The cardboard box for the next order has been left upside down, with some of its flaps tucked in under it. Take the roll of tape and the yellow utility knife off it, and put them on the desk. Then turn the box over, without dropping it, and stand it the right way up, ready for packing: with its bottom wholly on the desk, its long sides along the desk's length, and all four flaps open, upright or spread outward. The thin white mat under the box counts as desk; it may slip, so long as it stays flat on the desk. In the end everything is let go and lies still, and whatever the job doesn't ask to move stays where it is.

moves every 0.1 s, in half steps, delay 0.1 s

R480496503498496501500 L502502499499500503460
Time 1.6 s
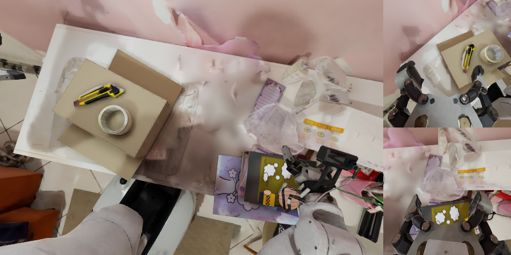C583 R583633250525559577595499469121e515622149 L387600313566561544557499418120e329602220

R460492504497494499500 L503502498496500505460
R417484511494486499500 L510504496493502511463e460450511
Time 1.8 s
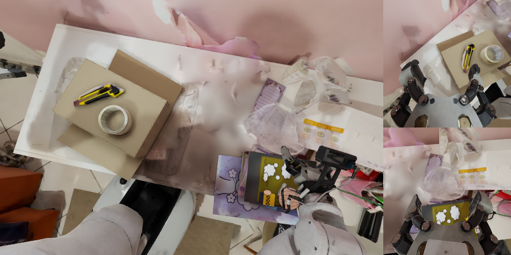C583 R578632250523561576596499472121e513623149 L387600313564563544557499418083e326599221

R384480513493480500500 L513506494490502518482e449432517
R366474519493478500500 L514514489485504526493
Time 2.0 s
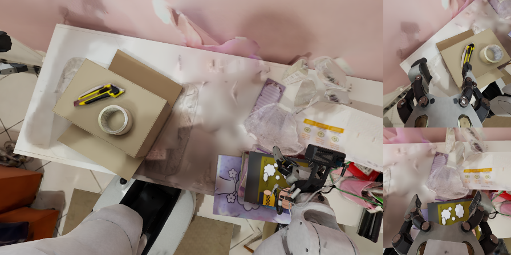C583 R569630251519562576597498477121e512624148 L388600313561567542557499418071e323594223

R363474519493478500500 L519514488484504527500
R361472518493476500500e500500486 L521512489483504529500e465406554
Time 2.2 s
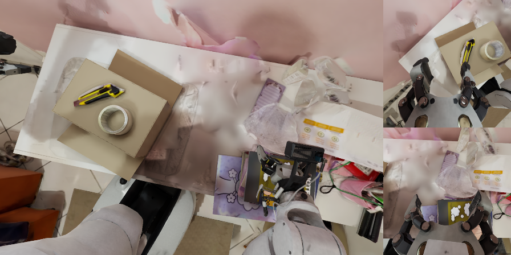C583 R555628253514565575599497484121e510624148 L390602312555575537556499417071e320587228

R362472517493476500500e515494486 L521512489481504530500e470390561
R365476513492476498500 L517518489481504533500
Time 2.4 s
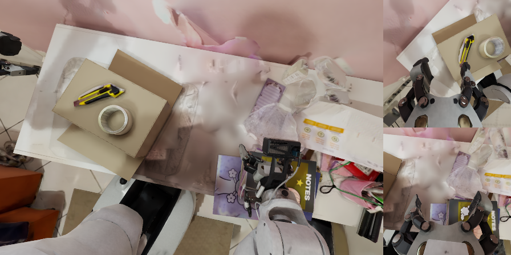C583 R541625254507567574600498492121e510624147 L392603310547582531555499417071e317577234

R361474515492476498500 L517516489481504530500
R361470518493476500500e522488524 L520514490481504530500
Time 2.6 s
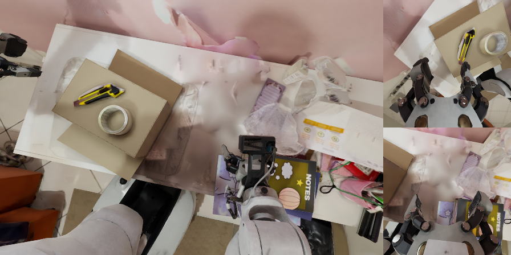C583 R528623256502570572600497500121e511624149 L394604309539589524554499416071e317568241

R362468520494474499500e549476526 L519512493482502532500e524390570
R366474515492474495500 L519514493482502532500
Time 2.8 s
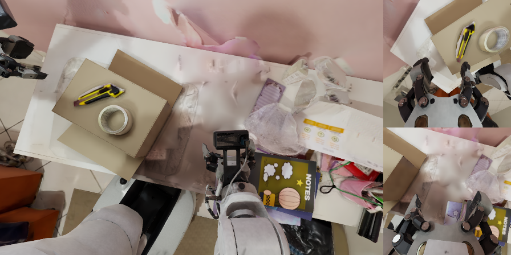C583 R514620258495571570600498509121e514622152 L396605308529594517554499416071e320557248

R365476513492476498500 L520516490481504530500
R366488515493478497500e558452556 L521524489484506527500
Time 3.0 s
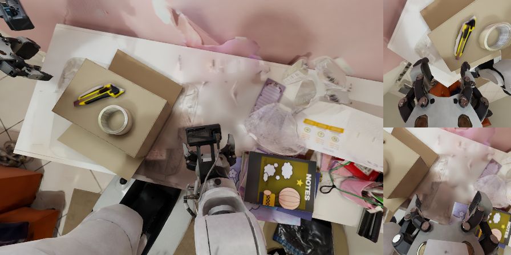C583 R499618259489573567599499516121e520618156 L399607307519598510553499415071e324547254

R369500516494480494500e536460565 L525528491489506523500
R365510513495482496500 L532540487491508520500
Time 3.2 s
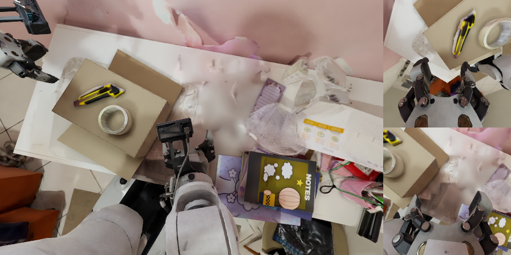C583 R486618261486575565597498523121e523615162 L402609306511599506551499414071e330539259

R366516515496482498500 L537546484493510516500
R360520514493482500500e477480580 L539552480494510513500
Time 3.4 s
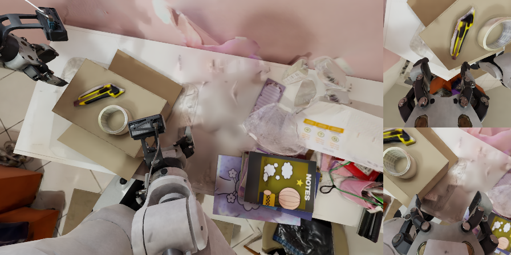C583 R473619262483576563596498528121e522613169 L406613304506600503548500412071e336535264

R363518514493484500500e473472585 L539554480495510510500e566462534
R369516516495484496500 L534548483495508508500e559468527
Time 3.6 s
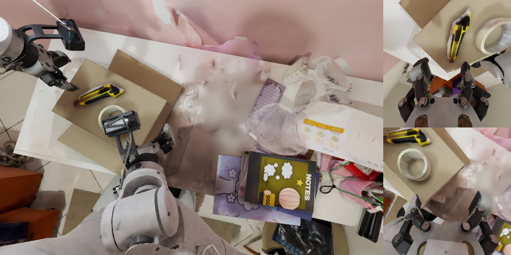C583 R459621264480577560594499533121e519611177 L411619302504600501545499411071e342531267

R370516515496484498500 L523538488497508507500
R401514507496488500500 L516526492498506504500
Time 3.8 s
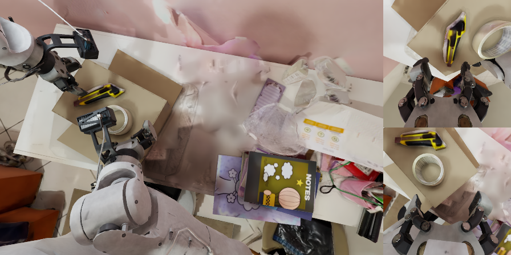C583 R446623265477578558592499538121e513610184 L413622301502600500543500410071e347529269

R433510506497492499500e488470545 L512518493
R470504505e507470531 L508508497
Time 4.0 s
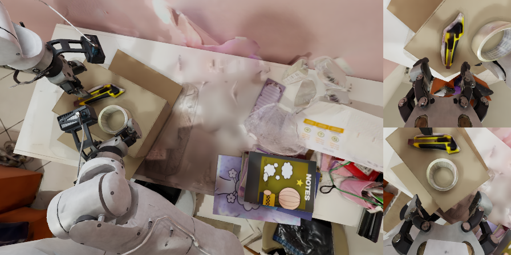C583 R438624265474579556591501541121e511608188 L414624300501600500542499409071e349529270

R495500503
hold
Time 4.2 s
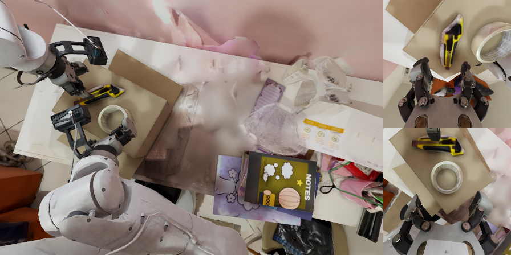C583 R437624266475579556591499542121e511606190 L415625300501600499542499409071e350529271

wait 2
R496512509 L500512500501504502500
R493520519 L501522497501506502500
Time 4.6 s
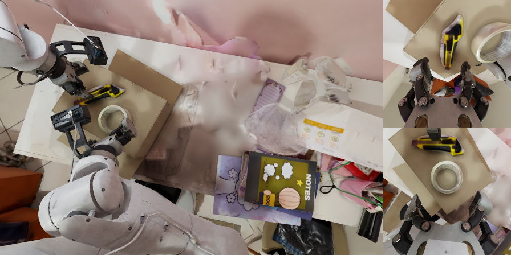C583 R437624267475579556591499541121e511607190 L415625300501600500541500409071e350529271

R487538529e498488513 L499544494498510501500
R482550539e494486518 L499560494498514501500
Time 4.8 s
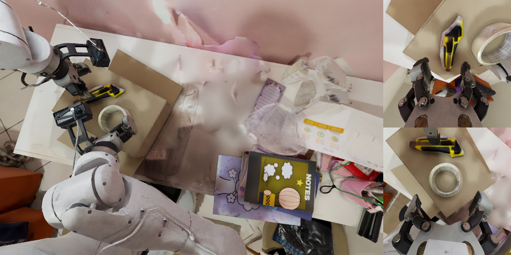C583 R435628269474579556591500542121e510606191 L416629300501600500538500407071e352530272

R488548538 L496560493498510501500
R487540529 L496550493
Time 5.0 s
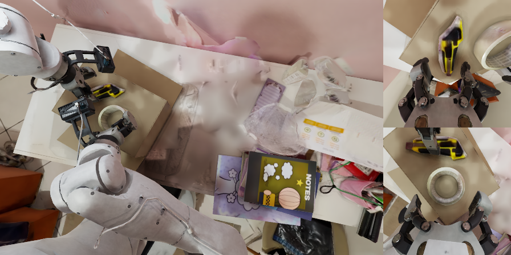C583 R435633274476579556591499541121e509605192 L416635300501600500534500406071e353532273

R488528519 L496534498
R493520511 L496522498
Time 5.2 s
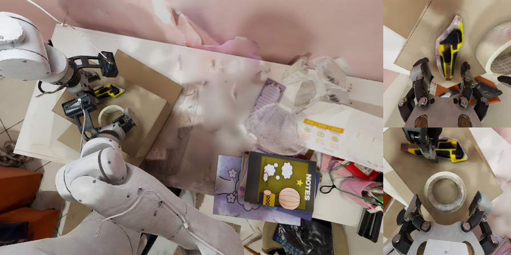C583 R434636276476579556591499541121e508606193 L415639299501600499534499406071e354533274

R494508506e504490510 L497510499
R496504500e507488507 L497504499
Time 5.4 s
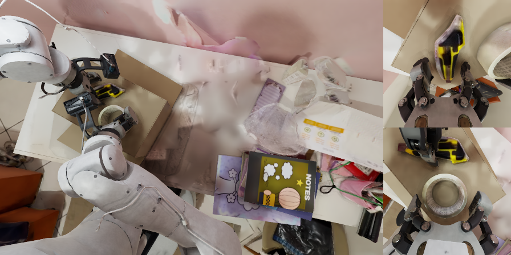C583 R433637277475579556591500541121e508605193 L415640299501600499534499406071e355533274

hold
hold
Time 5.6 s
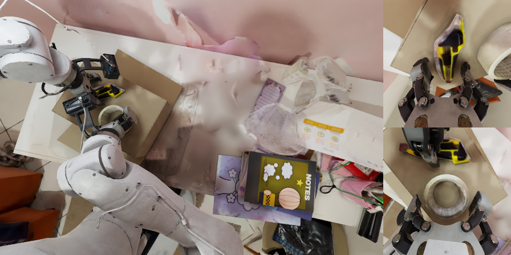C583 R433637277475579556591499542121e508604194 L415640299501600499534499406071e355533274

hold
R502502499498502501460 L498500501501500502460
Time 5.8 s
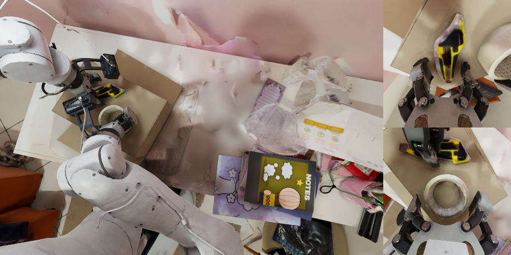C583 R433637277475579556591499542121e508604194 L415640299501600499534499406071e355533274

R502502499498502501460 L498500501501500502460
R502500499500500500460 L500500500500500500460
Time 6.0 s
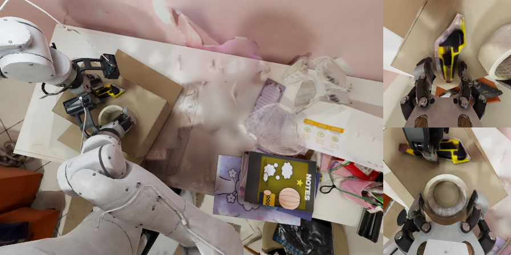C583 R433637277475579556591499541104e508604194 L415640299500600500534500406038e355533274

R502500499500500500460 L500500500500500500462
R500500500500500500460 L500500500500500500474
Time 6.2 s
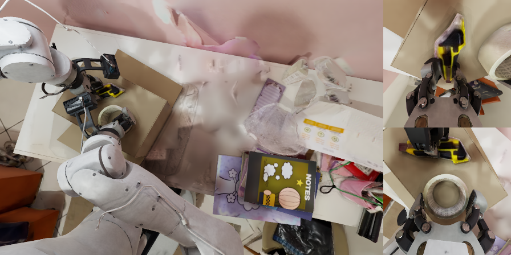C583 R433637277475579556591499541104e508604194 L415640299500600500534500406024e355533274

R500500500500500500460 L500500500500500500477
L500500500500500500477
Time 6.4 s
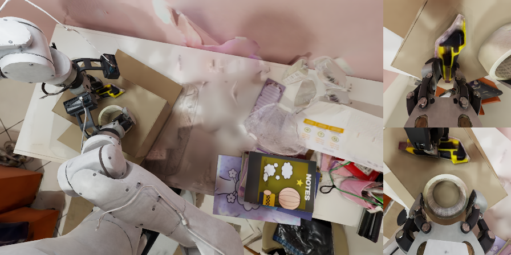C583 R433637277475579556591499541104e508604194 L415640299500600500534500406024e355533274

L500500500500500500477
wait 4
R506490501 L493488500
R510480501 L487476501
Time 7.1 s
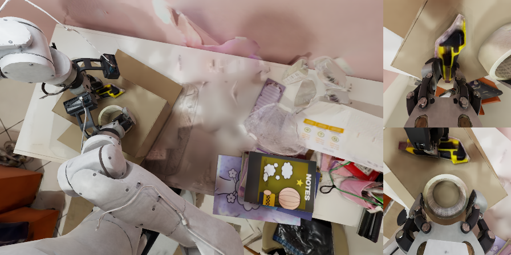C583 R433637277475579556591499541104e508604194 L414640299500600500534500406024e354533274

R534466505500504500490 L467464504500490500490
R552456508503508501490 L449458506500480500490
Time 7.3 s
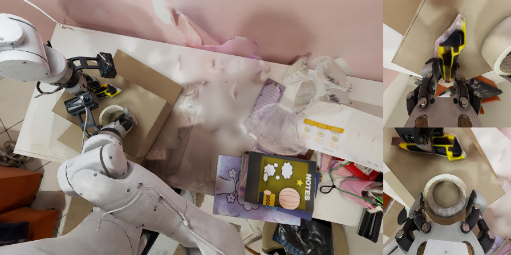C583 R437633277477580555592500540104e511603194 L410635300499600499538500407024e349533271

R582464515503516501490e554472492 L427472508501462497490
R601478515503520501490e562472483 L412486510501448497490
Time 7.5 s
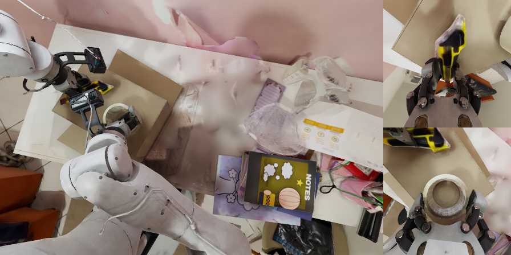C583 R443631277478580556593501536104e515601193 L404633300500600500547500412024e343534268

R618488519503524498490 L404496508499442498490
R617492514502524499490 L405496510501442497490
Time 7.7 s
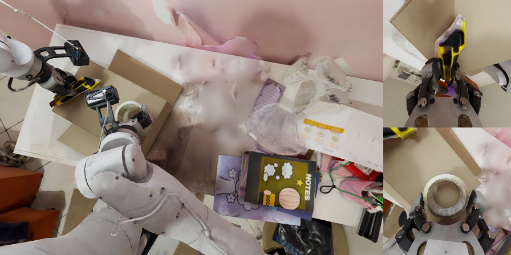C583 R455630279484580558596499528104e521599190 L393633301499600499565500424024e334539263

R617494514500524500490 L405498510501442497490
R620494515501526502490 L408498508501442497490
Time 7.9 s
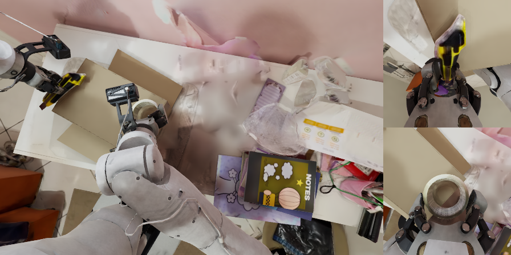C583 R467630280489580559598499520104e525599186 L383633302499600499579501439024e326546256

R613510515503522501490 L409512509501448497490
R603528514502518499490 L413526512501456494490
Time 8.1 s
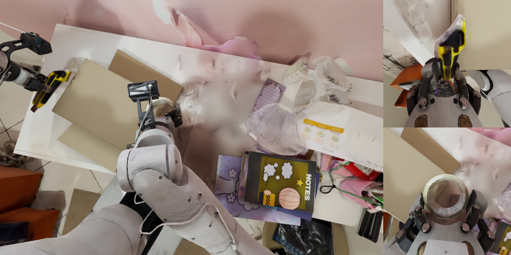C583 R479630282494579561599499511104e529599183 L373634302499600499589501455024e320555249

R588560509500512500490e521508461 L412554510501470497490
R578580508500506500490e513516461 L413576507501480497490
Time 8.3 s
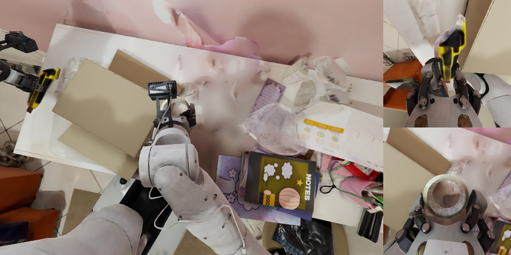C583 R488635283496579562600499507104e531600179 L364639304500600500594500466024e317562243

R573596504 L411588504499486498490e490506476
R569600504 L411592504497488499490e494490490
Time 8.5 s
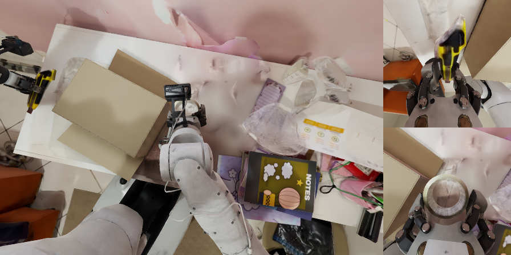C583 R495645284497579561600499507104e532601175 L356648305502600501595498470024e316564240

R569596504 L403592503498490504490
R569594504498504501490 L405592502498488504490
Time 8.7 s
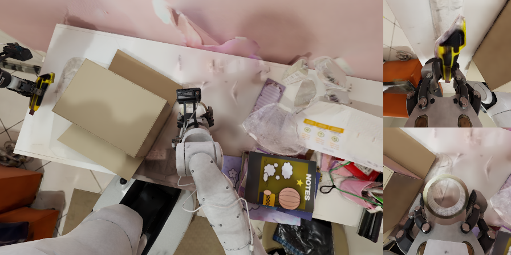C583 R502655284497579561600499507104e532603172 L346657306501600501596499473024e316564240

R554580504 L422580504498490501490
R539566502 L438568506498492501490
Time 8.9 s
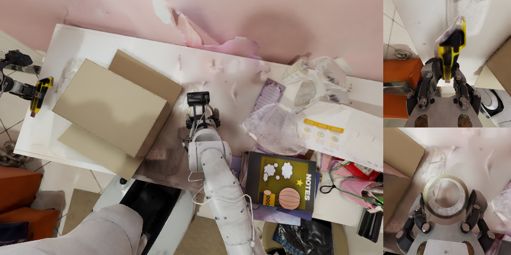C583 R508664285497579561600499506104e531605171 L338666306501600500597499477024e317563242

R517546504 L465550505
R502532503e483516499 L483534503
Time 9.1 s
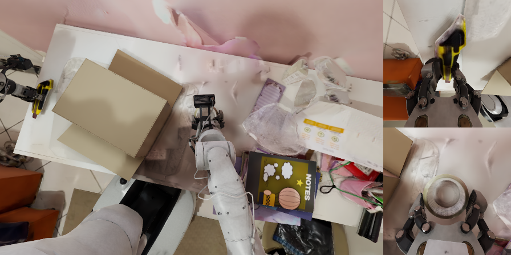C583 R511669285498580561600499505104e530606171 L334672305500600499598499479024e318564244

R495518503e486514500 L500520507
R497510502 L505514504
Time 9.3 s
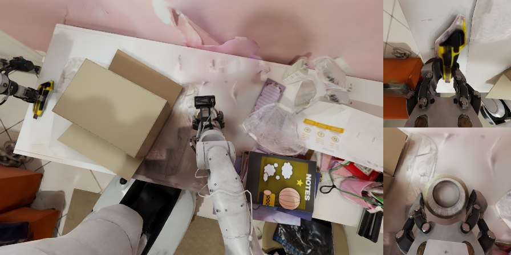C583 R510672284497580560600499505104e529607171 L333674306500600499598500479024e319566244

R498502504 L504506502
R499498506
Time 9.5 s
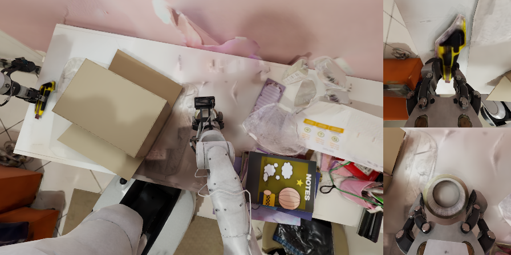C583 R511672285497580560600499505104e528608171 L334675306500600499598500479024e319567244

R498496504
R498496504
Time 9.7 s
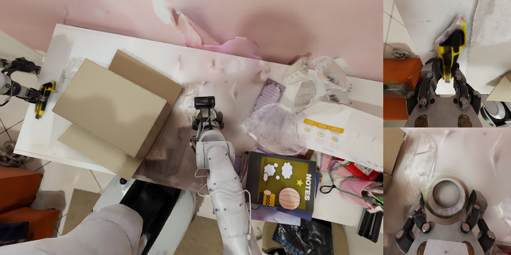C583 R510672285497580560600499505104e528608171 L334675306500600499598499479024e319567244

R498498504
R498498504
R499498503
hold
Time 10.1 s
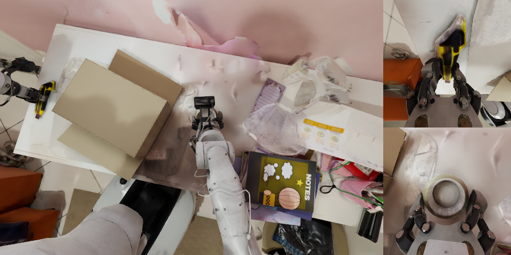C583 R510672285497579561600499505104e528608171 L334675306501600499598499479024e319567244

hold
R500498500500500500517 L500500500500500500522
R500498500500500500517 L500500500500500500522
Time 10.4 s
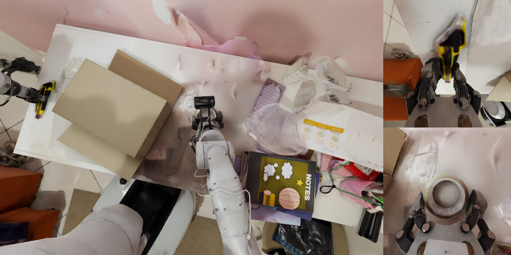C583 R510672285497579561600499505105e528608171 L334675306501600499598499479026e319567244

R500500500500500500514 L500500500500500500518
hold
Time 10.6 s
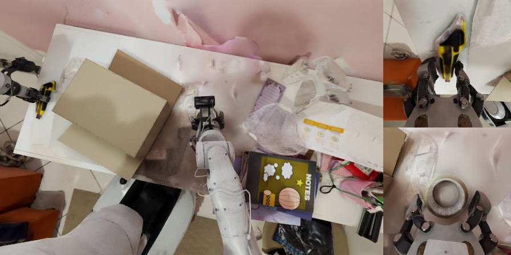C583 R510672285497579561600499505119e528608171 L334675306501600499598499479044e319567244

hold
hold
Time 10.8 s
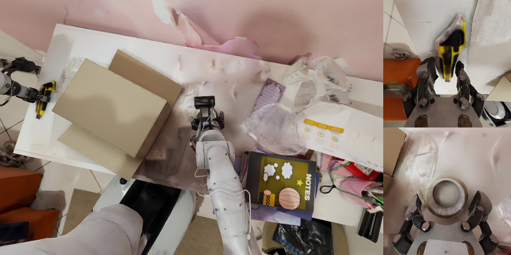C583 R510672285497579561600499505119e528608171 L334675306501600499598499479045e319566244

hold
R500494500 L500482500
R500488500 L500466500
R500462500 L502454496506508501500
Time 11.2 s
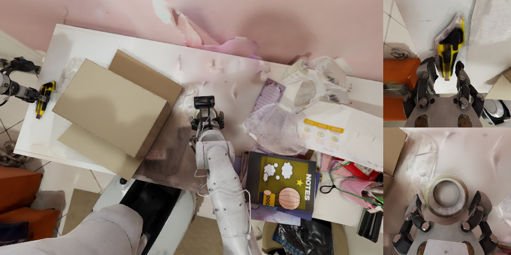C583 R510671285497579561600499506119e528607171 L334672307501600500598499479045e318563244

R503468501 L499464491506510501500
R502456503 L498452482509512499500e470522429
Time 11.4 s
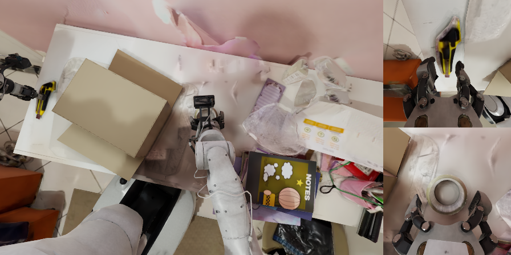C583 R510667285497579561600499506119e529607171 L334667306500600502597500475045e316562241

R502442499 L507460470520528495500
R502422503 L515472463531540490500
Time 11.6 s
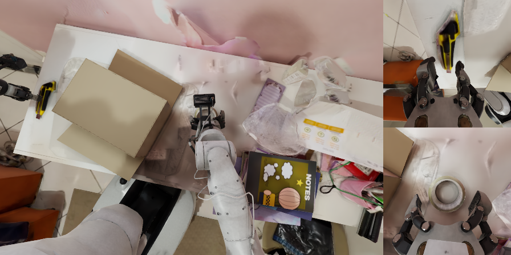C583 R510662285497580560600499505119e531605171 L334663304502600509594501466045e313565231

R502440503 L515486448533546489500
R504460502 L516490446534548491500
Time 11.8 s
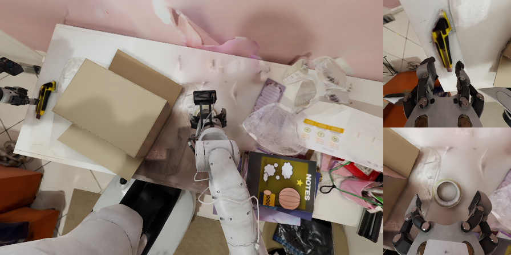C583 R510655285497579561600499506119e532604171 L335662300508597521587504450045e311567219

R503482501 L515492444532546492500
R503492501 L515492444531546490500
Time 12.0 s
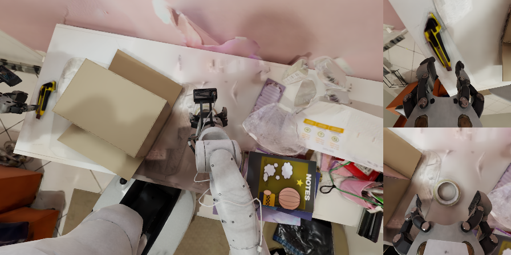C583 R510653285497579561600499506119e533603171 L337661295516594531576509436045e310567207

L512494443532548492500
L510494444532548492500e524514403
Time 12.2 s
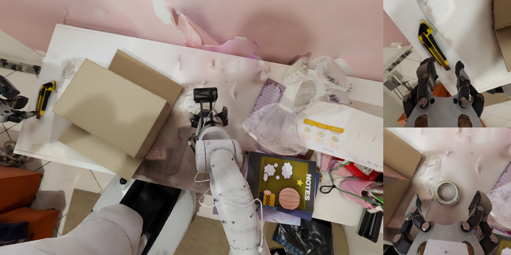C583 R510653285497579561600499506119e533603171 L338660291525588540563516424045e311567197

L512494443532546492500e528518412
L513492449533544489500
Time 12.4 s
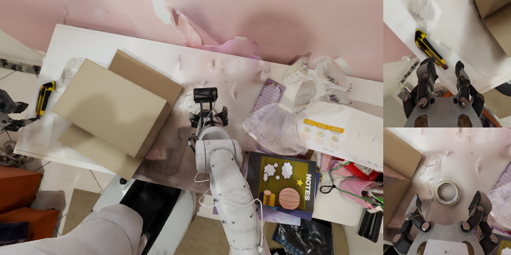C583 R510653285497579561600499506119e533603171 L340659286535582545549525416045e314567188

L511494446531546490500
L507498444532546492500
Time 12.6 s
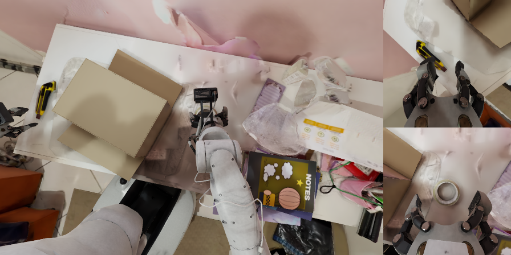C583 R510653285497579561600499505119e533603171 L342657281547574548534535413045e315567184

L507498444532548492500e507500484
L507498444531548493500e505510492
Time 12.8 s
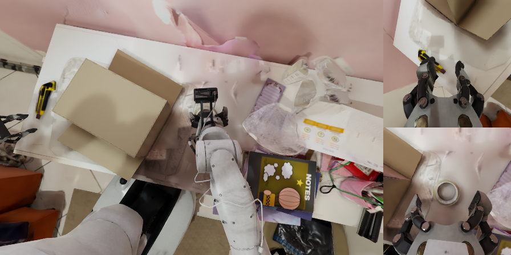C583 R510653285497579561600499505119e533603171 L343657275558567547518545413045e316566182

L511496449532544492500
L515498448532546492500
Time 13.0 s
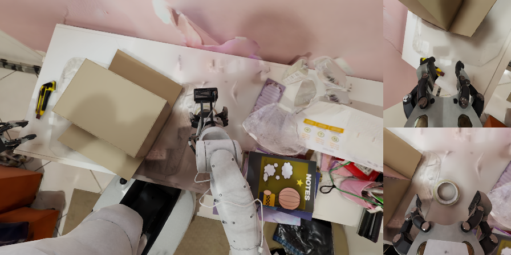C583 R510653285497579561600499505119e533603171 L344656270567559544506556417045e316567182

L542504443529544494500
L568508439526540493500
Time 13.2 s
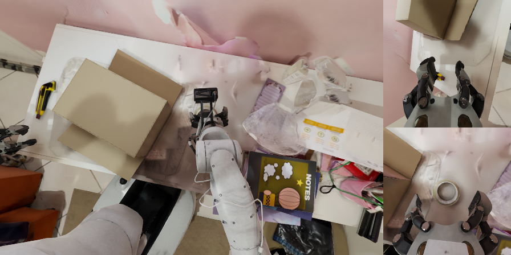C583 R510653285497579561600499505119e533603171 L348656264575553539493565424045e316568182

L597508433525538491500e515524479
L612510430524536492500e519524474
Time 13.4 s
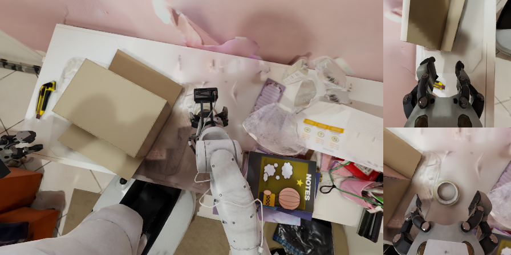C583 R510653285497579561600499505119e533603171 L357657257581548532484572432045e317570181

L619506431524534492500
L618506432524532492500
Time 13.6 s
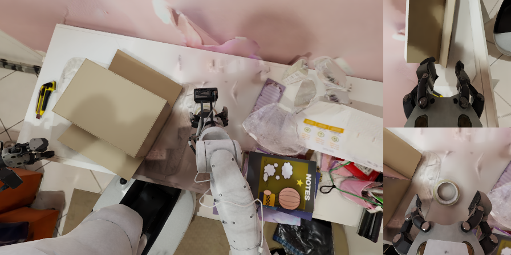C583 R510653285497579561600499505119e533603171 L368658250586544526477578441045e319572179

L608508442516524492500
L599510455510516494500
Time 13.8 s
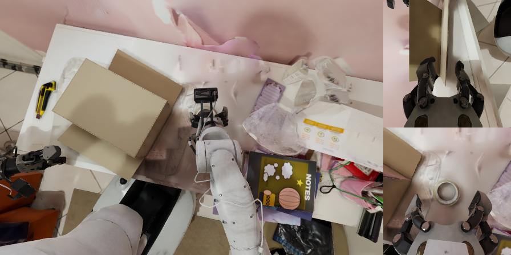C583 R510653285497579561600499505119e533603171 L379660244589541520474582449045e320574177

L586510468507508496500
L579508475
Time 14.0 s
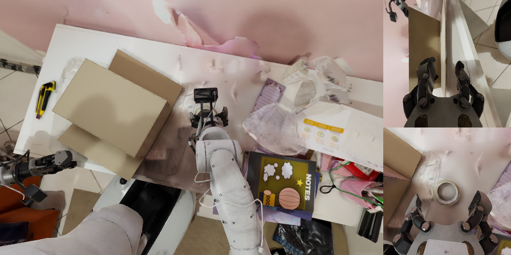C583 R510653285497579561600499505119e533603171 L388661240590540518473583452045e322576176

L555504482e503506501
L539500487e499502506
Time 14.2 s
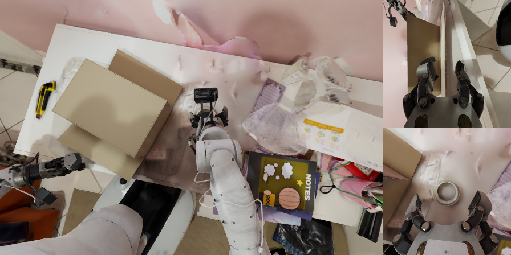C583 R510653285497579561600499505119e533603171 L394662239590539519474584452045e323577175

L519500493
L508498495
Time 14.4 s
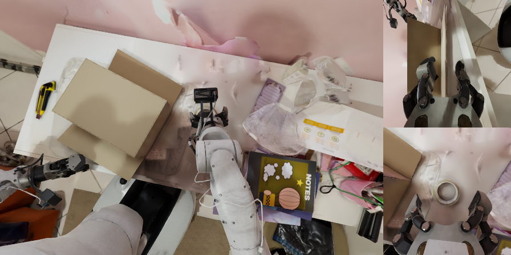C583 R510653285497579561600499505119e533603171 L396662238590539518474584452045e322577176

hold
hold
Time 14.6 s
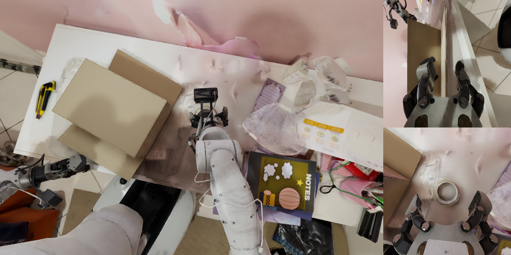C583 R510653285497579561600499505119e533603171 L396662238590539518474584452045e323578176

hold
L507504507
L512508519
L519512531
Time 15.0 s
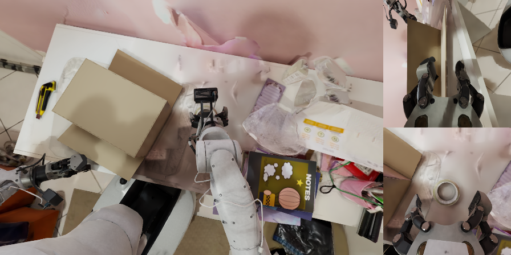C583 R510653285497579561600499505119e533603171 L398663239590539518474584452045e323579177

L524514539498502501500
L525502541490502504500
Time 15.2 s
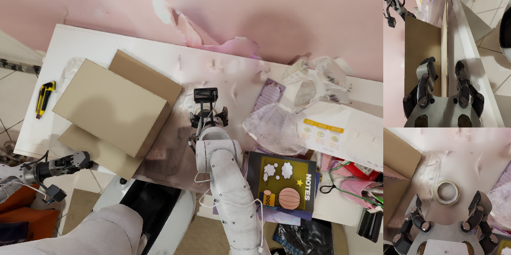C583 R510653285497579561600499505119e533603171 L400665243590540518473583451045e323582179

L524488542485500507500
L521478538481500512500
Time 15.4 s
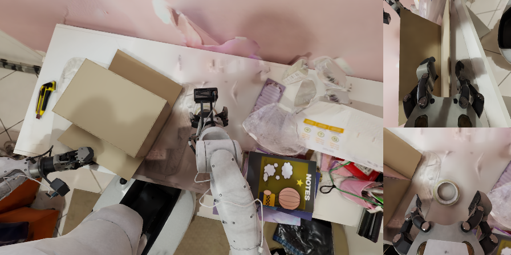C583 R510653285497579561600499505119e533603171 L402664247589543515471579446045e322583182

L520474537478502514500
L519474531481502512500e481494542
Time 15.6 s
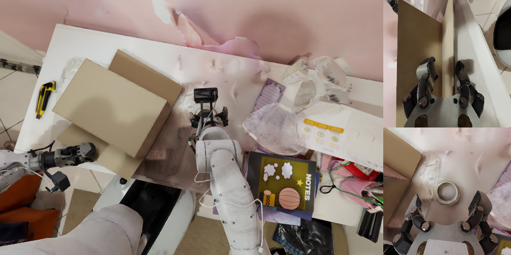C583 R510653285497579561600499505119e533603171 L404663250586549511467571438045e320583186

L515480524486502508500e484496536
L507490512493502504500
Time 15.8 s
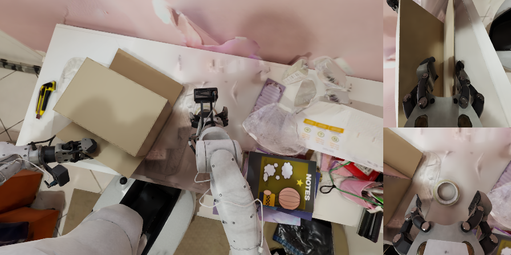C583 R510653285497579561600499505119e533603171 L405661252585553507464566434045e319583189

L503494508
hold
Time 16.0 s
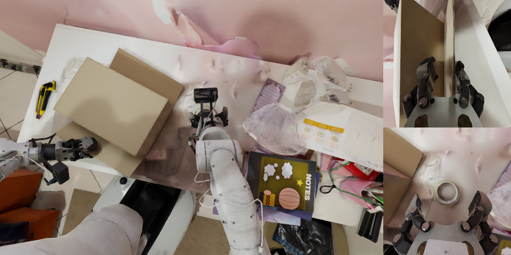C583 R510653285497579561600499505119e533603171 L406660252584553507464566434045e318583190

hold
R500500500500500500460 L502496503502500499460
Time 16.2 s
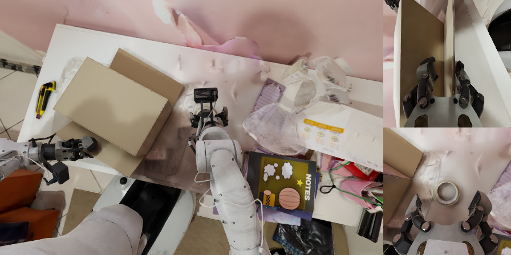C583 R510653285497579561600499505119e533603171 L406660253584553507464566434045e318583190

R500500500500500500460 L503494505502500499460
R500500500500500500460 L503494508500500500469
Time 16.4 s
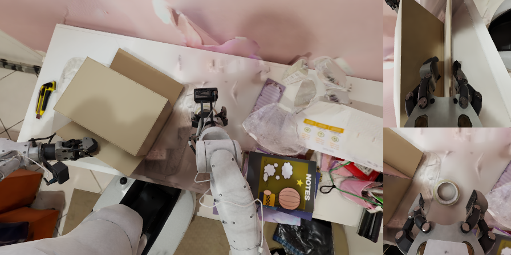C583 R510653285497579561600499505088e533603171 L406660253585553507464567435011e318583190

R500500500500500500462 L503494508500500500489
R500500500500500500474 L501492506497500502493
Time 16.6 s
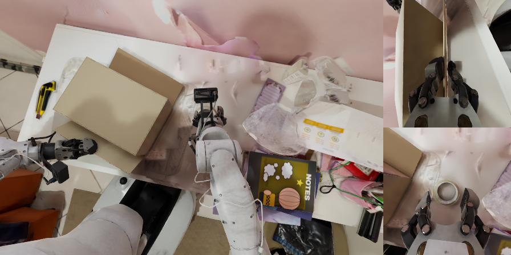C583 R510653285497579561600499505062e533603171 L406659253585553507464566434008e318583191

R500500500500500500488 L501486506495500503493
L508462516486500508493
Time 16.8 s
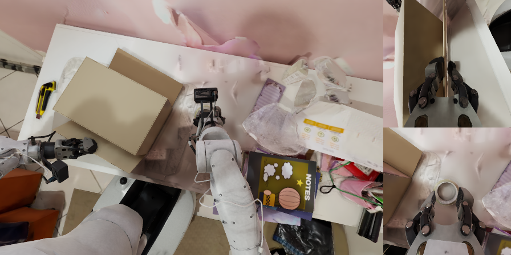C583 R510653285497579561600499505051e533603171 L406658254584554506463564433008e318582191

L512440523475500513493
L518418529470500516493
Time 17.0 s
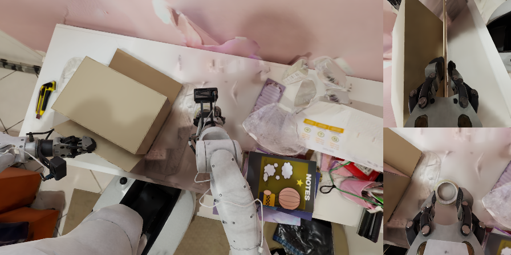C583 R510653285497579561600499505050e533603171 L407653256581559500460554426008e317582194

L522406531467498518493
L526398526468494517493e474466591
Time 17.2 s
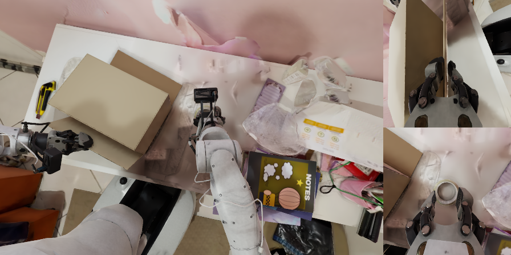C583 R510653285497579561600499505050e533603171 L408645258576565492458539418008e316583199

L530396522470490516493e457406623
L525396503462488521493e458376630
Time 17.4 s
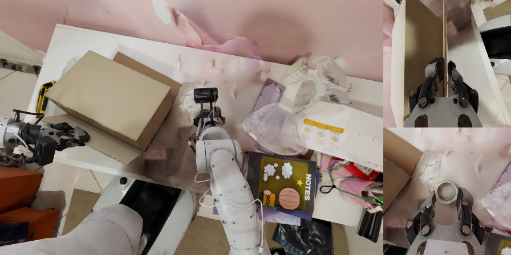C583 R510653285497579561600499505050e533603171 L411636261575565491461533414008e314579206

L529384494454484524493e474368625
L531370485451480523493e485378608
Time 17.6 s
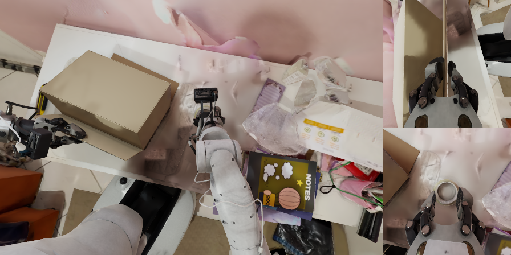C583 R510653285497579561600499505050e533603171 L412629262573567488464524410008e311571214

L535360476448478523493e495398590
L533352466452480521493e500426568
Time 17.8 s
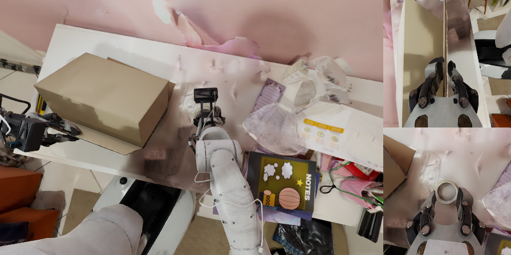C583 R510653285497579561600499505050e533603171 L414620263572569487470513406008e310565219

L530348460457484517493e503448554
L521350459465488515493e505470542
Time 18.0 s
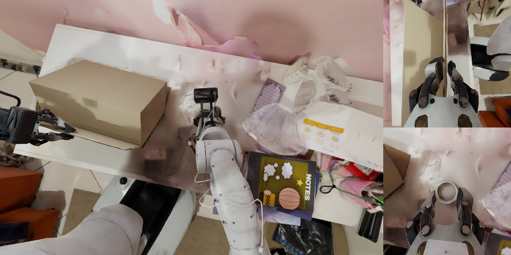C583 R510653285497579561600499505050e533603171 L416610262570569484476503403008e310561223

L513356461471492511493e507486534
L505374471484496508493e506498529
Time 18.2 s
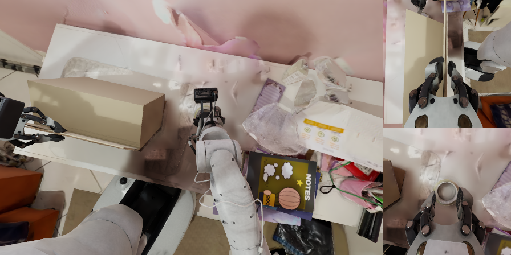C583 R510653285497579561600499505050e533603171 L418599259569570479479491403008e311559227

L503394486
L506438517
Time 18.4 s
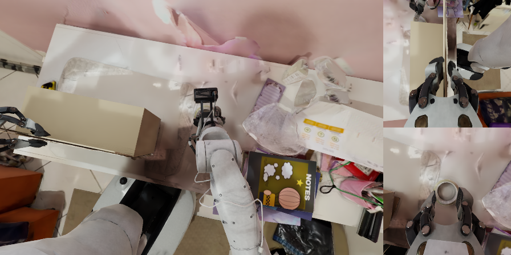C583 R510653285497579561600499505050e533603171 L418587257567570477479488403008e311559229

L508470535
R492500491501494502500 L512494554e515504543
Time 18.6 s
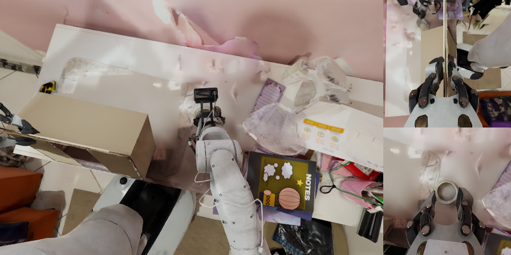C583 R510653285497579561600499505050e533603171 L419584260567571478479489403008e313558233

R483500480502486503500 L514510569503500498493e518504548
R467502459506468506500 L517518581
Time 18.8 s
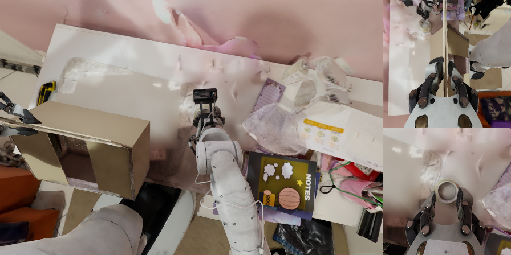C583 R508653283493579561599500510050e534603168 L420586267567571479479491403008e314558238

R455502443508456509500 L519518587502498499493
R451504432507452512500 L520526596502498499493
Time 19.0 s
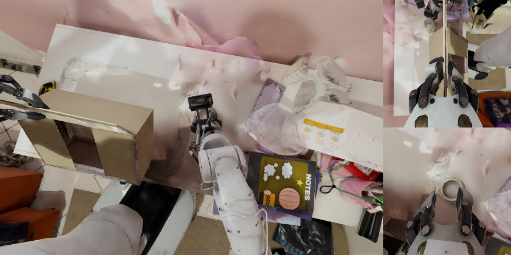C583 R503653278480576561596503527050e536602163 L422587276568571480479492403008e317555243

R447502429507448512500 L520530601502498499493
R449504428506448510500 L518542597500498500493
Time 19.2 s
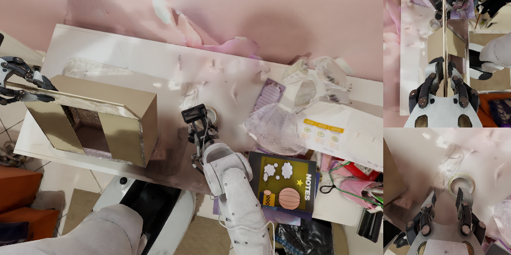C583 R497652271465573558589506546050e539601158 L424590286568570481479494402008e320552249

R447506429506448510500 L518548597503498501493
R448514436506452510500 L518556593
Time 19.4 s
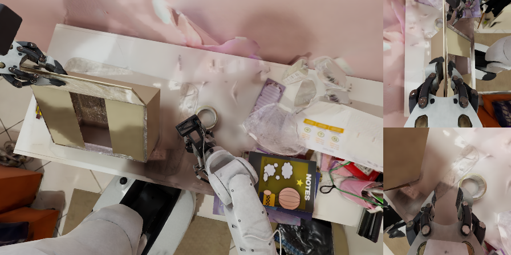C583 R492652264451570552578508562050e540600155 L426594296569571482479495402008e324548255

R451520443506456510500e494510487 L516560591502498499493
R455534455504462507500e488516500 L512570584
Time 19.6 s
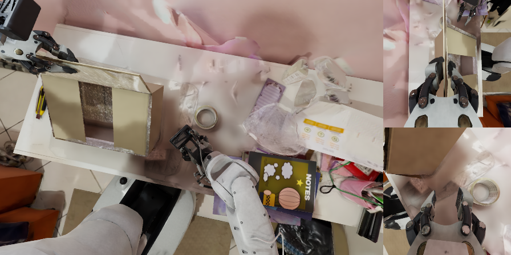C583 R486654257440567544565508575050e540601153 L429600305569570483479497402008e330546260

R456538466505466508500 L511576578501498502493e559486550
R451538467504464510500 L508576559e551492541
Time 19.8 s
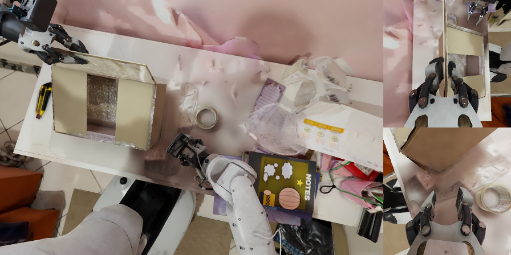C583 R482657254433564538555508583050e539602154 L430607314570570484480498402008e335545265

R450542465503464508500 L503570543501500502493
R453540470504468507500 L501558528
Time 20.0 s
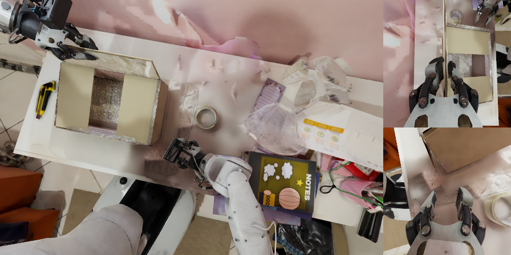C583 R477661251427562530543508590050e537604156 L431613318570570485479499402008e340545269

R455538469503470508500e494496536 L499548517
R466530476501476506500e507480538 L502532511501500502493
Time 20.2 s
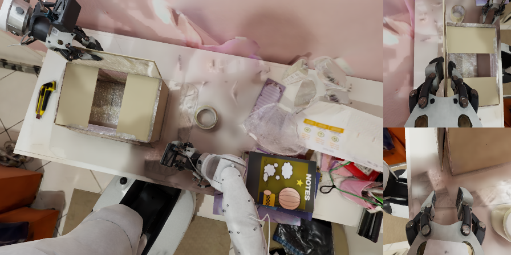C583 R472664247422558523533507594050e536604159 L431618320570570485479499402008e342546270

R483522484500482500500 L500522507e514488508
R491510494500492500500 L499510503e510486505
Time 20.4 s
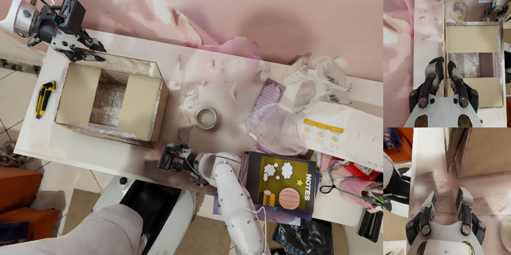C583 R470666246420558518526507596050e537602162 L432620321570570485479499402008e343546271

R496506498 L497504502
R499504498
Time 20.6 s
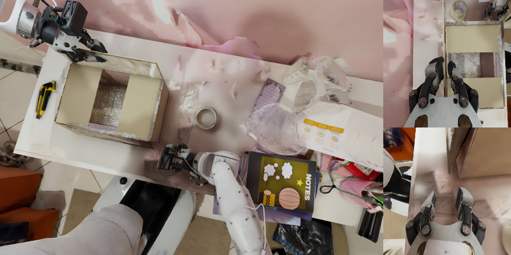C583 R470666246420558517526507596050e537602163 L431620321569571485479499402008e344545272

hold
hold
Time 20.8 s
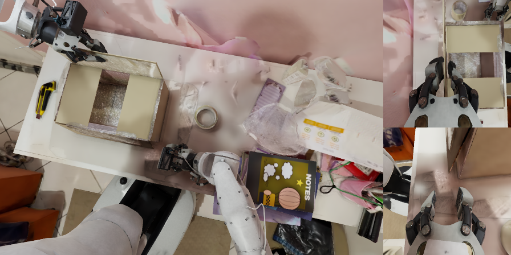C583 R470667246420558517525507596050e537602163 L431620321569571485479499402008e344545272

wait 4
R489500502
R478498502
R460498504
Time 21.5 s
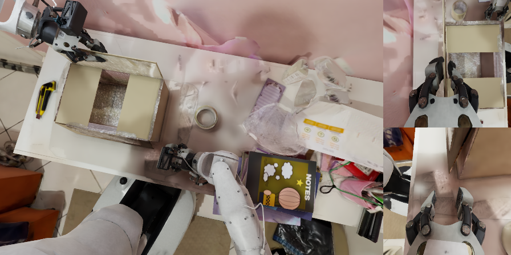C583 R468667246420558517526507596050e536602164 L431621321569571485479499402008e344545272

R448496504e501486528
R447496505e502480534
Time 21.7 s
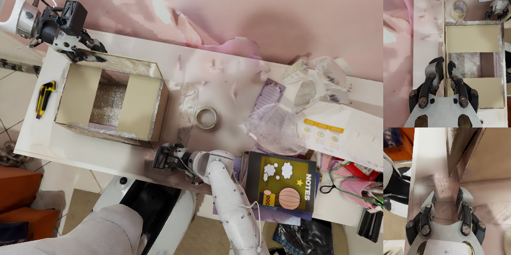C583 R463667247420557518527508596050e536602166 L431621321569571485479499402008e344545272

R457498503
R461496501
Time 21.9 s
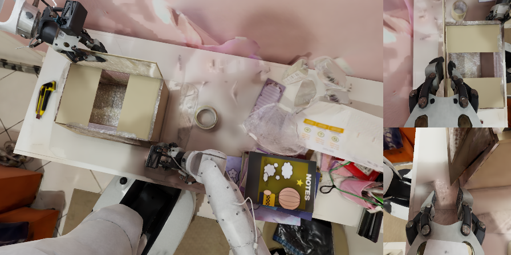C583 R458667247420558517526507596050e536601168 L431621321569571485479499402008e344545272

R460494496
R464488480e507490503
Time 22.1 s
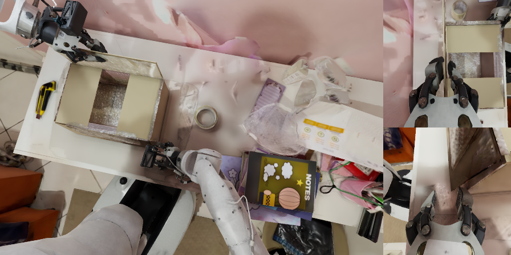C583 R455666248420558517526507596050e536601169 L431621321569571485479499402008e344545272

R466484464e515484493
R476472449
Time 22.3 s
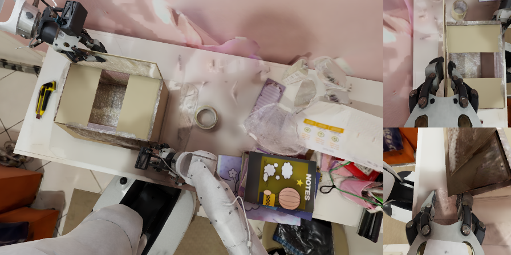C583 R451665244420558517526507596050e537600168 L431621321569571485479499402008e344545272

R479462440
R485446441
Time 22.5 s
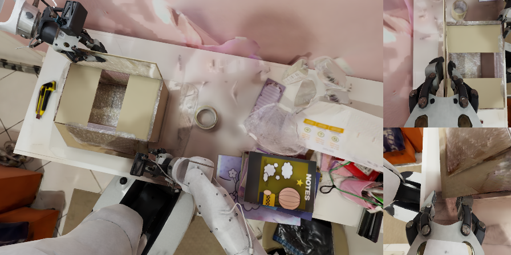C583 R449661239420558517526507596050e539598165 L431621321569571485479499402008e344545272

R487438445
R491446463
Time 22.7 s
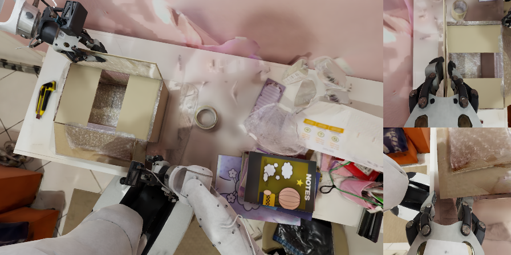C583 R448656233420558517526508596050e542596161 L431621321569571485479499402008e344545272

R495456477
R500476493
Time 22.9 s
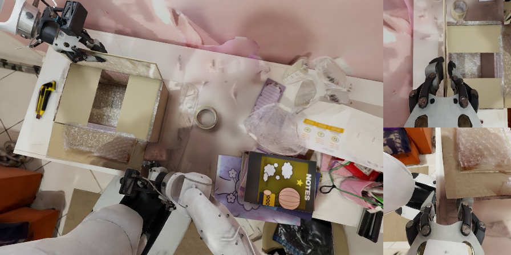C583 R447652230420558516525508596050e543594159 L431621321569571485479499402008e344545272

R500490500
R501496502
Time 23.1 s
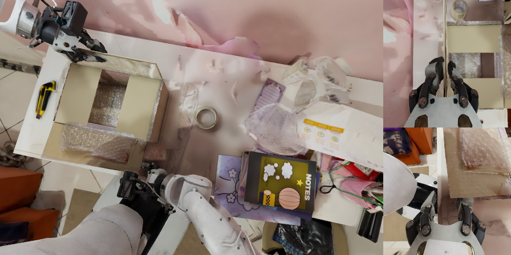C583 R447651230420558516525507597050e544594159 L431621321569571485479499402008e344545272

R501496502
R501496502
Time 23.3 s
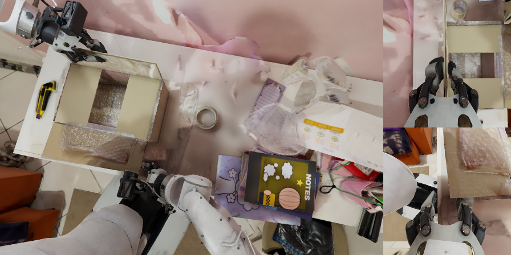C583 R447650230420558516525507597050e544594159 L431621321569571485479499402008e344545272

R501496502
hold
hold
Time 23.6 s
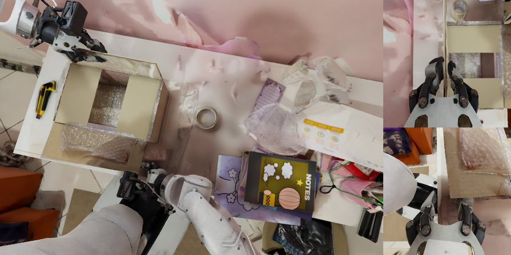C583 R447650230420558517525507596050e544594159 L431621321569571485479499402008e344545272

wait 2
R511500498 L500500504502500499540
R518500496 L501500506502500499540
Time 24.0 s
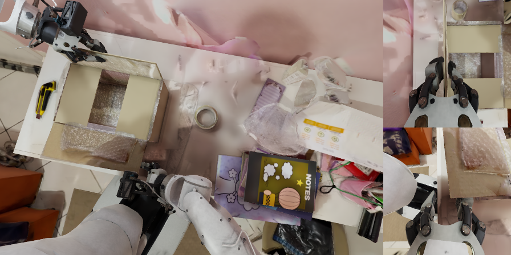C583 R448650230420558517525507596050e544593158 L431620321569571485479500402016e344545272

R535500492 L505496527511500498540
R550498490 L510494546520500497533
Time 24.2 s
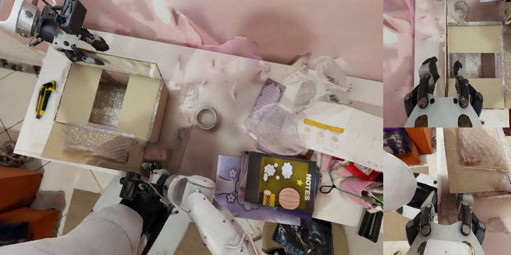C583 R451650229420557516525507597050e545592156 L432620324570571487479503402049e345545272

R565488488 L512486561523498495521e522486510
R570480487 L511482566525498494509e526484512
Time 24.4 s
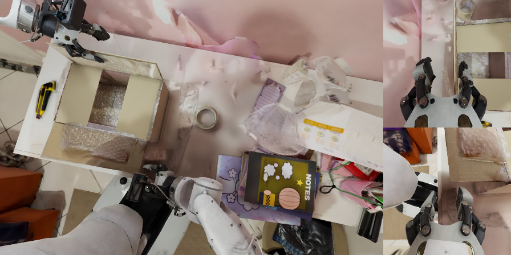C583 R457649228420558516525507597050e547590153 L434618330572569494480512403068e347544273

R573468488 L498460553515494498500
R574462487 L492440533502490496500
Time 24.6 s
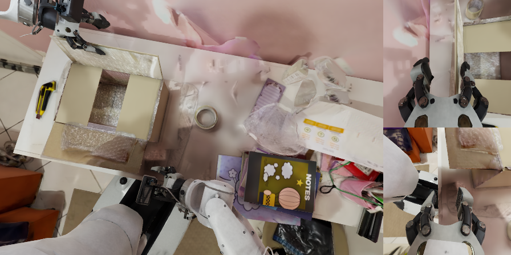C583 R464646226420558516525508597050e549586149 L434615335572569499482518403069e348542273

R573460488 L486436508491482494500
R568462488 L482442490481474493500
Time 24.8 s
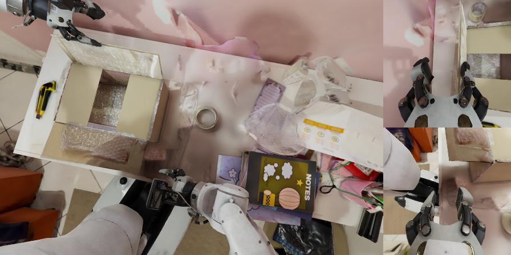C583 R472642225420558516525508597050e551583145 L433608337574567502489516402069e345541272

R550472493 L483464466473466491500
R533482496e508472490 L488482454468460490500
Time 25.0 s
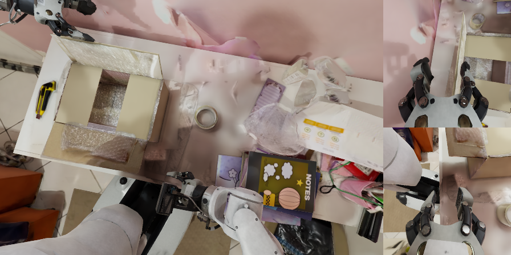C583 R477639224420558517525507597050e552580142 L431603335576565506502506400069e340540268

R515492498e506478501 L487496442465458489500
R508502497 L489498441465458489500
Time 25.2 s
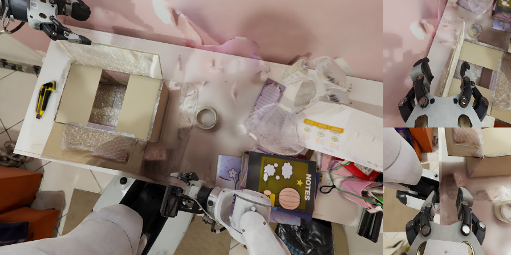C583 R479637224420557517525507596050e552578141 L430603330577563510519493402069e334542263

R502504499 L493506436464458487500
R502504499 L498514433463458485500
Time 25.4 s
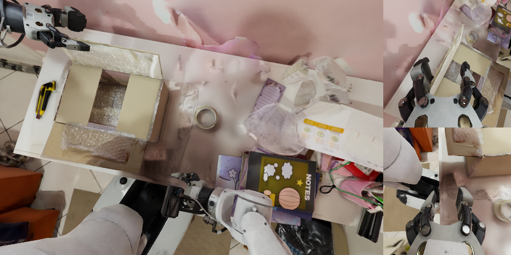C583 R479637224420558517525507597050e552577141 L429603324578561515534479408069e328546258

R501504497 L502526428463458485500
R501504497e503486508 L504532427464458487500
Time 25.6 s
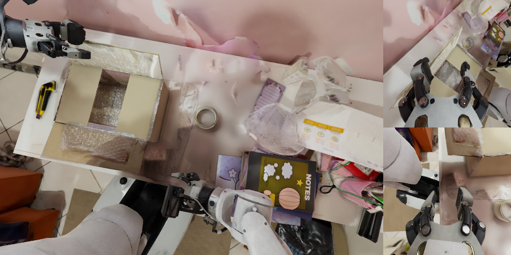C583 R479637224420558517525507597050e552576142 L429606318578560520547465419069e323550253

Re504484510 L505534424464458487500
L503536425462458488500
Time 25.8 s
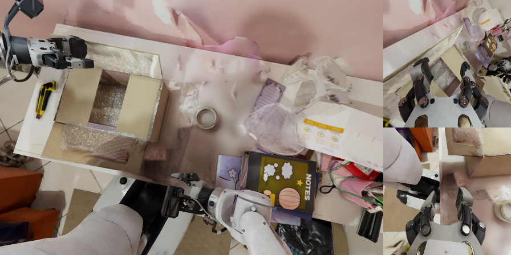C583 R479638223420558517525507596050e553576142 L429609311577559525558453433069e319554248

L505536424462458488500
L506536426464458487500
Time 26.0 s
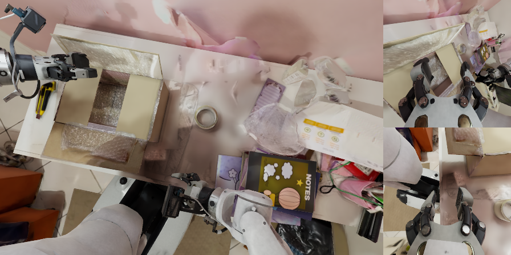C583 R479638224420558517525507596050e553575142 L429612304575559530565443451069e317558244

L505540429465460489500
L506542433468464490500e490530473
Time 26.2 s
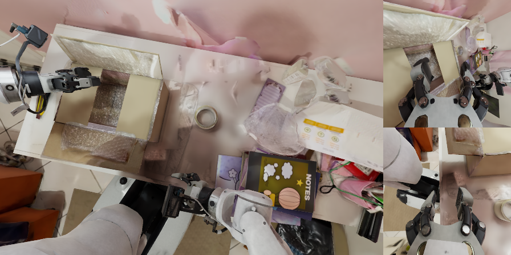C583 R479638224420558517525507596050e553575142 L430616298572560534569434469069e316560240

Re505482511 L511552453479478492500e503512501
Re505480511 L518560472487488494500
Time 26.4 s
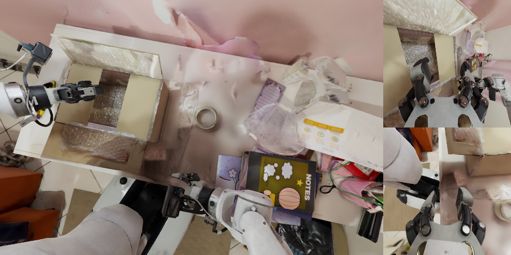C583 R479638224420557517526507596050e553574143 L431620293571560537569430482069e316561240

L513552487493496500500
L507542493
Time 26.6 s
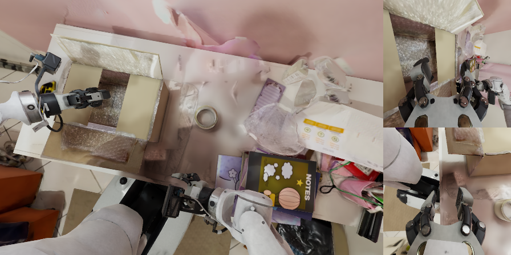C583 R479638224420558517525507596050e553573143 L432626292571561536569429485069e317559244

L503520498
L498510497
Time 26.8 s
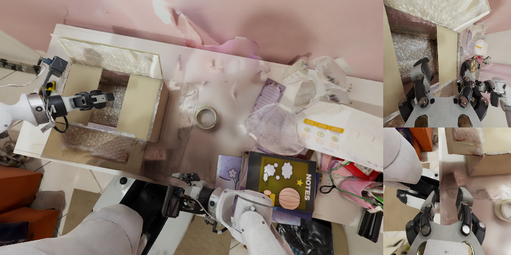C583 R479638224420558517525507596050e553573143 L433628292571561536569429485069e319557247

hold
hold
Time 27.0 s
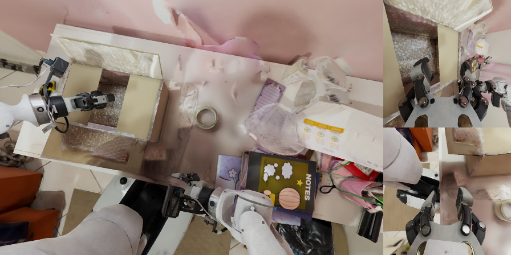C583 R479638224420558517525507596050e553573143 L433628292571561536569429485069e319556247

hold
hold
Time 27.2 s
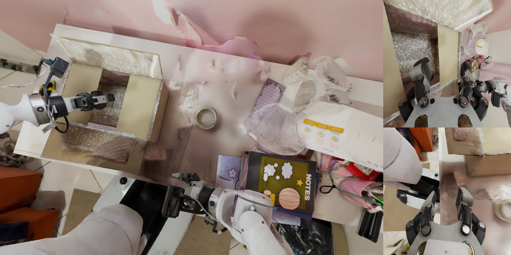C583 R479638224420558517525507596050e554572143 L433628292571561536569429485069e319557247

L508514497
L516526495
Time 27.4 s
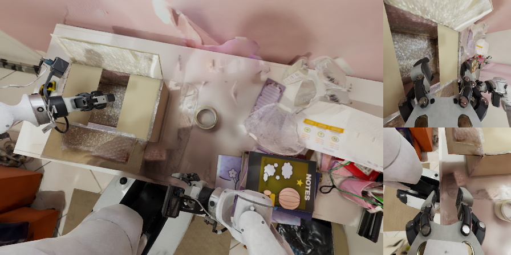C583 R479638224420558517525507596050e554572143 L434629292571560537568428486069e321554250

L526546489
L532562483
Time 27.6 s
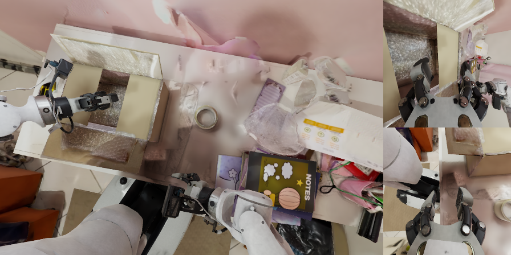C583 R479638224420558517525507596050e554572143 L437632292571559538567427486069e328547259

L539562476499506506500
L545550477498506504500
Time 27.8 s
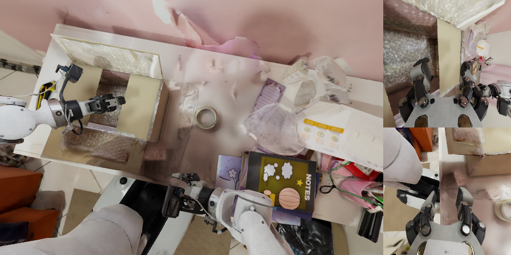C583 R479638224420558517525507596050e554572143 L440638290571560537569429485069e338543267

L542528484
L534516486
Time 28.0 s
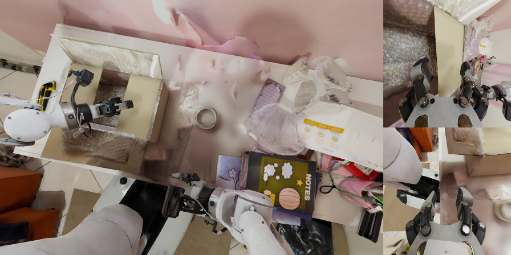C583 R479638224420558517525507596050e554572143 L444641289571561535569429485069e345543272

L519482493
L508456495
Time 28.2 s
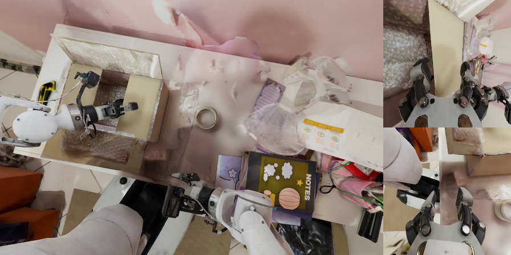C583 R479638224420558517525507596050e554572143 L446641288570562535569430484069e346543273

L513428499
L520414497
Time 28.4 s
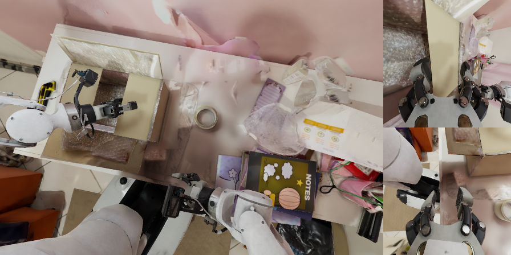C583 R479638224420558517525507596050e554572143 L447635288570562535570430485069e343541271

L536406494
L550404490
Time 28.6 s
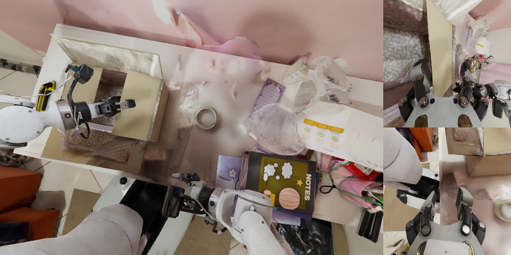C583 R479638224420558517525507596050e554572143 L449626287570563535570430486069e341539269

L569414483
L582426480
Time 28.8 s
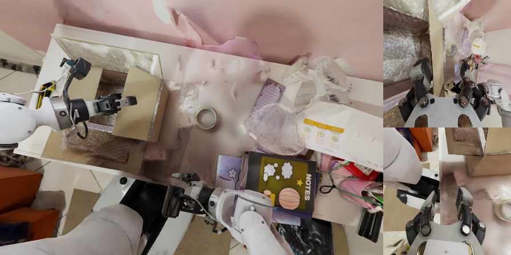C583 R479638224420558517525507596050e554572143 L455618286570562535570429486069e344536270

L593450475
L598468477
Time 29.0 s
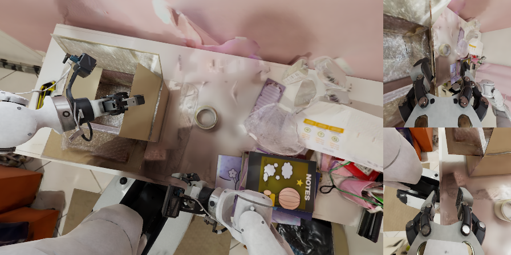C583 R479638224420558517525507596050e554572143 L464612284570562536569429486069e352532273

L597492475
L595508474
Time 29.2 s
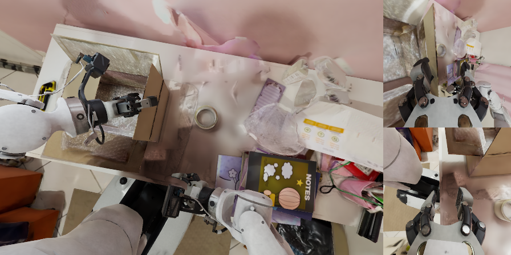C583 R479638224420558517525507596050e554572143 L474611282571561536569429485069e363530276

L532510487501502513500
L471502502502502527500
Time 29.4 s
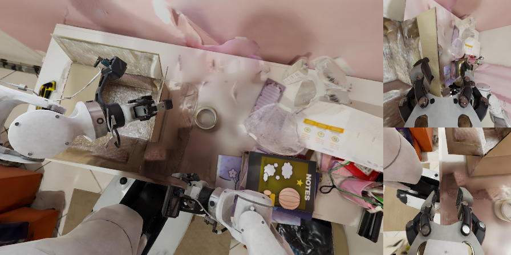C583 R479638224420558517525507596050e554572143 L479613280568564535572432484069e369529277

L423492520504500537500
L397492524505500546500
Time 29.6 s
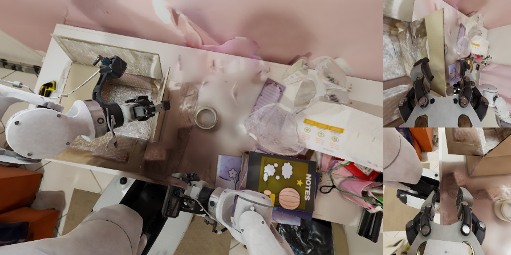C583 R479638224420558517525507596050e554572143 L471613282558573536581444483069e367526275

L398500526507500552500
L409510524507500557500
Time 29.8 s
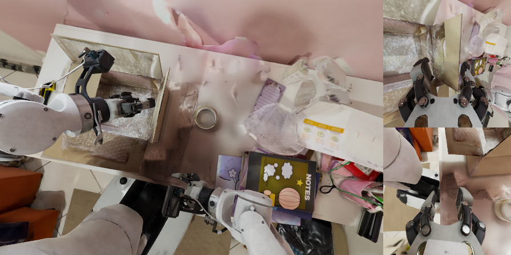C583 R479638224420558517525507596050e554572143 L459613284543582537590461483069e365521273

L413516523506502560500
L413518523506502560500e568432469
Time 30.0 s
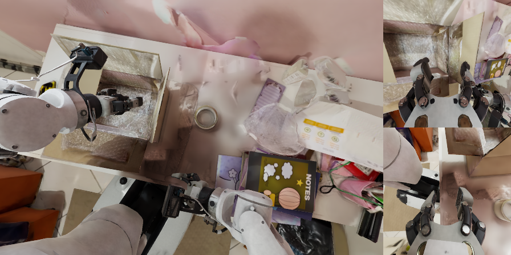C583 R479638224420558517525507596050e554572143 L449615287524589538597482481069e368516271

L412518524506500560500e586430463
L406516530508502563500
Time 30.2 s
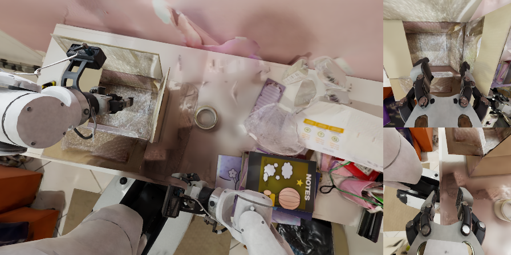C583 R479638224420558517525507596050e554572143 L440618288504592539598504481069e376510268

L409518528507502561500
L410522523507500561500e637460441
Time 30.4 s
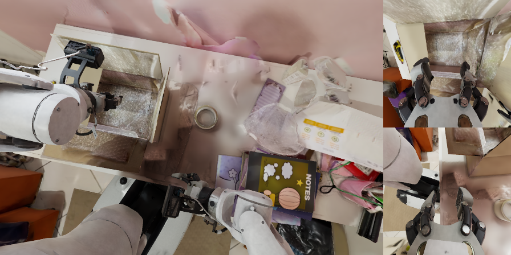C583 R479638224420558517525507596050e554572143 L428621291479589541593531481069e390505262

L420532523508502551500e628488456
L429544523507502542500
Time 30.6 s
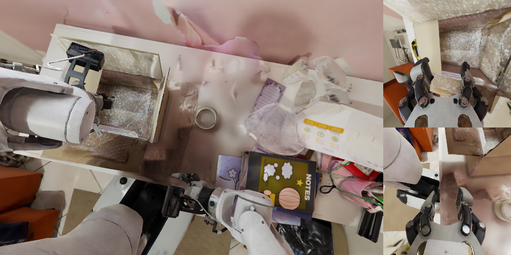C583 R479638224420558517525507596050e554572143 L422622293467584544588544481069e399504260

L446546512504500528500
L465538505502500518500e564524486
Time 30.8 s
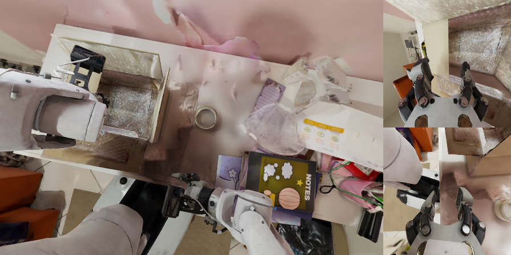C583 R479638224420558517525507596050e554572143 L416627295458579545582554482069e406507259

L483520503501500509500e545508481
L493504504
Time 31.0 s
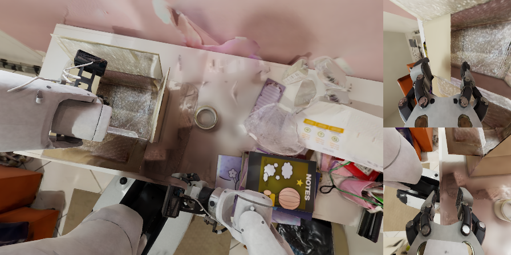C583 R479638224420558517525507596050e554572143 L414630295456577545580557482069e410508258

hold
hold
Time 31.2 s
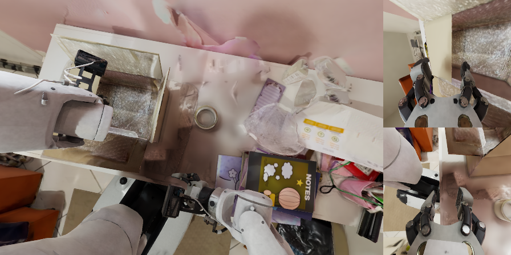C583 R479638224420558517525507596050e554572143 L414630295455577545580557482069e412508257

hold
L493512500
L485524502
L472542504498496501500e535522495
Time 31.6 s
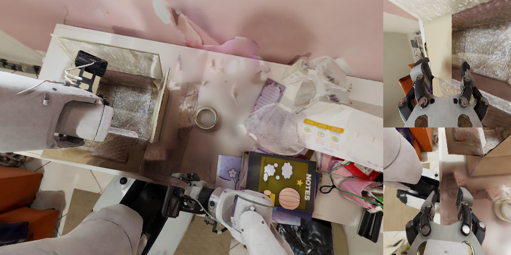C583 R479638224420558517525507596050e554572143 L413632296456577546580557482069e413510258

L463556504e543530494
L454546512
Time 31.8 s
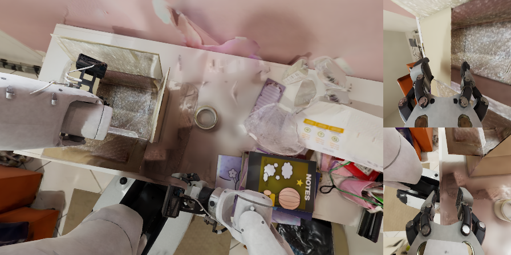C583 R479638224420558517525507596050e554572143 L410637296455578544581556483069e416512258

L450538510
L454526505e516516499
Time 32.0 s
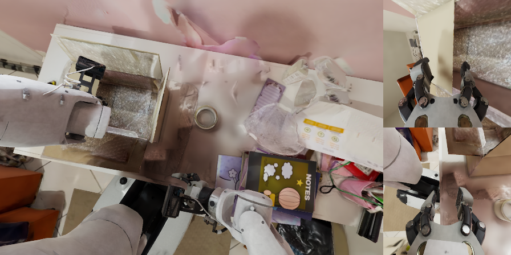C583 R479638224420558517525507596050e554572143 L405641297455577545580557483069e418515258

L459520502e521510492
L474488504
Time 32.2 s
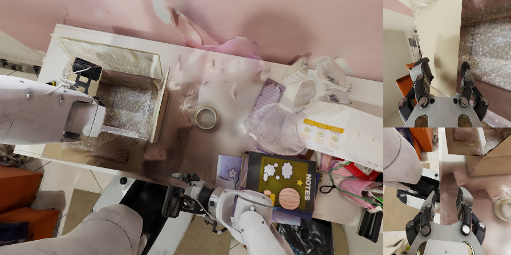C583 R479638224420558517525507596050e554572143 L401643298455577544581557483069e419516258

L487466501
L493442504
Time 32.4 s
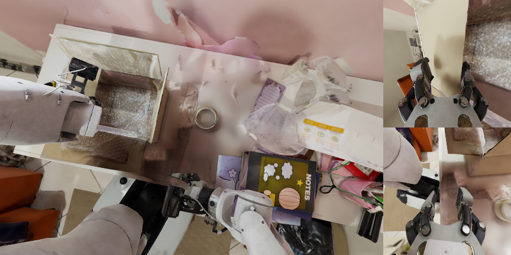C583 R479638224420558517525507596050e554572143 L400640298454577544580557483069e418513257

L490428504e485440453
L478416507e475432445
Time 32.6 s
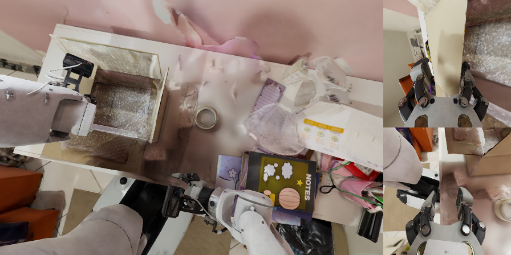C583 R479638224420558517525507596050e554572143 L399634298454578543580557483069e417508253

L467410511
L447416514
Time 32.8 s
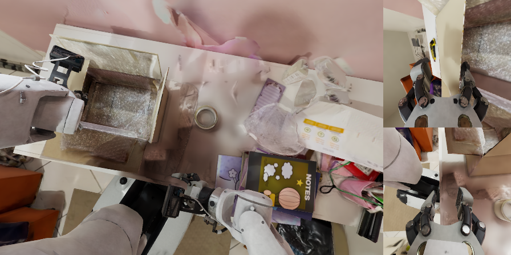C583 R479638224420558517525507596050e554572143 L396625299454577544580558482069e413501248

L436426514
L421444514
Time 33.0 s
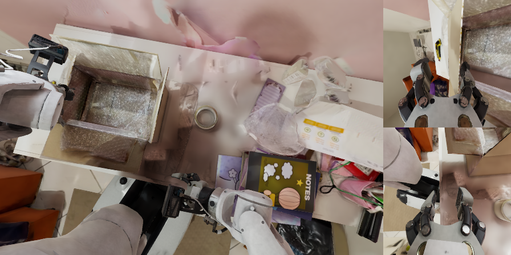C583 R479638224420558517525507596050e554572143 L389617300454577544580558482069e408496244

L415456515
L408478515
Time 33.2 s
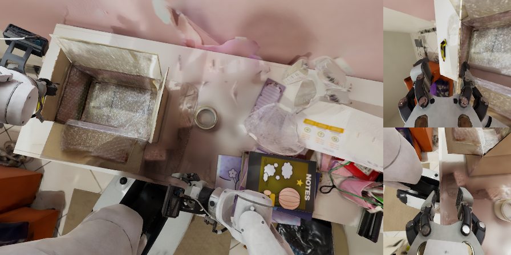C583 R479638224420558517525507596050e554572143 L381613302455577545580557482069e403493242

L403492515
L412498514e451496519
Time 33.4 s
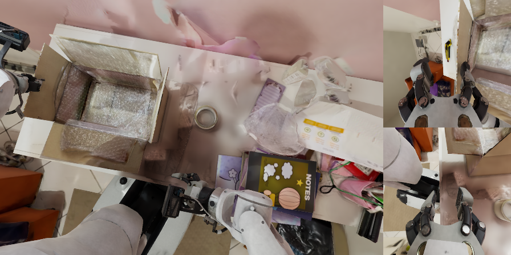C583 R479638224420558517525507596050e554572143 L372612304455577545580557482069e399491242

L425496516e451496516
L461466517
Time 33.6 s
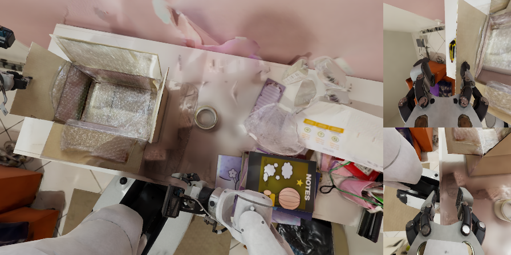C583 R479638224420558517525507596050e554572143 L364612306454577544580558482069e395491243

L487434520
L500432523
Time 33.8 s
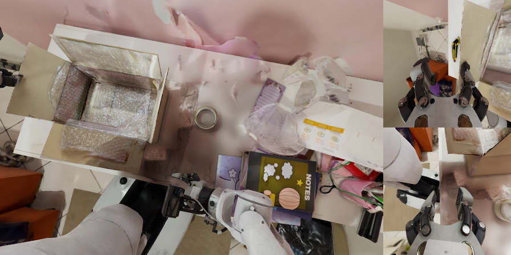C583 R479638224420558517525507596050e554572143 L362606307454578543580557482069e393489240

L502448518
L503472508
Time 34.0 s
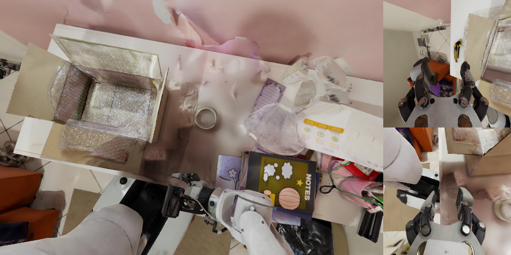C583 R479638224420558517525507596050e554572143 L362601309454577544580557483069e393487236

L500490504
Le489498502
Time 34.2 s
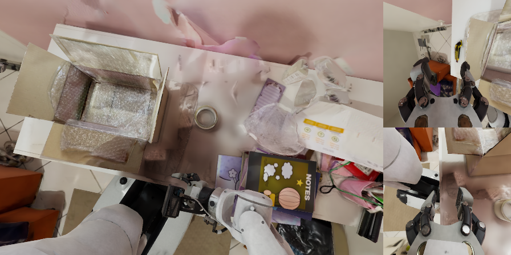C583 R479638224420558517525507596050e554572143 L362600309454577544580557483069e393486235

hold
hold
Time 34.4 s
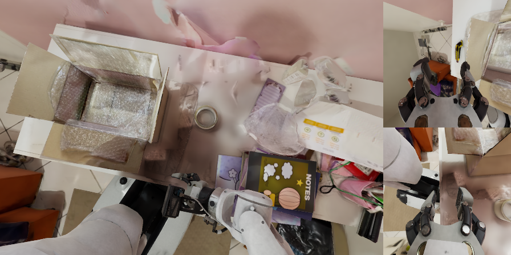C583 R479638224420558517525507596050e554572143 L362599309454577544580557483069e392486235

hold
hold
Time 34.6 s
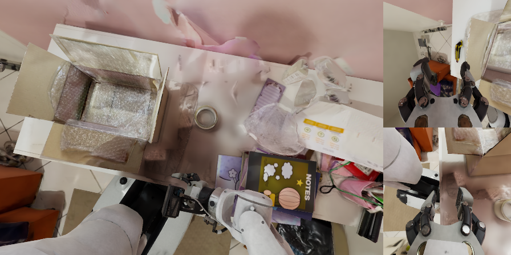C583 R479638224420558517525507596050e554572143 L362599309454577544580557483069e392486235

hold
hold
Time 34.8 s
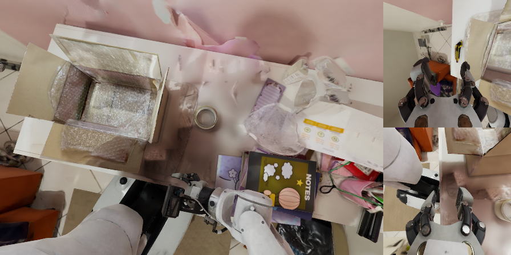C583 R479638224420558517525507596050e554572143 L362599309454577544580557483069e392486235

hold
hold
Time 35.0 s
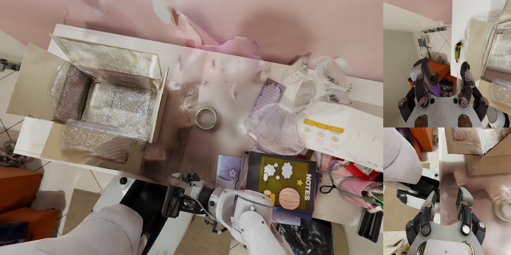C583 R479638224420558517525507596050e554572143 L362600309454577544580557483069e392486235

hold
hold
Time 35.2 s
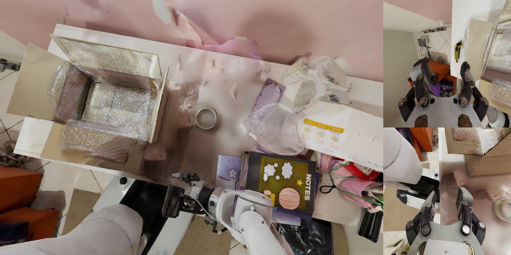C583 R479638224420558517525507596050e554572143 L362600309454577544580557483069e392486235

hold
hold
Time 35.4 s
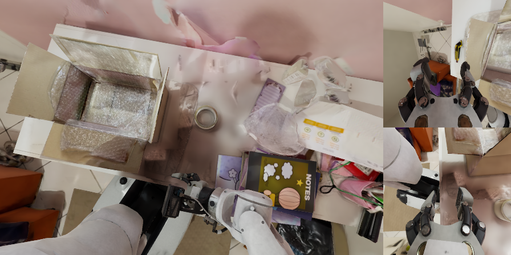C583 R479638224420558517525507596050e554572143 L362600309454577544580557483069e392486235

hold
hold
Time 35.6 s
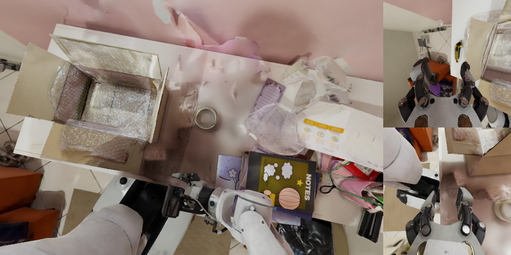C583 R479638224420558517525507596050e554572143 L362600309454577544580557483069e392486235

done
